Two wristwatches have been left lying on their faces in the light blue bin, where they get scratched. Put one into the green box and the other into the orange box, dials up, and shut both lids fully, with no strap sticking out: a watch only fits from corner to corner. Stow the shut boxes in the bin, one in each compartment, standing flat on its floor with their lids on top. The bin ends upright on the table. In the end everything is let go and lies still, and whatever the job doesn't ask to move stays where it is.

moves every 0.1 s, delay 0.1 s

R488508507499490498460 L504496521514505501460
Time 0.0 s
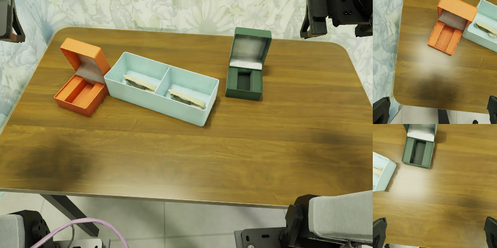C555 R559567346500587549600496508090 L424570335497587550600499509090

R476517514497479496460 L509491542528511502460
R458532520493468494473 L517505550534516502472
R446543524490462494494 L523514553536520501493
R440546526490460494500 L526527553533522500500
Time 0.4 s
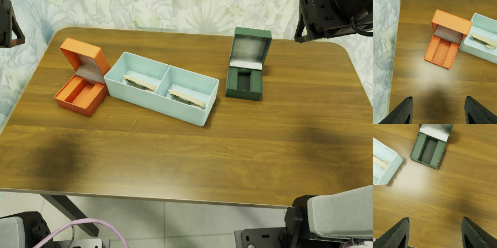C555 R550573349494589544596493528046 L426577342501578562600498501046

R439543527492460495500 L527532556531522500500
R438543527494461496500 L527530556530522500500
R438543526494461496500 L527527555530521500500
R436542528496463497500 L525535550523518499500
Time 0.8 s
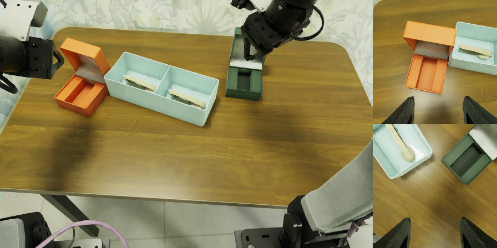C555 R531590356485595527576493565045 L433597354515566573598497482044

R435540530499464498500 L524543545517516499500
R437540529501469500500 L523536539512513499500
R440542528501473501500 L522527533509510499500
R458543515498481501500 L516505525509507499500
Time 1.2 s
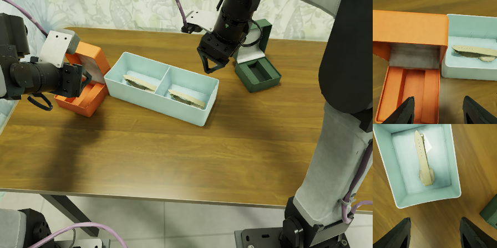C555 R512606364481597517549495587045 L440617364527563573595495470044

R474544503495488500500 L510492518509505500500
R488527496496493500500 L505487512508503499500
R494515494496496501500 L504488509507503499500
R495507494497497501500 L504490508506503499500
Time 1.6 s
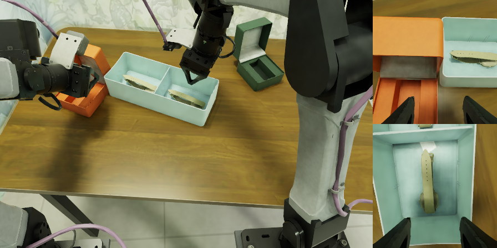C555 R505617366481597513538496592045 L442620367528560575594496467044

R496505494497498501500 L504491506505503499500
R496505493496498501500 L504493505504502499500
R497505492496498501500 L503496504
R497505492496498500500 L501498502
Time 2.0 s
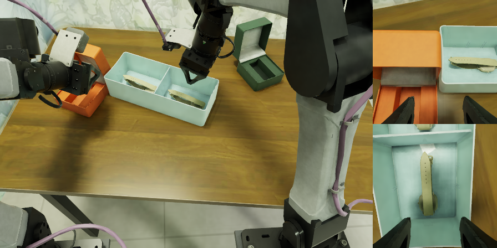C555 R504617367480597513537495593045 L443618369530557577594497465044

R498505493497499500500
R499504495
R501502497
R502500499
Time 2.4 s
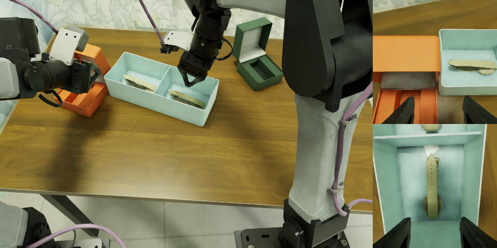C555 R503619365479597511536497593045 L443617369531556577594497465044

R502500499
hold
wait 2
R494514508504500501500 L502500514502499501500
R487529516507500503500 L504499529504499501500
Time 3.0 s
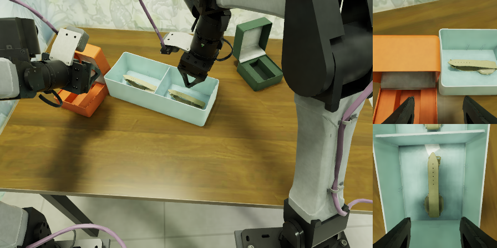C555 R503619365479597510536498593045 L443617369531556577593497465044

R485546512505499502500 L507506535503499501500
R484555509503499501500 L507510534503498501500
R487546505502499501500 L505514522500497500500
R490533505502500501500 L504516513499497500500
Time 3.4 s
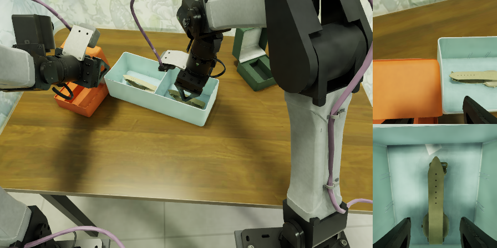C555 R501634364479597508534499594045 L447622378533556576592498462044

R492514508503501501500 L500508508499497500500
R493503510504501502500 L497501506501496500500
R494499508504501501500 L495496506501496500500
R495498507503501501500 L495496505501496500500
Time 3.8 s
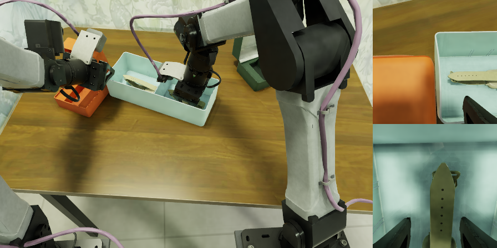C555 R500641365479597508533499594045 L448626379533557575592497461044

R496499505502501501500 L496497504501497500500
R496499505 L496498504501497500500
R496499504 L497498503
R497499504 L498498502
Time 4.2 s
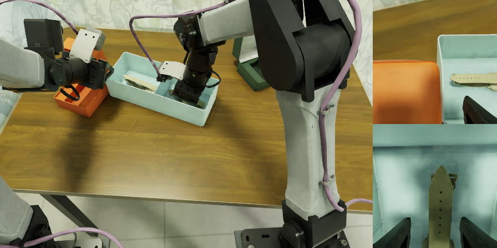C555 R500640365479597509534499594045 L448625380532557576593497463044

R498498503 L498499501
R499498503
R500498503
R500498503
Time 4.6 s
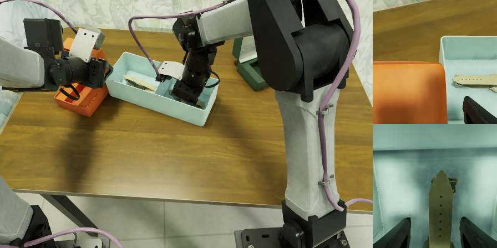C555 R499641365479597509534499594045 L447625380531556576593497464044

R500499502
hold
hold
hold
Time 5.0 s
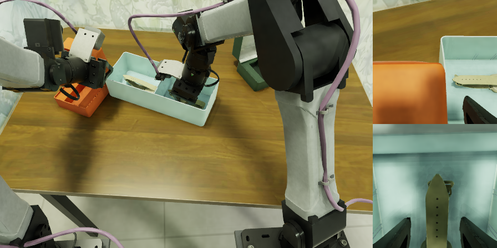C555 R499640366478597510534498594045 L447625380531556576593497464044

hold
L500500500500500500460
L500500500500500500460
L500500500500500500476
hold
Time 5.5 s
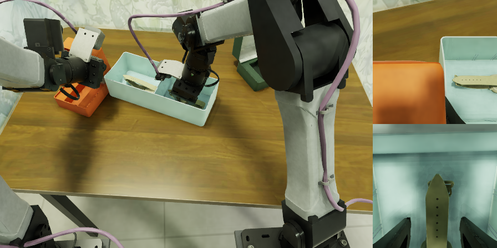C555 R499640366478597510534498594045 L447625380531556577593497464002

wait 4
L498489502498500502498
L494478505497501504498
L491475506494501506498
L489474505492502507498
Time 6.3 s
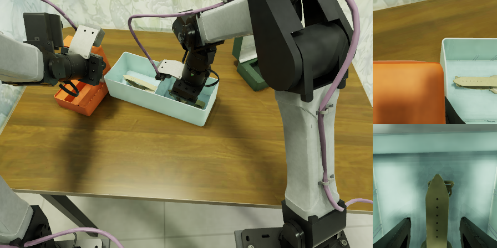C555 R499640366478597510534498594045 L447623382531559575593497464002

L487466504494502507498
L485459503496502507498
L482466491497503506498
L482473479498503505498
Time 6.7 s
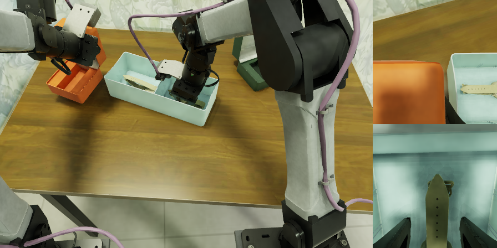C555 R499640366478597510534498594045 L444615386529564571593499463002

L480484464500502504498
L480491456502502503498
L485514455499502501498
L489533461496502500498
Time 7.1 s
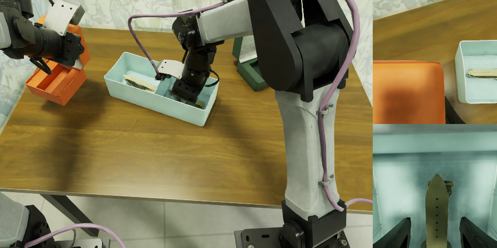C555 R499640366479597510534498594045 L436611377525566571594502465002

L498542472494502499498
L503542479494503498498
L504525491498503498498
L503511497501503499498
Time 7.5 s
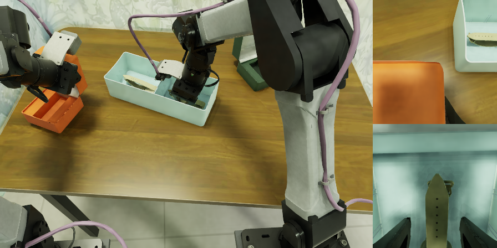C555 R499640366479597510534498594045 L434624367525573564594497466002

L502501500503503500498
L502502498502503499498
L502503497501503499498
L502504496
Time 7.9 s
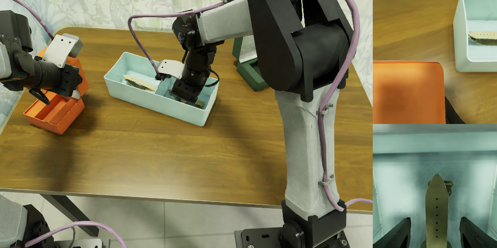C555 R499640366479597510534498594045 L434625367525572565594498466002

L502503496
L502501498
L502501498
L501501498
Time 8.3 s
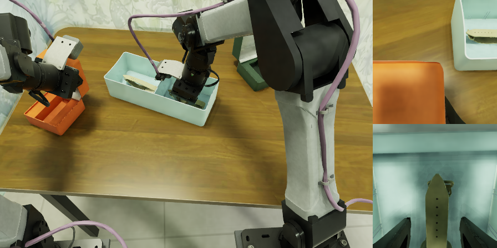C555 R499640366479597510534498594045 L434625367527571565593498464002

L501501499
hold
hold
L501501499
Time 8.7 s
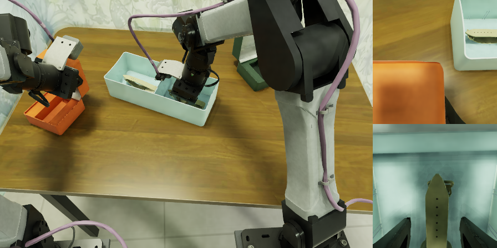C555 R499640366479597510534498594045 L434625367527571565593498463002

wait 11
R500500500500500500464 L501501499500500500540
R500500500500500500464 L501501499500500500540
R500500500501500500482 L500500499500499500540
R500500500500500500495 L498499501500499501534
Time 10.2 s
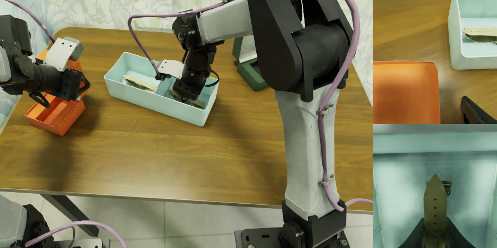C555 R499640366479597510534498594013 L435626366529571564593496463043

R500500499500500500495 L498499502500499501526
L498498502500499501510
R500500499500500500504 L498498502
L498498502
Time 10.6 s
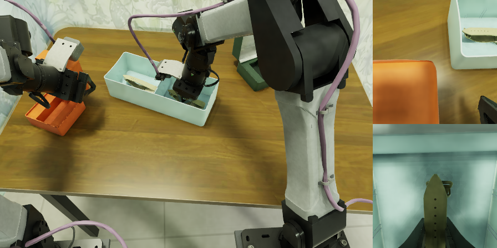C555 R499640366479597510534498594013 L435626366529571564593496463073

L497498502
L497498502
L498498502
L498493492501501501500
L498487483501503500500
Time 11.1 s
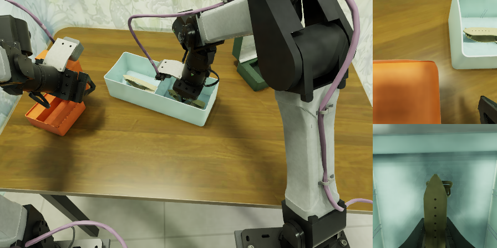C555 R499640366479597510534498594013 L435626366528571564593497463073

R504480493498500499500 L493480472503499496500
R507460487495501498500 L487476464504495492500
R499433496499504502500 L493476467504490482500
R488407510505508508500 L502477476504487473500
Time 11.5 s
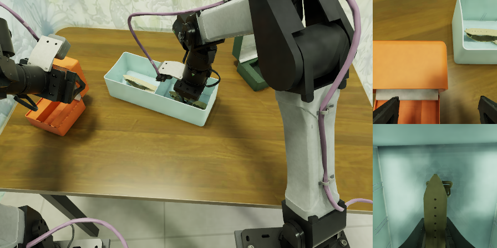C555 R500638364480598506534501594013 L430619360526568569595496468073

R478405516508516518500 L513475484504485464500
R473416512505523524500 L517471489504484458500
R470439501497528530500 L517464493504484454500
R467452500492532535500 L516459495505485452500
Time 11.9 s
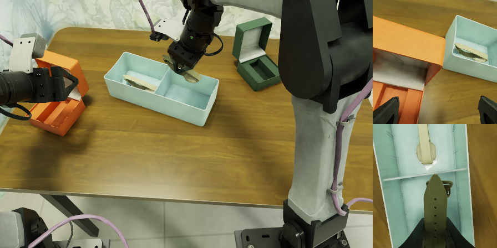C555 R494613369468593518548499588013 L432613355532557576593467485073

R463455501489532539500 L516458494503488450500
R461453501487532542500 L516458492501491449500
R458448504485529544500 L516456492498495449500
R458444505483527545500 L517456491496498449500
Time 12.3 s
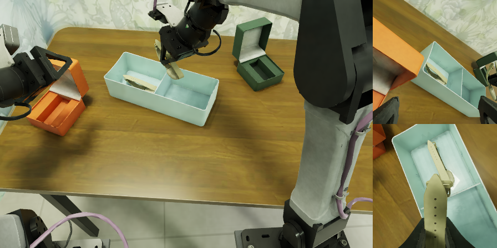C555 R486605369450584521567522571013 L436603354539541582574433498073

R457449507477523545500 L517455491494502449500
R457457506472520544500 L517456491491505450500
R456451506470514544500 L515457491488508452500
R456447505468509543500 L514459490486511455500
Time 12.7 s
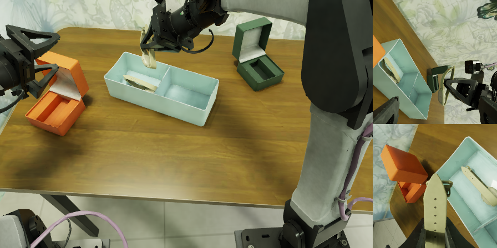C555 R475594371425563521565566538013 L440589353552521583528404507073

R456446504466502541500 L511460496488510463500
R457447501464497539500 L508461502491509470500
R458450502466492534500 L516473506493509479500
R459450502470487530500 L525486508494510486500
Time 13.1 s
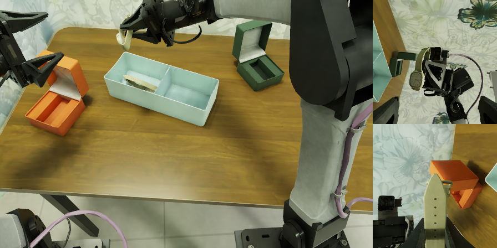C555 R466585375408538510539592503013 L443578353562510578491402519073

R463459501478486523500 L523494505496509492500
R469469500485486517500 L514495502499506496500
R481477497492490511500 L503494500502502499500
R490481497498493507500 L501494499503502500500
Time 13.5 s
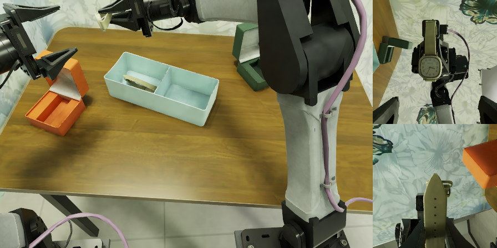C555 R456579378402520494521596480013 L449577355569508572483405527073

R495482497501495505500 L501495499503502501500
R497483498504496505500 L502496498503502501500
R497485499504497504500 L501497499
R497488499504497504500 L501497499
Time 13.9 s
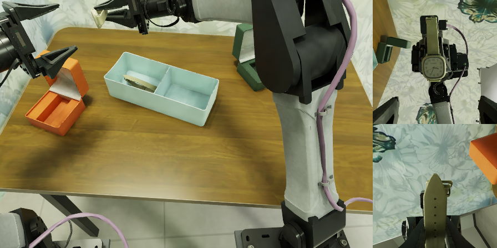C555 R455578377402517491519595477013 L449576355569507572483405526073

R497490500504498503500
R498493500503498502500
R498498499
hold
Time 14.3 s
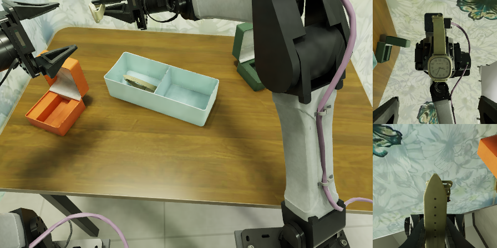C555 R454575377402515490516597480013 L449576355570506571484404524073

R499502499
R500502500
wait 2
L503495511502498500500
L507490522504496500500
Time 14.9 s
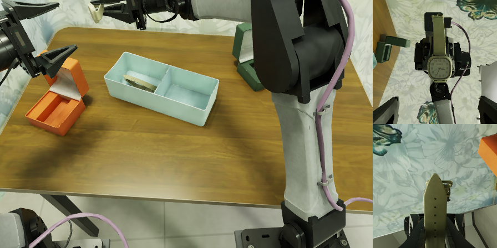C555 R454574377402514489516597481013 L449575355570506571484404524073

L513492528503497499500
L518497528502498498500
L516500523501497498500
L513500520500497499500
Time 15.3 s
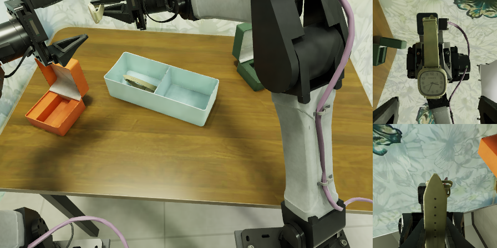C555 R454575377402514489516597481013 L454574362571504570484404522073

L512501515500497499500
L512503512499498499500
L508506508
L503505506498498499500
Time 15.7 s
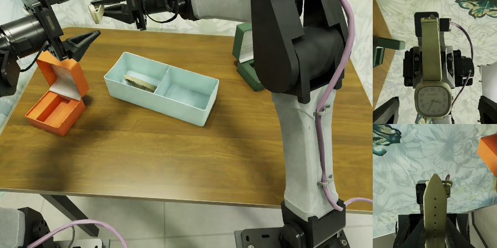C555 R454575377402515489517597481013 L459575365572504570483404523073

L499503504
L499501503
L499501503
L499501503
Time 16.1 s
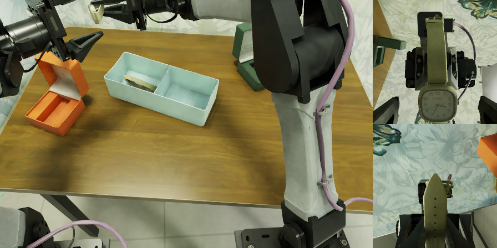C555 R454575377402515489517597481013 L460576366571505570483404524073

L500501503
L500501502
hold
hold
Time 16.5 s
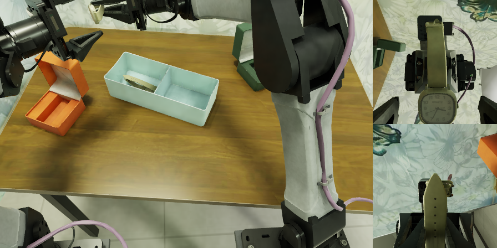C555 R454575377402515489517597481013 L459576366570505571482405524073

hold
hold
L501501500500500500460
L501501500500500500460
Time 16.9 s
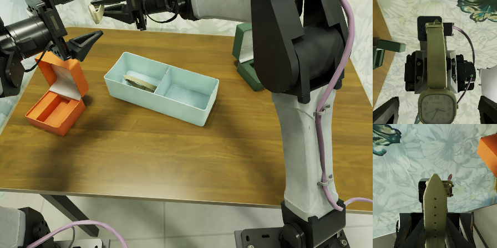C555 R454575377402515489517597481013 L459576367570505571482404524064

L500501500500500500469
L500500499500500500489
L500500499500500500491
L500500499500500500492
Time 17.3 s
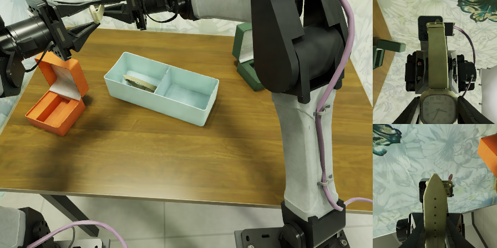C555 R454575377402514489516597481013 L460576367570505571482405524032

L500500499500500500492
L500500499500500500492
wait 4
R500501500500501500532
R500501500500501500532
R500501500500501500519
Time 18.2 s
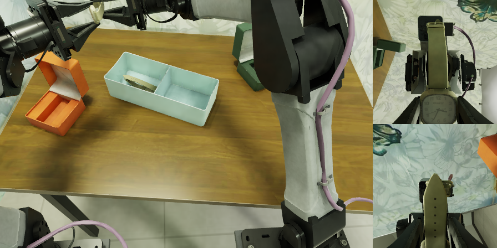C555 R454575377402515489516597481034 L460576367570505571482405524032

hold
hold
hold
hold
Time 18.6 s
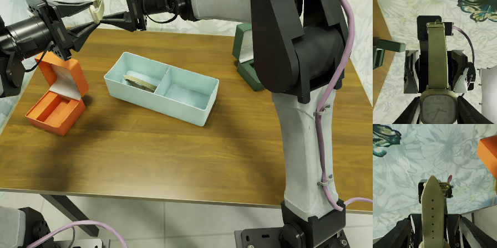C555 R454575377402515489517597481044 L460576367570505571482405524032

R500498500
R517488503507502500500 L485505492502494506490
R534479506513504500500 L470509484504488512490
R557485511519513496500 L462520479504481522490
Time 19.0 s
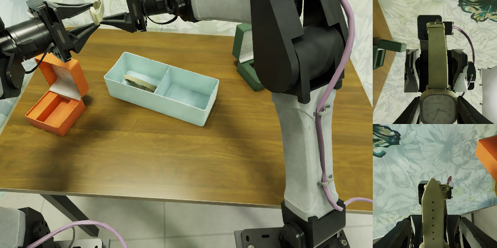C555 R454576377402515490517597481044 L460576366570505571483404524032

R576489517525523492500 L459529480504475529490
R581500514529530486500 L463540479500475536490
R577510512531532481500 L462549478496475541490
R574518511532531475500 L459550478493478546490
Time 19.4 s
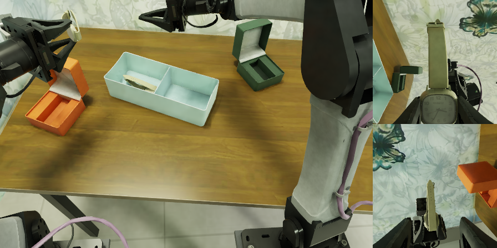C555 R478576381404523517523597495044 L448582358548515586505401515031

R573521512532530471500 L458550476490481548490
R576521513532529467500 L458547476486486550490
R580520514531529464500 L459543475482489550490
R582519513529527460500 L461545475476494549490
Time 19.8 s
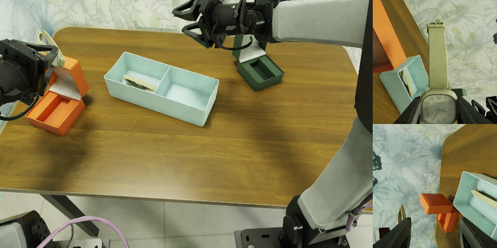C555 R497583380420536548545589508044 L438592352523532592538410522031

R582517513527526458500 L462545474472498548490
R583516512523524455500 L464537475470503546490
R585515511519523453500 L465532476468507544490
R584521510512521451500 L467524483469509540490
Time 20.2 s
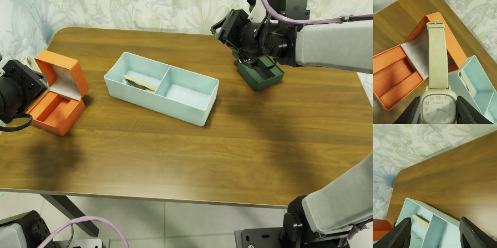C555 R522594381457548576580559508044 L425606344496559580573447542031

R584526509507521450500 L469518490470510536490
R577523513504518455500 L478524501475510528490
R570519518502516460500 L486532510478509521490
R553526520498511471500 L498544507481508513490
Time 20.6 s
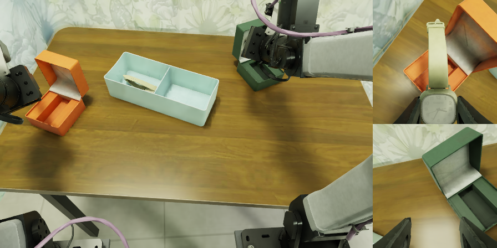C555 R544603384495554584598519494044 L417613342482575564588484544031

R538531521495507480500 L505547506484506508490
R522517518497504489500 L503527505492504505490
R512500515501502494500 L500515503496502504490
R507487511504501496500 L497505501498500503490
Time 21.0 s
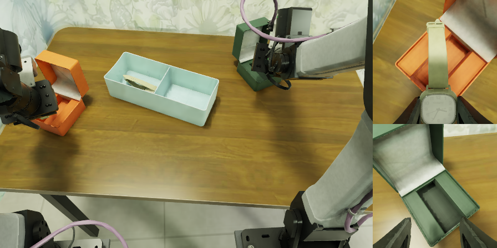C555 R554616388512560579599499486044 L419625343481583552592496540031

R505485511505501497500 L496503501498500503490
R504487509504501498500 L498504499498500502490
R504488508504501498500 L498504499497501502490
R503490507503501499500 L499503499
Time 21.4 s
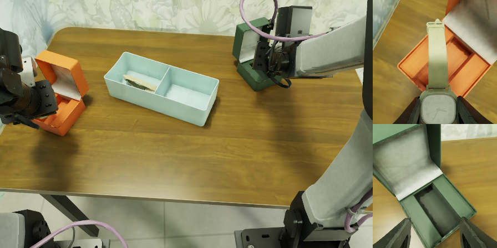C555 R554615389513558580599497486044 L418625344479583552592498540031

R503494504 L500503499
R502497502
hold
hold
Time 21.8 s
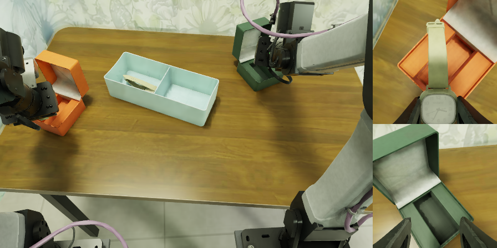C555 R555612391514556582599497485044 L418626343479583551592499539031

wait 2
R494502508496482499500 L502505510503498501490
R488503517493464499500 L503510519507497502490
R493503527493455500500 L505517519506497501490
R494507527494453501500 L504519514505496501490
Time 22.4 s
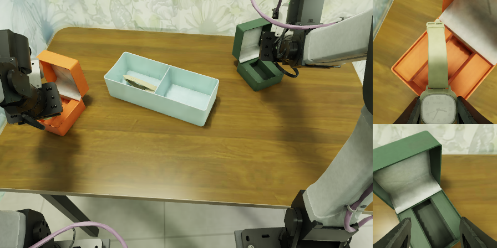C555 R557610396504556583600495499044 L419629346478583552592501538031

R502511527497459502500 L502518506503496500490
R509511529500465503500 L500516501502497499490
R502516528501474504500 L499510500502497499490
R493520527501481504500 L498506499502497499490
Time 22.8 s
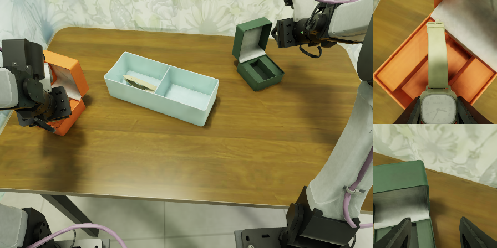C555 R566609409479555581595493529044 L420634348477582552592501539031

R478527521498486505500 L499503499502497499490
R469530519497489505500 L499503498502497499490
R469530512496491504500 L499504497
R472529505495493504500 L499504497
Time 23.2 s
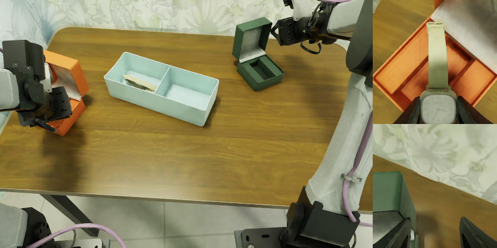C555 R566615417472554579592493538044 L420635348477582553592501539031

R478522500496494504500 L499502498
R483515498497495504500
R487508498498496504500
R488506499498496504500
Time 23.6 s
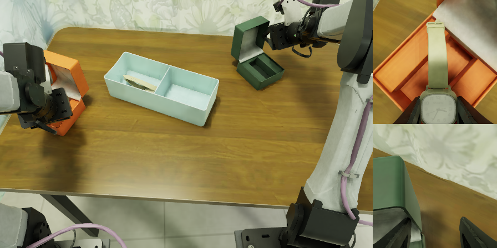C555 R563620418469556577591494541044 L420635348476582553591500541031

R488506499498496503500
R488507498498496503500
R489509496498497503500
R491508496497497503500
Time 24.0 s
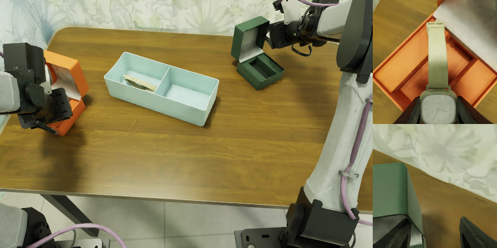C555 R562620419467555577591495542044 L420635348476581553591500541031

R495506496498499502500
R498505497
R500503498
R500503498
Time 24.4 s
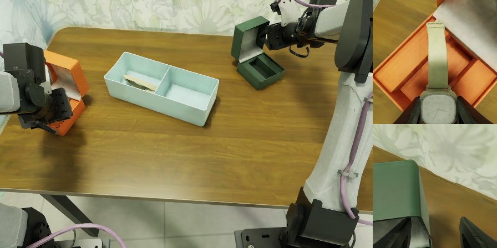C555 R560621418465555576590497544044 L420635348476581553591500541031

R500503498
R500503498
R500503498
R500502499
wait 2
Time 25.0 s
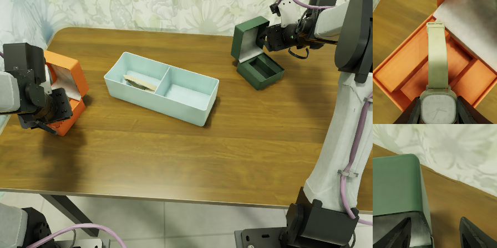C555 R560622418465556575590498544044 L420635348476581553591500541031

hold
R501500500500500499460 L500501499499500500527
R501499500500500499460 L500501499499500500527
R501500500500500499478 L500501499499501500519
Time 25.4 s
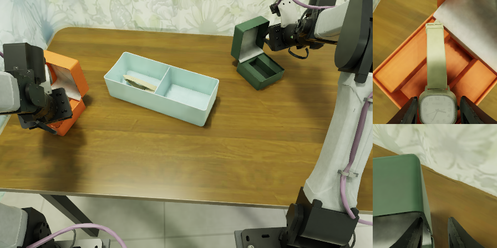C555 R560622418465556575590498544012 L420635348476581553591500541047

hold
hold
hold
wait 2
R503470502503502499499 L503492492498499499500
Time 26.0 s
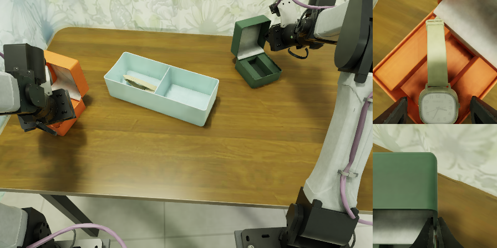C555 R559622418465556575590498544002 L420636348476582552591500541057

R504441505507503499499 L504484483496497498500
R508431497508507499499 L509472478497493496500
R510422491511510499499 L513463478498490493500
R512431478511513500499 L525471489493484489500
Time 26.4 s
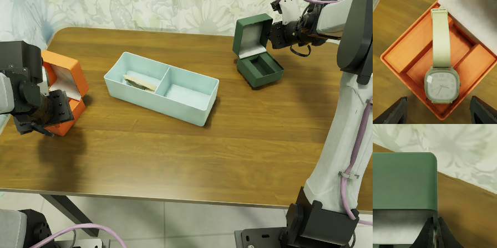C555 R560617416468558575591497541002 L422631343477584549590500543057

R512451465509516501499 L533482498486480486500
R514469458507518501499 L543489513481475485500
R515476457508519501499 L548492520478471486500
R517472459512519501499 L550490524479467490500
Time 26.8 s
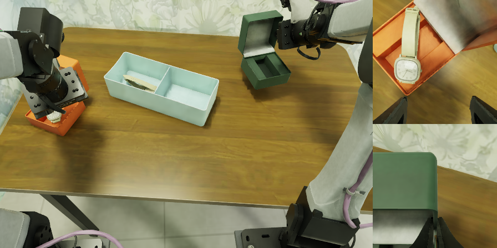C555 R562611402479559578596497528002 L434623347482591538584494554057

R518465461516519500499 L550488524481465493500
R516481468515516500499 L546489521483464497500
R514500475512513500499 L543490518485463499500
R510518486506508501499 L539492518489465501500
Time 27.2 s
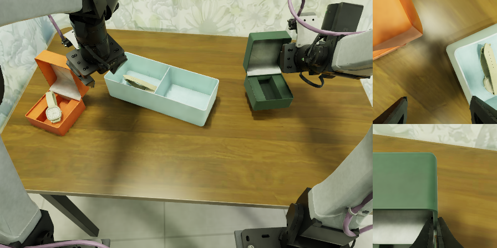C555 R564614385492559581599496513002 L454617363484596521566495575057

R507527492502506501499 L537493518492467502500
R507509504505504500499 L533499520495473502500
R506499507506503500499 L530505522498477501500
R505499504504502500499 L514521510494483503500
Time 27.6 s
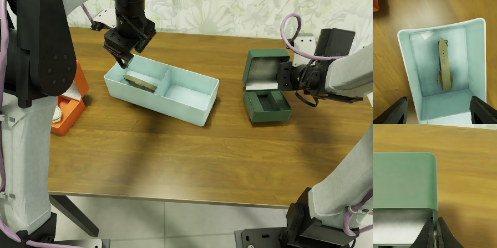C555 R565622381494559581600497509002 L471614377483597517545493589057

R504498503503502500499 L501533499491487505500
R504498503502502500499 L493529490490491506500
R504498503 L493518490492494505500
R504498502 L494507493496496504500
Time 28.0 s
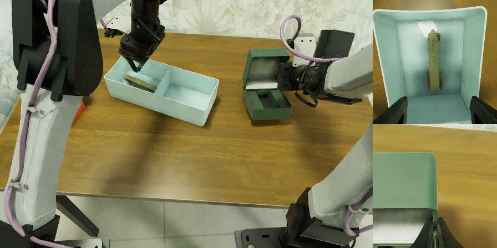C555 R565622381495558581600497509002 L475621379481598511537497593057

R504498502 L494502495497497503500
R504498501 L494502495497497503500
R503498501 L495503495497497503500
R503498501 L496503496498498503500
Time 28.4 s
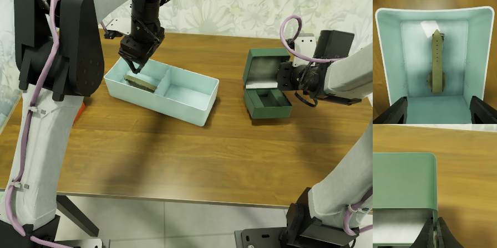C555 R565622381495557582600497508002 L474621378479597509535499594057

R502498501 L497505496498499503500
R501498501 L497504497
L498503498
L499502499
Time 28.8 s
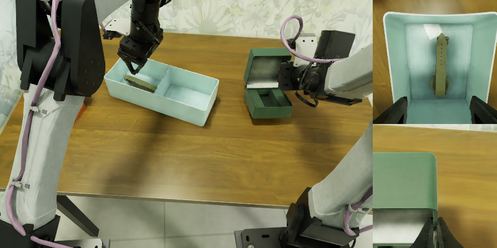C555 R566622381496557582600497507002 L473622378477597507534501594057

hold
hold
hold
hold
L502516511504501499486
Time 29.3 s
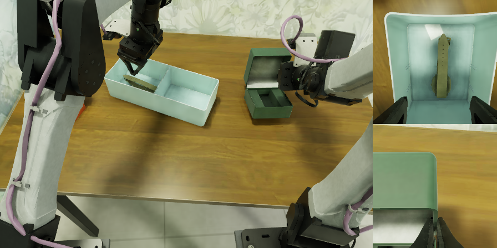C555 R566622381496557582600497506002 L473622378476597507534502594057

L503531523508502498486
L498547520505502499492
L495554515503502499500
L491546509501502500500
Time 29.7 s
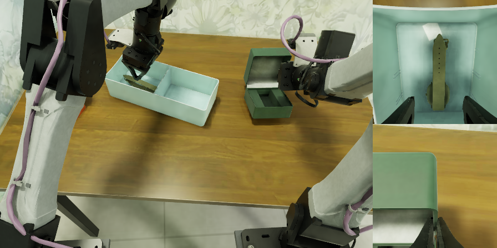C555 R566622381496557582600497506002 L473632379476597508534501594044

L490535506501501500500
L494517508503501499500
L498506509504502499500
L500501508503502499500
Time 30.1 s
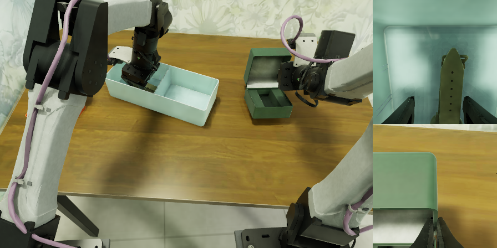C555 R566622381496557582600497506002 L470643378475597505534504594044

L500499507502502499500
L499499505
L499499505
L499499505
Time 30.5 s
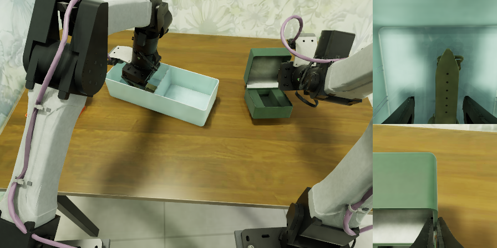C555 R566622381496557582600497507002 L470643379476597506535503594044

L499499504
L500499503
hold
hold
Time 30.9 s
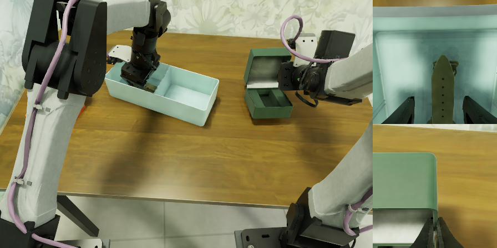C555 R566622381496557582600497507002 L470643380476597507535502594044

hold
hold
hold
hold
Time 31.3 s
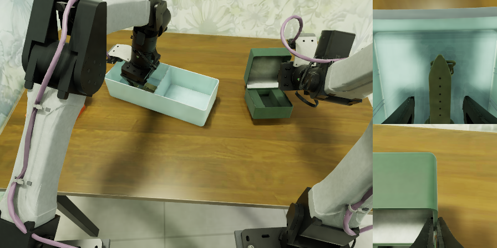C555 R566622381496557582600497507002 L470643380476597508535501594044

hold
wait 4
R499500500500500500540 L501500499500500500464
R499500500500500500540 L501500499500500500464
R499500499500500501540 L500500499500500500481
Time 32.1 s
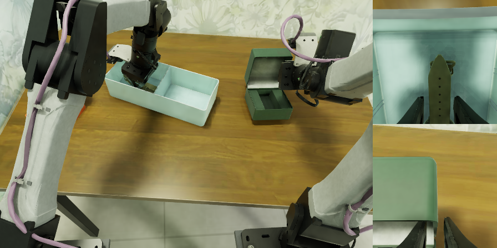C555 R566622382497557582600496506028 L470643381476597508535501594020

R499501498500500501534 L500500499500500500495
R499501499500500501526 L500500499500500500495
R499501499500500501510 L500500499500500500495
R499502498
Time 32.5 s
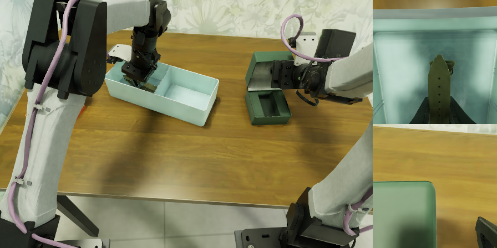C555 R566621382497557582600496506074 L470643381476597508535501594013

R499502498
R499502498
R499502498
R499502498
R497497489500498501500
R495491480500497502500
R493486465500499508500 L499479495
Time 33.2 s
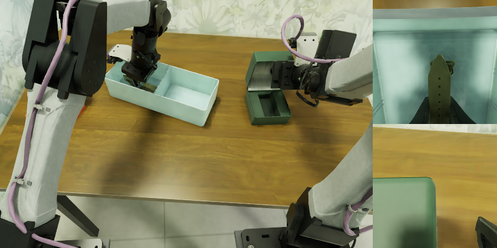C555 R566621381496556583600497506074 L470643381476597508535501594013

R492483456500501513500 L497457491499500501490
R485482465498503524500 L503436495502500497490
R479482480497503533500 L509415503507499493490
R472479494495502542500 L524407515514499482490
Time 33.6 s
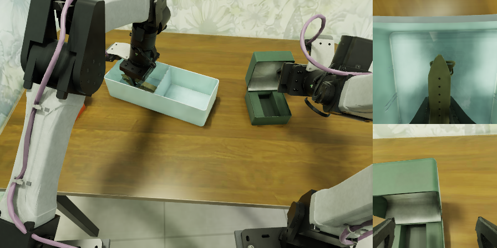C555 R566613371494552585600506504074 L469640378475597505535505593013

R469476497492502548500 L534410518517500473490
R469471501489502551500 L543427512515501465490
R468468503487502553500 L549440509514503459490
R468471502483501553500 L552448509513505455490
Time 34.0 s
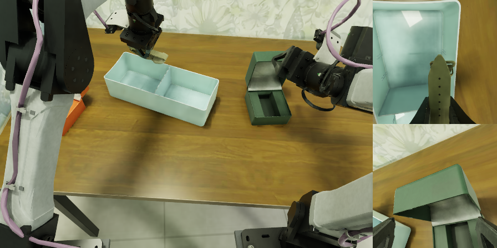C555 R559604370473548584586551499074 L480616384499598519534482592013

R468474500479500553500 L554448510514507452490
R469474500476498552500 L557444513515510451490
R470473500473497552500 L559439513516514450490
R470472499471495550500 L560445514514517451490
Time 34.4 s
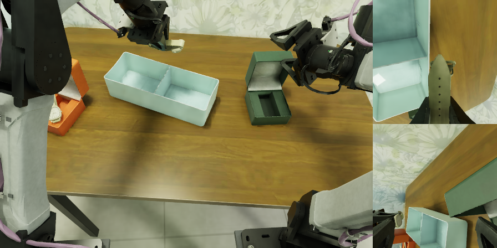C555 R553593373451541577551585488074 L493608384538589524527464589013

R470471499469493549500 L559454512513520452490
R471470500467491546500 L556451511514523454490
R471470500466490545500 L554449509515526455490
R472473505468491538500 L549455509515527460490
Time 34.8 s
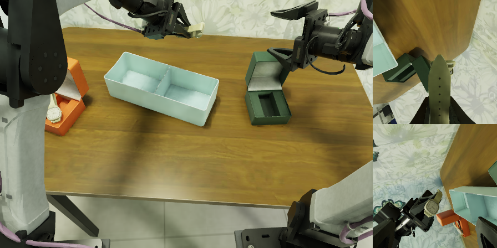C555 R548583376432532566511593466074 L508599386574564522522446581013

R471476510471491533500 L545462508515527464490
R466488510477490524500 L537470507513523472490
R463498508482490517500 L530475505512519478490
R472502504489493510500 L521476501510514484490
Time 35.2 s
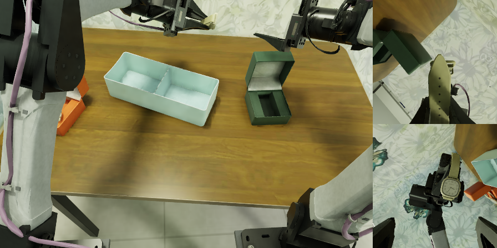C555 R541578379419524553488582444074 L518596390592538511519435573013

R484501503494496505500 L515477498508510488490
R495498503497498503500 L509477498506507491490
R497500502 L507479499506506493490
R498500502 L506482499505505494490
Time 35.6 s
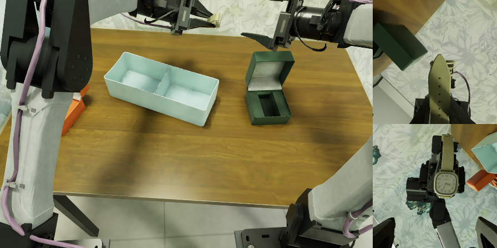C555 R536579380416523549485577438074 L521595390595531506518431570013

R497501502 L505483500505505494490
R498501502 L505486500504504495490
L503492500503502497490
L502498499
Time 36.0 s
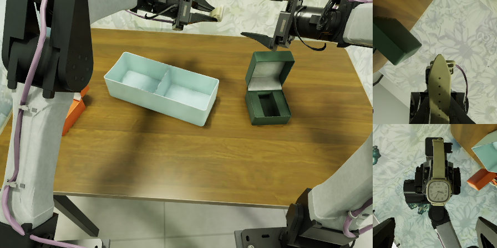C555 R535579380415522548485577437074 L522590390596527504517427567013

hold
L501502499
L500503499
L499503499
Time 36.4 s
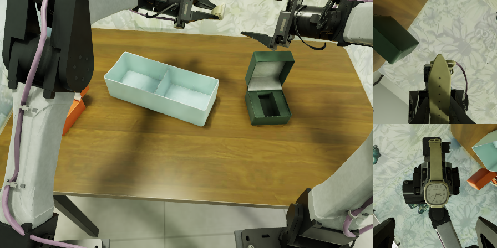C555 R535578381415522547485576437074 L523589390597525504517426565013

L499504500
L499503500
hold
hold
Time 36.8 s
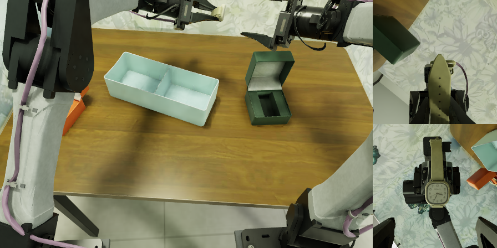C555 R535579380415522547485576437074 L523590390597525503517427566013

hold
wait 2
R491499509501501498500
R482499518502501497500
R472504521501501498500
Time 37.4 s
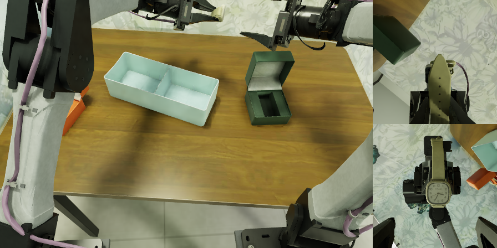C555 R534579381414522546486577437074 L523590390597526503517427566013

R470510520500501498500
R476512515498502499500
R481510512498502499500
R491504509500503500500
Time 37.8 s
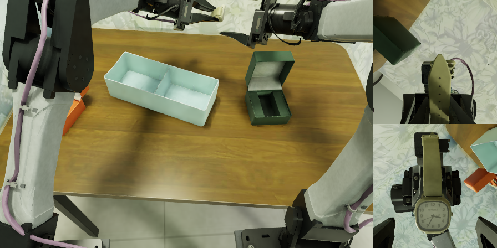C555 R523582385413524542490576436074 L523591390597526504517427566013

R498500508501503500500
R502498507501504500500
R502499506501504499500
R502500505500503499500
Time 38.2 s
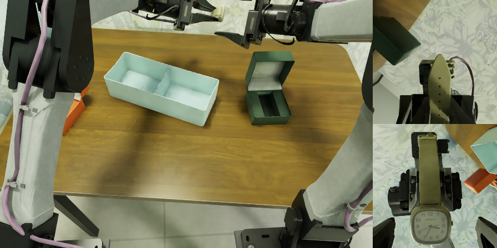C555 R521583386413524542490576435074 L523591390597526504517427566013

R502500504500503499500
R502500503
R501499503
hold
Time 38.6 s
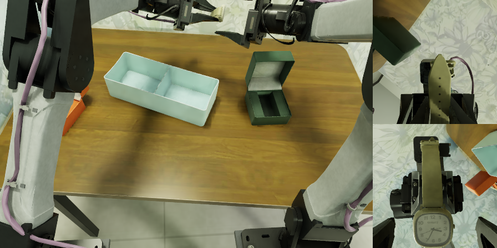C555 R522583387414525544489576436074 L523591390597526504517427566013

hold
hold
hold
R499499499501500500460
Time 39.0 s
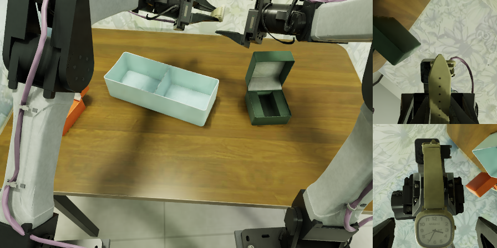C555 R522583387414525545488576436074 L523591390597526504517427566013

R500500499501500500460
R500500499500500500469
R500500499500500500489
R500500499500500500491
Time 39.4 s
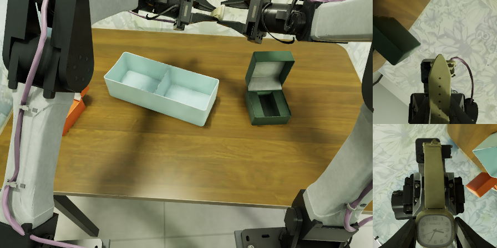C555 R522583387414525545488576436033 L523591390597526504517427566013

R500500499501500500492
R500500499501500500493
R500500499500500500493
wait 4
L500499499500501500540
L500499499500501500540
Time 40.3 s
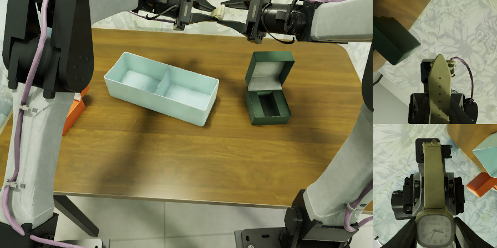C555 R522583387414525545488576436032 L523591390596526504517427566018

L500499500500501500540
L500497501501500500519
L501496502502500499512
L501497502
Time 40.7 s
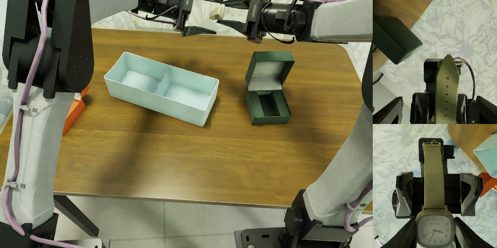C555 R522583387414525545488576436032 L523591389596527503518428567067

L501497502
L500497502
L501497501
L500498501
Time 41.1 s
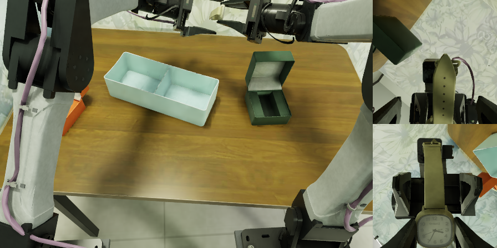C555 R522583387414525545488576436032 L523591389596527504518428567068

hold
R517499494502506494490 L484492499501499503500
R533498488504512487490 L467486497502497506500
R540502481505518478490 L447488497501489514500
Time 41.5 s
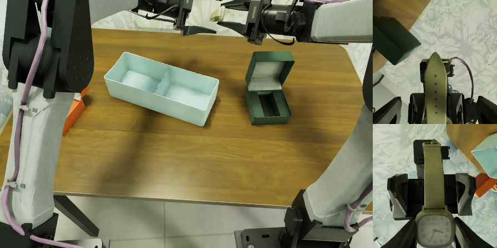C555 R523583386416527547489576436032 L522590389596527504518427566068

R543507479506522470490 L428491498500480521500
R538516473505523463504 L421498490500473529500
R539523469503523458500 L424508482499470534500
R540526467501520454490 L428518476498470539500
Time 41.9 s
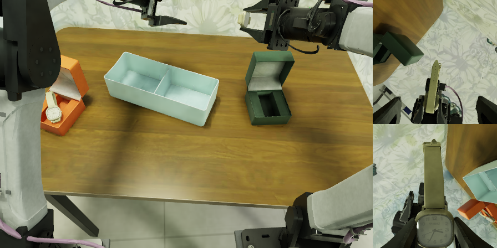C555 R535581377438542566497583444031 L502585390588543522517428568068

R540527466499518451490 L428524476498471541500
R540531467495514450504 L424526476498472544500
R540536466490511449500 L419527475497472545500
R539544468484506450490 L414525474496472546500
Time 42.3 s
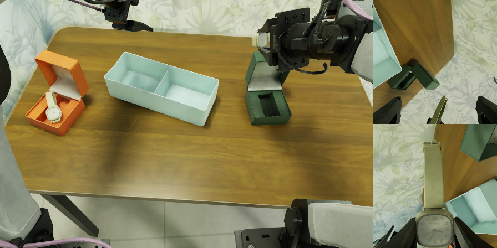C555 R542584365471560574525580445031 L484587383559568543523434572068

R539550468479503450490 L412523472495473547500
R537547470477500451504 L413520469494475549500
R535540472477498452500 L413519467492477549500
R529535480479495455500 L416522467488480550500
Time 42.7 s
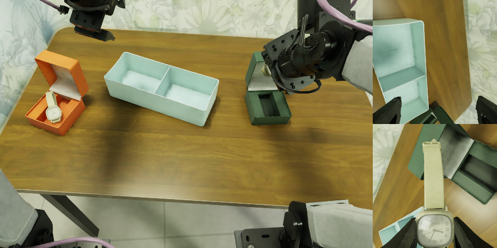C555 R548596357503577564555552435031 L463591377516583553529445578068

R525532487481493458490 L420526467485482549500
R518538498483493466490 L431525473486485544500
R513544506485494472504 L440525479486489539500
R512547508486496480500 L450530483486492530500
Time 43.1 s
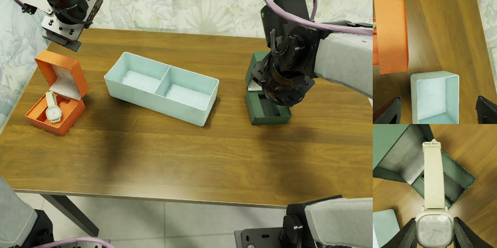C555 R551608354527582550574516434031 L443595372474584547533462586068

R511544509489498486500 L456539484485494522500
R509526508495500491490 L468535485486496516500
R507512507499501494490 L476524488490497512500
R506503505501501496504 L484513492493498509500
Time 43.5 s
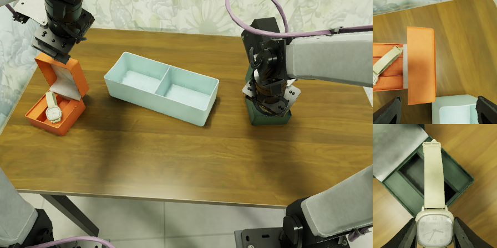C555 R552621355535584541577499436031 L434602370459583539534474591068

R507502503500501496500 L487510491494499508500
R506503501499501496500 L488511490493499507500
R506503500499501496490 L488511490493499507500
R505503500499501497490 L490510491494499506500
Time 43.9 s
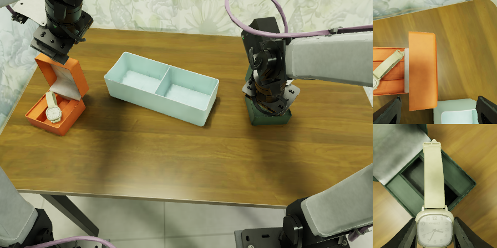C555 R552621356536583542577499437031 L433602370457582538534476591068

R504503500499501498504 L492509492494499505500
R502502499 L495506493496499503500
L497503496
R500500500500500500490 L499501497
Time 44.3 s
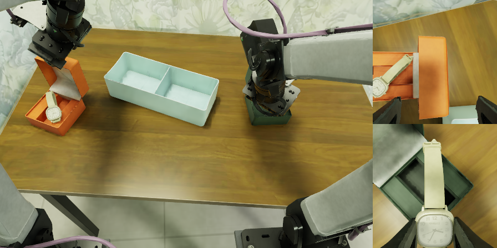C555 R553622356538583542577497436031 L431605368453581534535482592068

hold
R500500500500500500504
hold
R500501500500500500490
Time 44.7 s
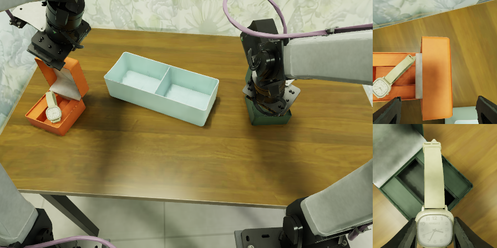C555 R553622356538583542577497436032 L430605368452581533535483592068

R498508510503500499490 L497506508503500500500
R497516520507499498490 L492513516505500500500
R497523519505499498490 L488520517504500501500
R498523514504499498490 L486525518503500501500
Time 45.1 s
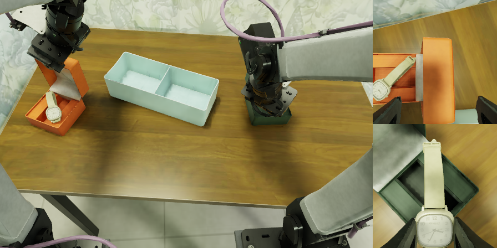C555 R553626358539582542577496436032 L429607368452581533534482592068

R498515510503499499490 L489521514502500500500
R499512506502500499490 L492516511502500500500
R499506504 L496507510
R499502503 L500503509
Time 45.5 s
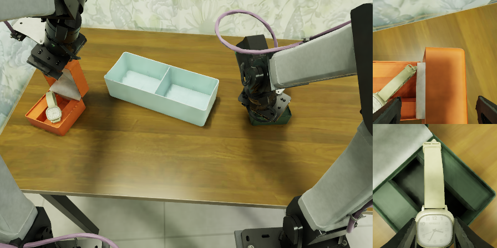C555 R553632360541581543577495436032 L424615370450581532533484593068

R498502502 L501501508
R498502501 L501501507
R498502501 L502501506
R498502501 L501501506
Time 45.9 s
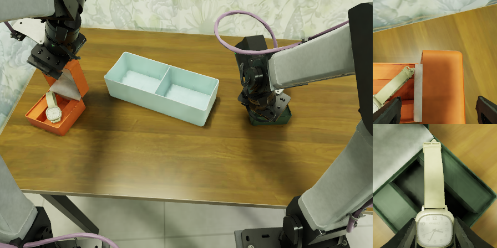C555 R553632361541580543577495436032 L424615371450580533533483593068

R498502501 L501501505
R498502501 L501501504
R498502500 L501500503
R498502500
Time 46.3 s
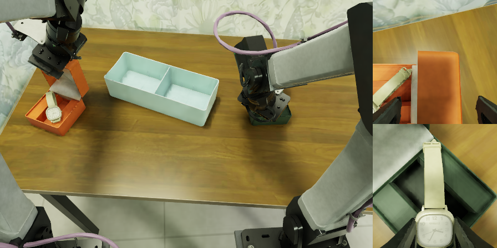C555 R553632361542580544577495436032 L424615372450580534534482592068

R498502500
R498502500
R498502500
R498501500500499501539 L501500500500500499465
R498501500500499501539 L501500500500500499465
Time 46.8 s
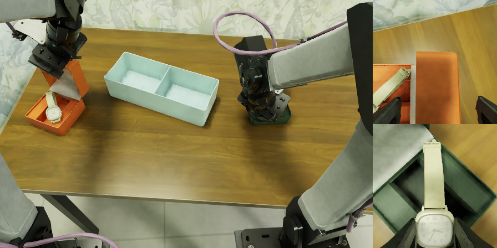C555 R553632361542580544577495436032 L424615372450580534534482592068

R499501500500499501525 L501499500500500500481
L501499499499500500495
L501500499499500500495
L501499499499500500495
L501499500499500500504
hold
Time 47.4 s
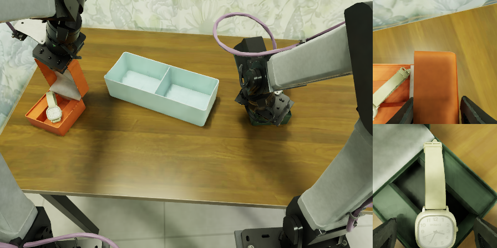C555 R553632361542579544577495436069 L424615372451580534534481592039

R497490489497502502500 L501479500503502499500
R496482479495504502500 L502458501507503498500
R491472472492508504500 L508440504511509496500
R487465472492511505500 L513423508515514494500
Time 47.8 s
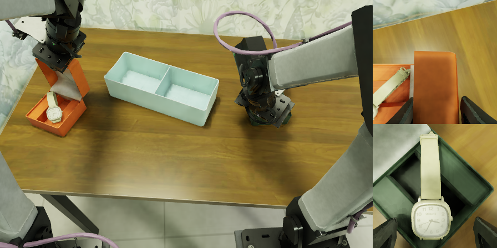C555 R552631357540582541577495436070 L425614372453582534535482592039

R491455492492521510500 L525415510517524494500
R499451507492530513500 L535417509517532494500
R506448522492537515500 L545429506514538495500
R512455524489540515500 L551438503512542496500
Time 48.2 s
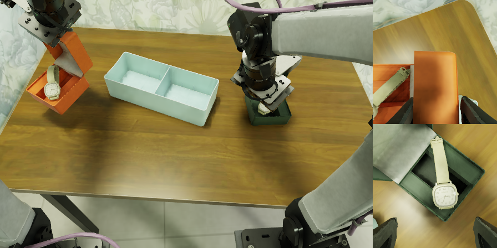C555 R547618359535587534569501428070 L430596374466580549548469583039

R513461522488539514500 L554447505511545496500
R511463520489537514500 L557452506511547496500
R510468525495532513500 L557456506511547496500
R510472530499527511500 L557458505512547496500
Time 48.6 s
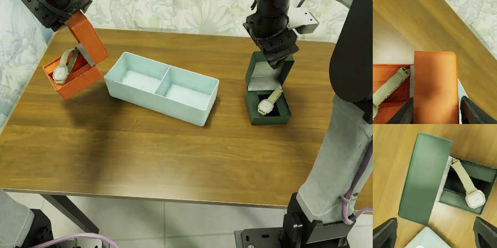C555 R551601378527594521534511407070 L445585375497580560575462554039

R512493517497521507500 L556463503511548496500
R513511505494516504500 L554470502510548496500
R511517491491510501500 L551480502508547496500
R509512491493507499500 L549487501506545496500
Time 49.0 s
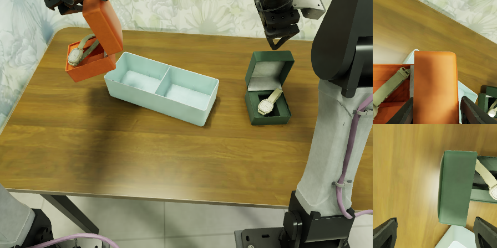C555 R553596387521596519516516403070 L456578376523577560588457522039

R506505493495504498500 L548491504506540496500
R506502494496504498500 L549493507507536496500
R506502494496503498500 L547499505505529496500
R506502495497503498500 L542504502503523496500
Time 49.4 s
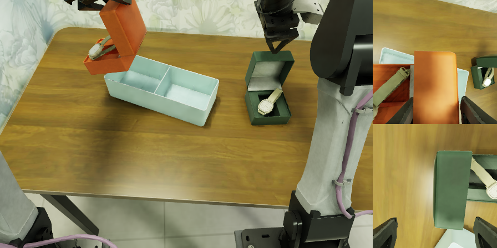C555 R554599386520597515513512402070 L469581378546577544588455487039

R506501497498503498500 L529499499503515496500
R506499499499502498500 L518491499505510496500
R505499500 L511483501507506496500
R504499500 L510480503508505496500
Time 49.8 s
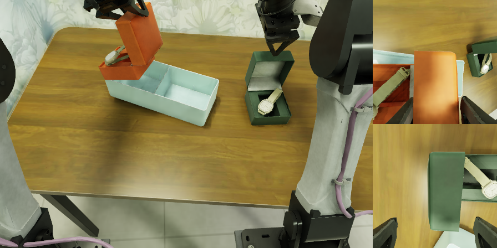C555 R554600385521597512511510401070 L476586377552579534586453478039

R503499500 L509480504508504496500
L509480504508504495500
L508483503507503496500
L506486503506502497500
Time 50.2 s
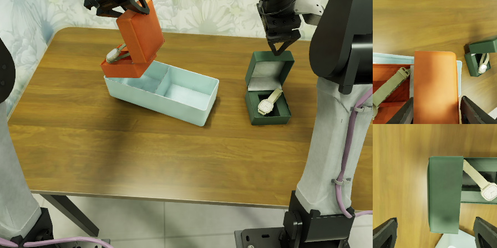C555 R556599385522597511510509401070 L477585378554577534584452475039

L504488502505501498500
L503489501504501499500
L501491500503500499500
L500492500
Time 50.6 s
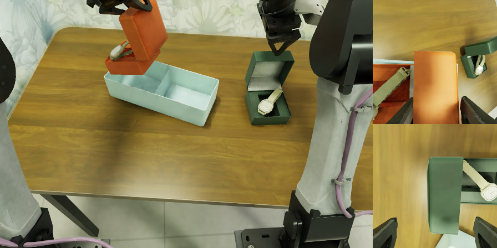C555 R556599385523597511510509401070 L478584379556575536583451472039

L499494499
L499497499
hold
L499502500
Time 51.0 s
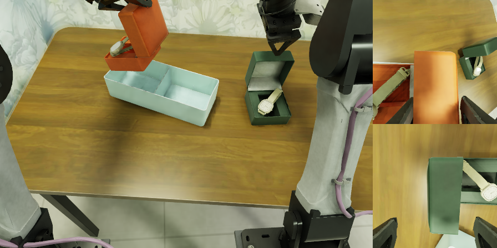C555 R556599385523597511510509401070 L478581378556574538583452471039

L499503500
L499503500
L499503500
L499503500
L500503500
L499503500
L499503500
L499502500
L500502500
L501499500504500500500
L502496501509500500500
L501503500508500500500
L502506501507500500500
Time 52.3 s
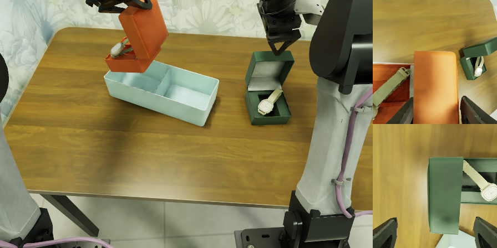C555 R556599385523597512510509401070 L478583378556573539582452470039

L502513502504500500500
L501521500501500501500
L501523501498499501500
L501521503497500501500
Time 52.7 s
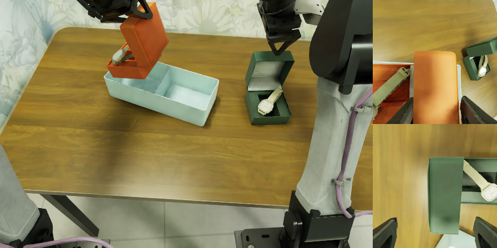C555 R556599385522597512510510401070 L478588377557572539582452470039

L501512505
L501511505
L501511505
L501511505
L501511505
L501511505
L501511504
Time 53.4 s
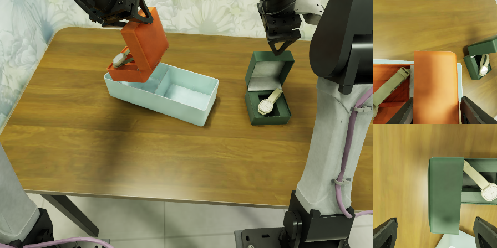C555 R556599385522597512510510401070 L478590377557573539582452470039

L501510504
L499507502
L498504501
L498502500
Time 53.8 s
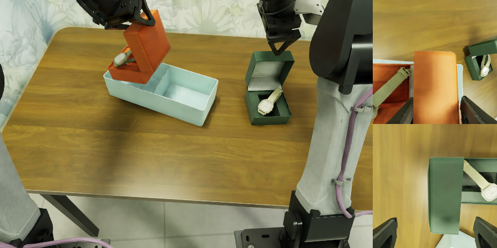C555 R556599385522597512510510401070 L479592378557573538582451471039

L498502500
L498501500
L498501500
L498501500
L498501500
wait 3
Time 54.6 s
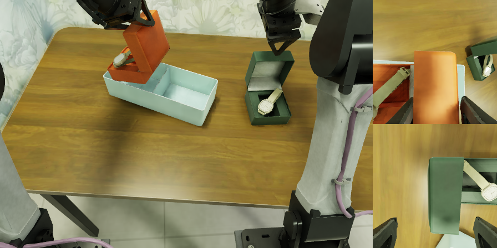C555 R556599385522597512510510401070 L479592378556573539583453470039

L501499498
L502498497
L501498498
L500503502502501499500
L498507507504502498500
L496517509504502498500
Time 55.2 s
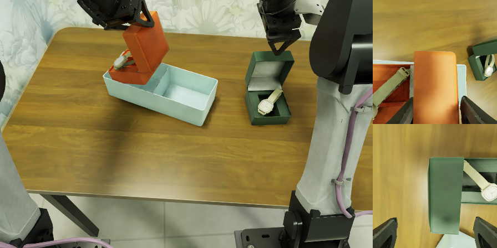C555 R556599385522597512510510401070 L478593378555574538583453470039

L494522511504502498500
L493528510502501498500
L494530506501501498500
L499523503
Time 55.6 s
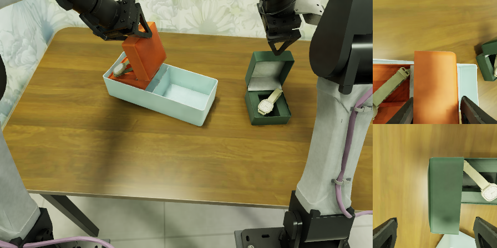C555 R556599385522597512510510401070 L476602379555574538583454470039

L502514502501502497500
L503506502500502494500
L504505501499503492500
L502502502498503487500
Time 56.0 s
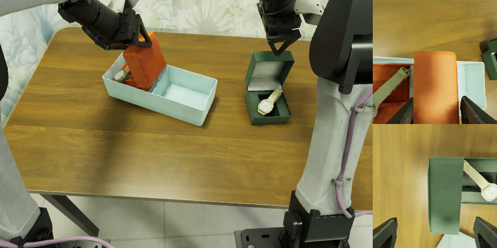C555 R556599385522597512510510401070 L476607379556574537582452470039

L501498504497503484500
L498499505496503480500
L496499506494503478500
L495501506493503476500
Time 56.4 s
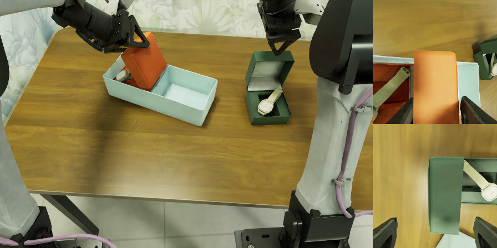C555 R556599385522597512510510401070 L475609380565568534576441471039

L494503507493502476500
L493507506493501477500
L492511506493500478500
L493514505493500482500
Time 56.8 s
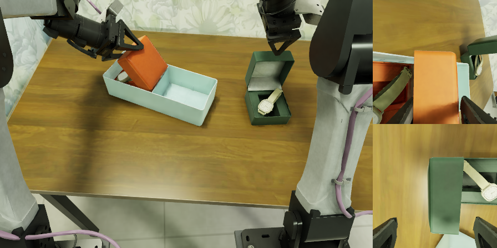C555 R556599385522597512510510401070 L472612381577557529564427476039

L493516503493499486500
L496512502495499491500
L498509501496499496500
L500507500496500498500
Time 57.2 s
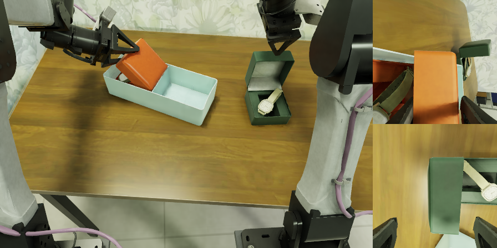C555 R556599385522597512510510401070 L470616383584546528552417480039

L500506499496500498500
L499506499496500498500
L499506499496500499500
L500505498496499499500
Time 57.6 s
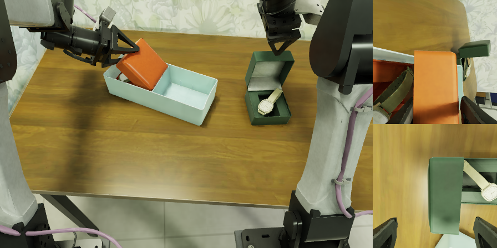C555 R556599385522597512510510401070 L470616383585545527551416480039

L500505498497499500500
L500504497497499500500
L500504497497499500500
L500504497
L500504497
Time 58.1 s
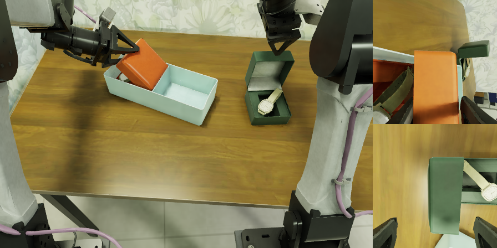C555 R556599385522597512510510401070 L470616383585544527550416480039

L500504497
L500504497
L500504497
L500503497
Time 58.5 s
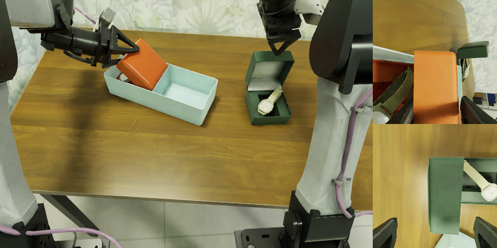C555 R556599385522597512510510401070 L470617383585544527550415481039

L500503498
L499503498
L499503498
L499503498
L499502499
L499502499
L499502499
L500502499
L500502499
R501497500509500500500 L500501499499500501519
R502493500517500501500 L500501499499500501519
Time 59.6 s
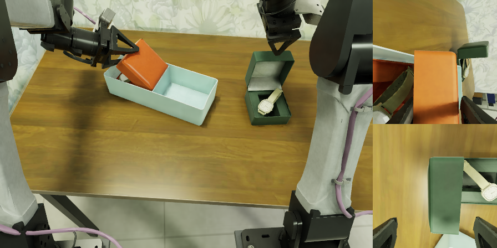C555 R556599385522597512510510401070 L470617383586544528550415481039

R505513499513501500500 L490486503501501503512
R507527507508501500500 L480467510505501505500
R508533511503501500500 L479449517512500510500
R507535506499500499500 L479440521517498514500
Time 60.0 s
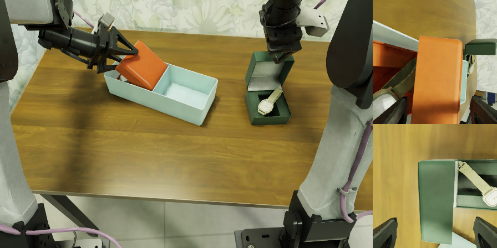C555 R557604383522596519509518402070 L467617382582552525556418489057

R504524503 L500442508518499518500
R501516501 L519437499520500521500
R500510501 L534438497524501522500
R500510499 L543447498526502521500
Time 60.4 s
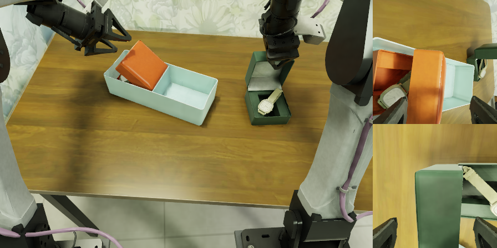C555 R558608384522596520509518402070 L465608383570565530571431484057

R500510497 L540478496522504517500
R500511497 L534502494517505513500
R500510497 L512521503511503508500
R500507498 L494525515509501504500
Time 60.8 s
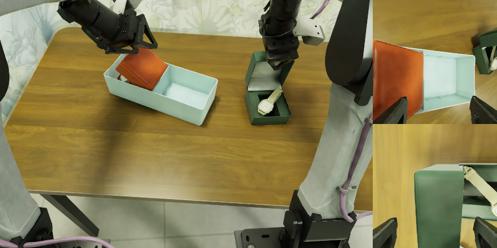C555 R558610384522596519509518402070 L479609374559575530580448472057

R500503499 L480513530512500501500
L474512535513500499500
L476514530512500499500
L481515525511501498500
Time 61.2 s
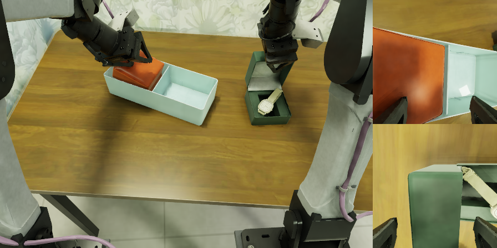C555 R558611384522596518509516402070 L472619377555577531583451474057

L490510519510502498500
L495508515508503498500
L496508514507502499500
L497508513506502500500
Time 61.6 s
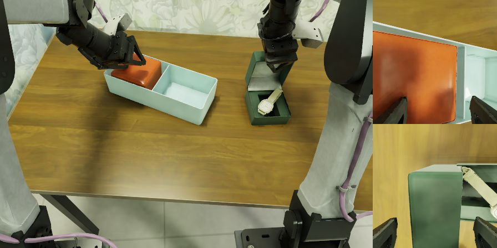C555 R558611384522596518509516402070 L469622379557575533582450473057

L497508511505501500500
L497508510505501501500
L497508510505501501500
L497508510505501501500
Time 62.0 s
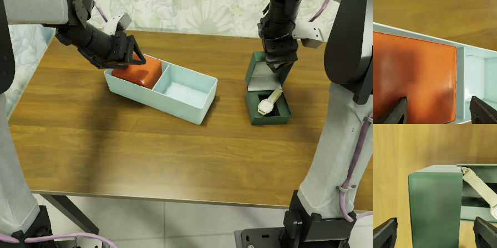C555 R559611384523596518509516402070 L469622380558574534582450472057

L497508510504501501500
L497508510504501501500
R500500500500500500464 L496485505503501501500
R500500500500500500464 L495463500502500502500
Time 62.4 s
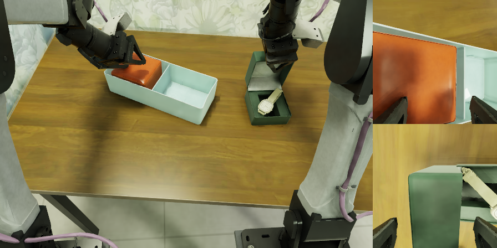C555 R559611384523596518509516402061 L469622380558574534582450471057

R500500500500500500481 L488443499504499504500
R500500500499500500494 L483424502509498505500
R501480497502500500494 L478425505512497505500
R501459495504499500493 L475434505513496504500
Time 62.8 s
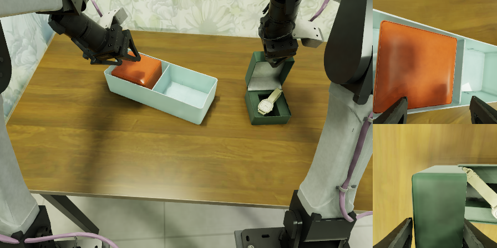C555 R559611384523596519509517402041 L465615377552580531585453477057

R496441496507496501490 L483455504511498502500
R490425499511493502490 L491470504509500501500
R475419499514486503504 L499474507510501500500
R461422496514480504500 L502473509511502499500
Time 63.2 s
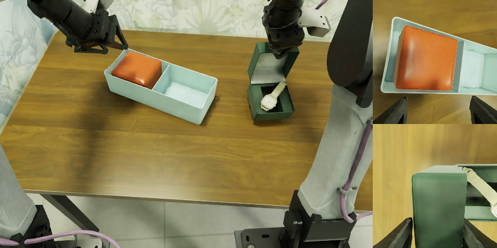C555 R558600384523595522512520403041 L460608376547581534588457480057

R445432492511473504500 L502472510511502498500
R438440491510470505490 L503471510511502498500
R436451494508468505490 L503473510511502498500
R435458496507467505504 L503476510510502498500
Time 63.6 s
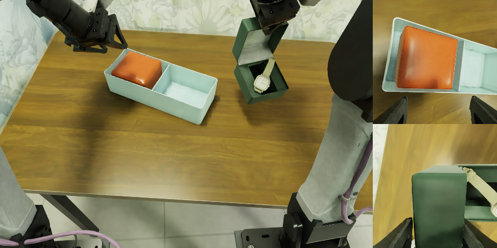C555 R542584382514593534535527411041 L459606376547581535588458479057

R431458497509464506500 L503482509508502498500
R428460497509462506500 L502491506504501498500
R426472496508461506490 L501499502
R426481496507462506490
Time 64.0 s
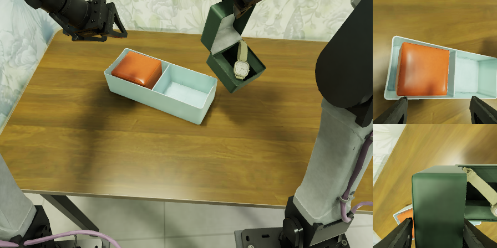C555 R524575381500591541560533427041 L460601379548577541587459474057

R430494495504466506504 L499502500
R433501497503471506500 L499503500
R445504497502478505500 L499503500
R454504497502484505490 L500503500
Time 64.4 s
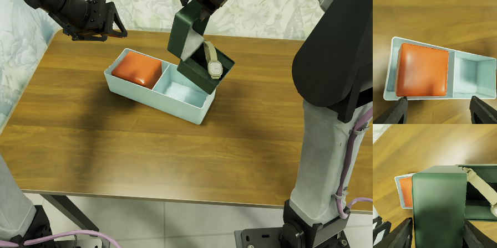C555 R501577377484592536582533453041 L460601379549577541587458474057

R470495501504490505490 L500503500
R481488504505494506504 L500502500
R488485506505497506500 L500503500
R489484506505498506500 L500502500
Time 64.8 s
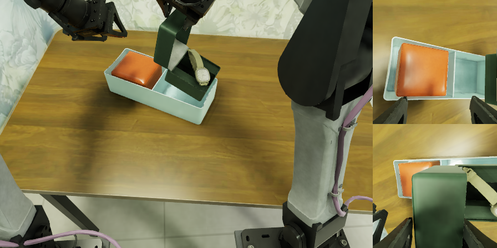C555 R494581375481593533586531460041 L460601379549577541587458474057

R489484506505498506490 L500502500
R489484506505498506490 L500502500
R491487505504498506504 L500502500
R493491504503499504500 L500502500
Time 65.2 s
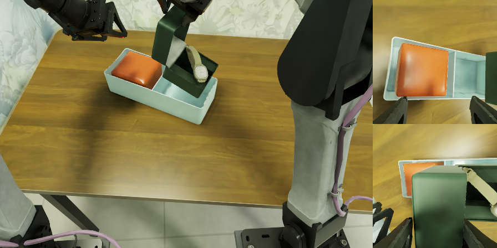C555 R493578376479591534586534461041 L460601379549577541587458474057

R496495502502499503500 L500502499
R498496501501500501490 L500503499
R499497500 L500503499
R500498500501500500504 L500503499
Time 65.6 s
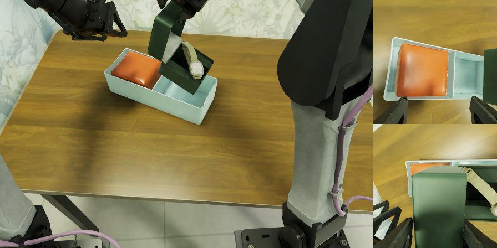C555 R491577377476590536585538463041 L460600379549577541587458474057

L500503499
R501501498 L500503499
R501501498499500500490 L500503499
R501501498 L500503499
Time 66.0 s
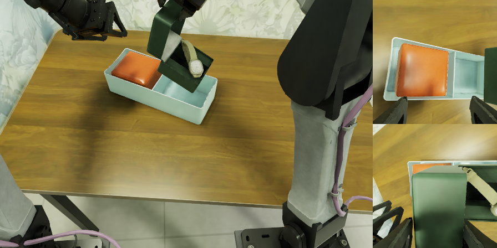C555 R491576377476590537585538463041 L460600379549577541587458474057

R501501498499500500504 L500502499
R501501498 L500502499
R501501498 L500502499
R501501499500500499490 L500502499
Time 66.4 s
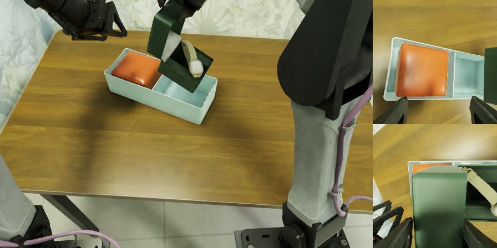C555 R491576377476590537585538463041 L460600379549577541587458474057

R501501499 L500502499
R501501499500500500504
hold
hold
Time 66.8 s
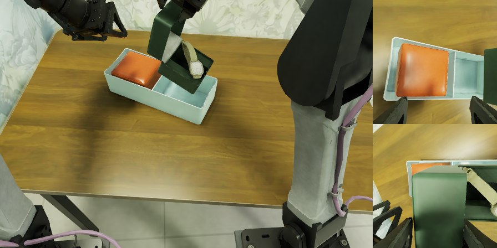C555 R491577377476590536585537463041 L460601379549577541587458474057

R500496500501500501490
R500495501
R500495501501500501504
R498500503502500500500
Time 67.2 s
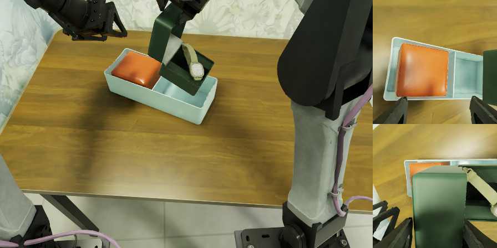C555 R492578376476591535585537463041 L460601379549577541587458474057

R496504505
R496504505504500500490
R496504502504499500490
R497504501504500500504
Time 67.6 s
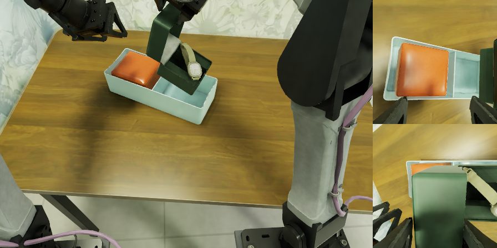C555 R490579377476590536585538463041 L460601379549577541587458474057

R499503502505500501500
R501508501503500500500
R504514499501501498490
R502519502499501497490
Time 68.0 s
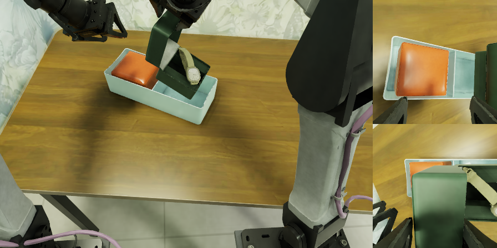C555 R490582376475589537585539465041 L460601379549577541587458474057

R501522504497501496504
R500515505498501497500
R500514505499501497500
R500514505499501497490
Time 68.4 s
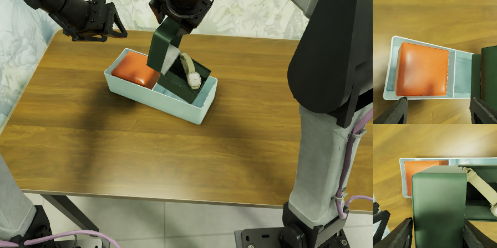C555 R490585375475590536585538464041 L460601379549577541587458474057

R500514505499501497490
R501515504498501497504
R501515503498501497500
R501514502498501497500
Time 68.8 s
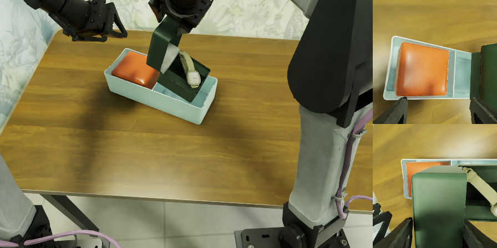C555 R490585376475590537585538464041 L460601379549577541587458474057

R501512502498500497490
R501506501
R500501500499500500504
R500497500
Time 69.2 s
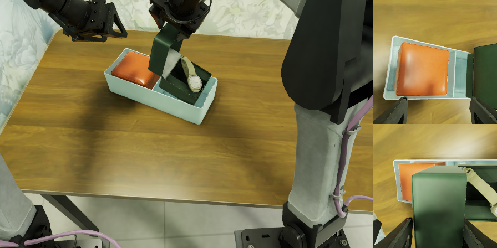C555 R490589377478591535586535463041 L460601379549577541587458474057

R500497500
R500497500500500500490
R500497500
R500497500500500500504
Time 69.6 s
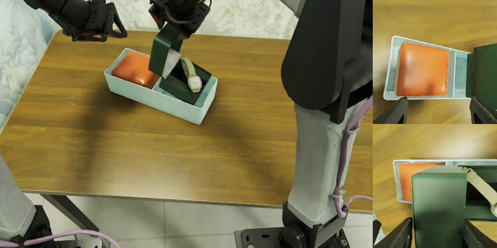C555 R490589377478591535586535463041 L460601379549577541587458474057

R500497500
hold
R500500500500500500490
hold
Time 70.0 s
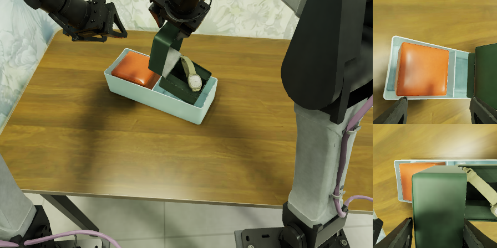C555 R490588377478591535586535463041 L460601379549577541587458474057

R500500500500500500504
R499496503504500503500
R499492506508500505500
R501504504507500504490
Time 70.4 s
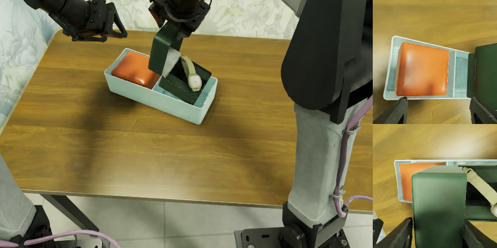C555 R490588377478591535586535463041 L460601379549577541587458474057

R505512501506500503490
R506513498505500503504
R506513498504500502500
R502506501505500503500
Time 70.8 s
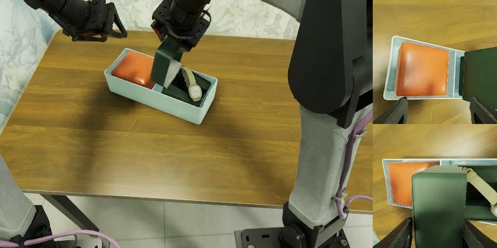C555 R491598375478591534587534463041 L460601379549577541587458474057

R501499503506500504490
R499493505507499506490
R497488506508499508504
R497485506509499511500
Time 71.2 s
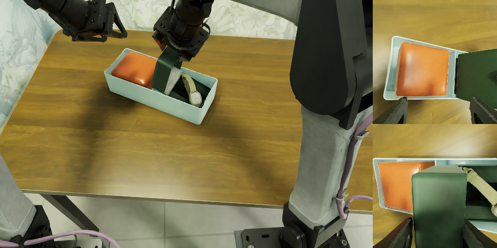C555 R491602375478591535586535464041 L460601379549577541587458474057

R496483508511498514500
R500483506512498517490
R501483505513498519490
R503483503514498521504
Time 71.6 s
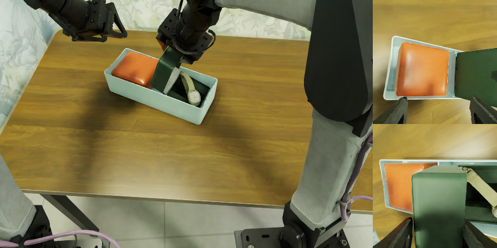C555 R492603375472588538584542465041 L460601379549577541587458474057

R503483503514498521500
R503484503514498521500
R502485503514498521490
R502486504514498520490
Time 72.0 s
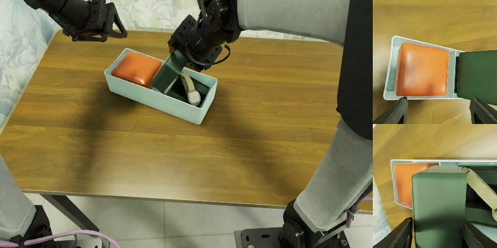C555 R496603373458579545575558469041 L460601379549577541587458474057

R503486504514498520504
R503488504514499519500
R503490503514499518500
R504500502510499515490
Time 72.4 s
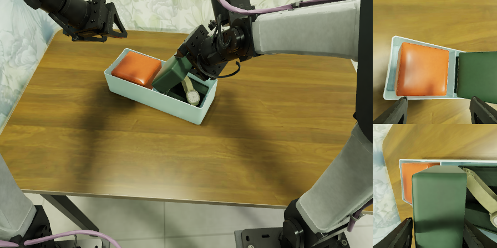C555 R499606372447569549566570474041 L460601379549577541587458474057

R505509501507500513490
R506512499504500510504
R506516497502501507500
R505513497501501505500
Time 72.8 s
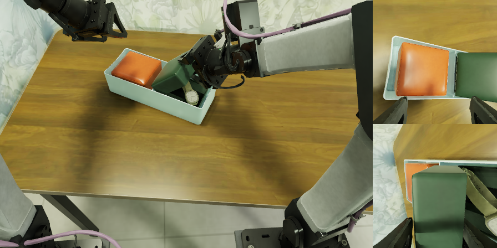C555 R501609372440561552558578477041 L460601379549577541587458474057

R504509497500501503490
R504508497
R504508497499500502504
R503508497
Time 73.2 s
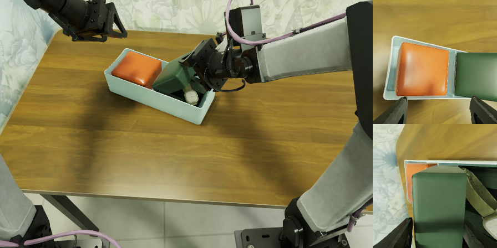C555 R501610372439559553557579478041 L460601379549577541587458474057

R503508497
R503507497499501501490
R502506497
R502506497498500499504
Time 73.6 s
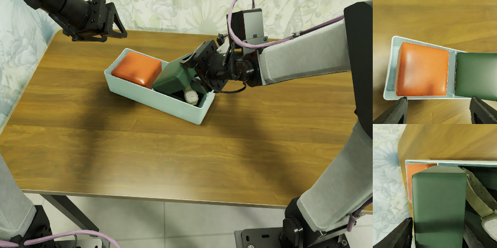C555 R501610372437557554555581478041 L460601379549577541587458474057

R501505497
R501505497
R501505498498500499490
R501505498
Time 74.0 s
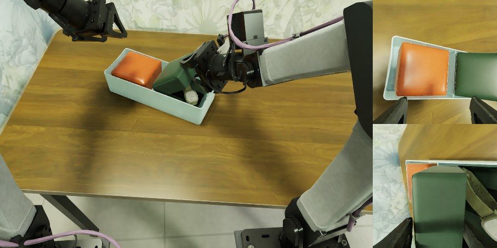C555 R502610372437556554554581478041 L460601379549577541587458474057

R501505497498500499504
R501505497498500499518
R501504497498500499518
R500502498499500499512
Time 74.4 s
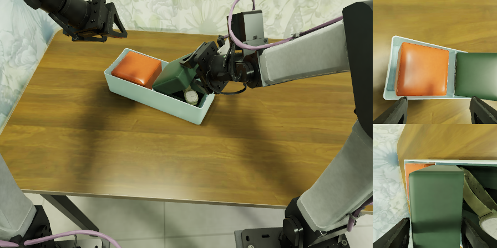C555 R502612371438558553555580476052 L460601379549577541587458474057

R499495501
R498491504504500501500
R498491504504500501500
R510483495500500497500
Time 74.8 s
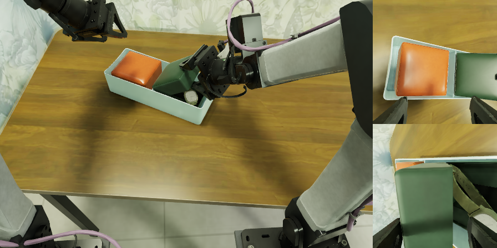C555 R503614370439560551556579474058 L460601379549577541587458474057

R523475486497500493500
R526472486492502488500
R524472491489504484500
R500468503490503482500
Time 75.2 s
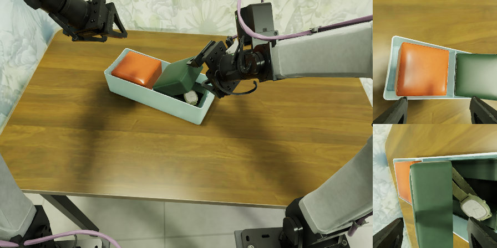C555 R508608368444566550561574471058 L460601379549577541587458474057

R484466508490501479500
R467471514492499480500
R463483518493499480500
R469515514492499481500
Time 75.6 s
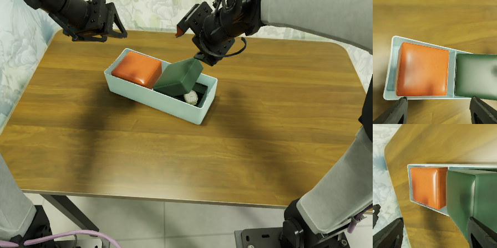C555 R499593375454575548572563470058 L460601379549577541587458474057

R473535511491499483500
R493535500494500488500
R510521494499501494500
R524512491502501498500
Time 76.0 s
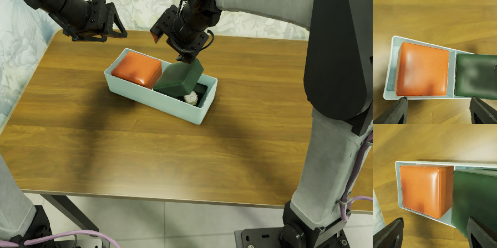C555 R489603378465584541581549469058 L460601379549577541587458474057

R528510492504501500500
R526510496505502500500
R522515496504502501500
R514516496502501500500
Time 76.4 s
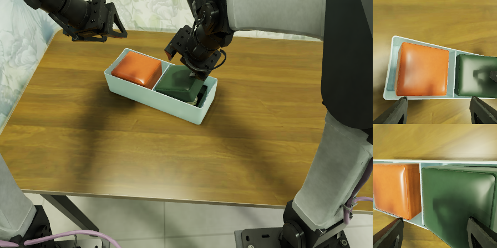C555 R498611373468586540582546467058 L460601379549577541587458474057

R510515497500500500500
R504509500500500500500
R501510501499500500500
R500508501
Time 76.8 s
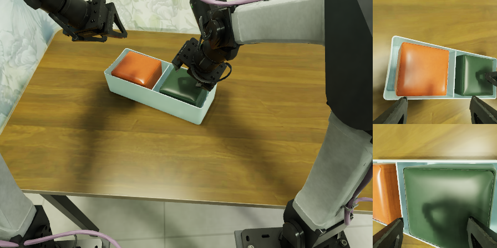C555 R501617371470587539583544466058 L460601379549577541587458474057

R500508501
R501506500
R500506500
R500506500
R500506500
R501506500
R501506500
R503489495497500499500
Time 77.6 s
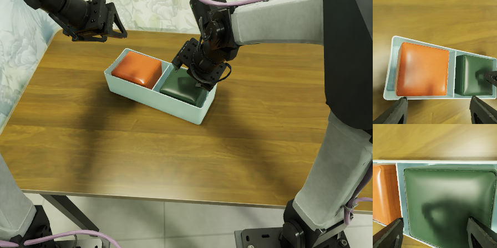C555 R501617371469587539583545466058 L460601379549577541587458474057

R505473489496500498500
R506452489497500499500
R504433492
R508425486503500502500
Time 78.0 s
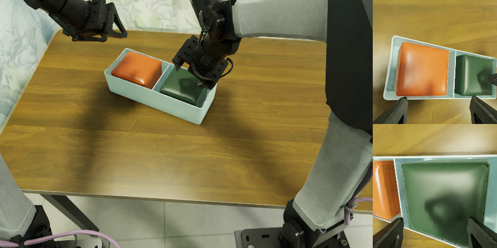C555 R502613370471589535583542464058 L460601379549577541587458474057

R512428476504500502500
R515450471
R513467475
R508481485
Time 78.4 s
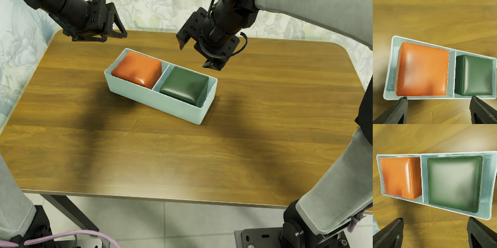C555 R504595366470587539583544465058 L460601379549577541587458474057

R505486491
R503485494
R503484496
R502484497
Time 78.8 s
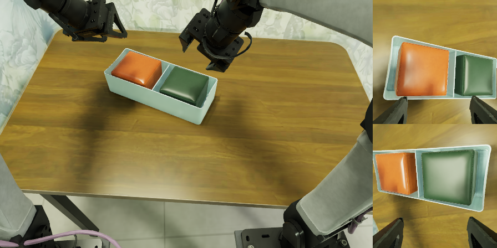C555 R506595364471588537583542464058 L460601379549577541587458474057

R502484497
R501484498
R500486500
R499492501
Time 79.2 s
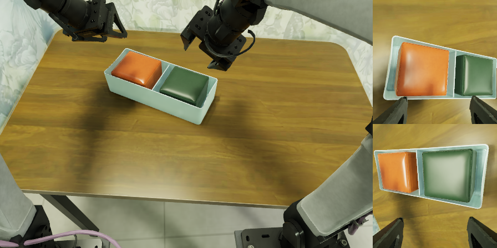C555 R506592363470588538583543465058 L460601379549577541587458474057

hold
R500502499
R500502499
R500502500
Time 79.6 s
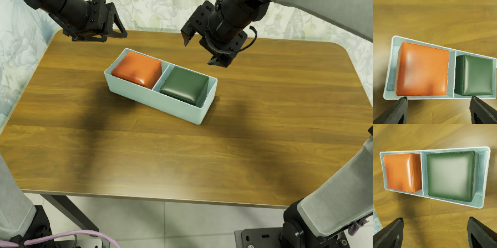C555 R506591363470587539583544465058 L460601379549577541587458474057

R500502500
R500502500
R500502500
R500502500
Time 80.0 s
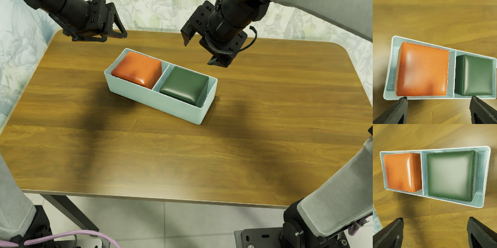C555 R506591363470587539583544465058 L460601379549577541587458474057

R500502500
hold
R500502500
hold
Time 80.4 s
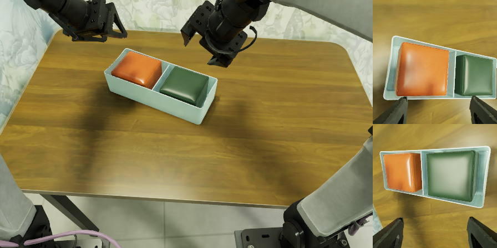C555 R506591363470587539583544465058 L460601379549577541587458474057

R500502500
hold
hold
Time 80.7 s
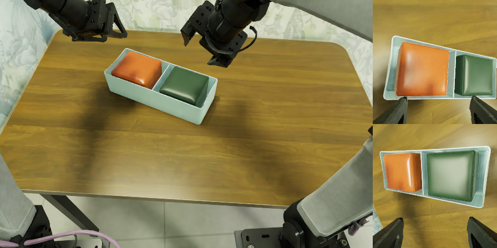C555 R506591363470587539583544465058 L460601379549577541587458474057

hold
hold
hold
hold
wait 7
done
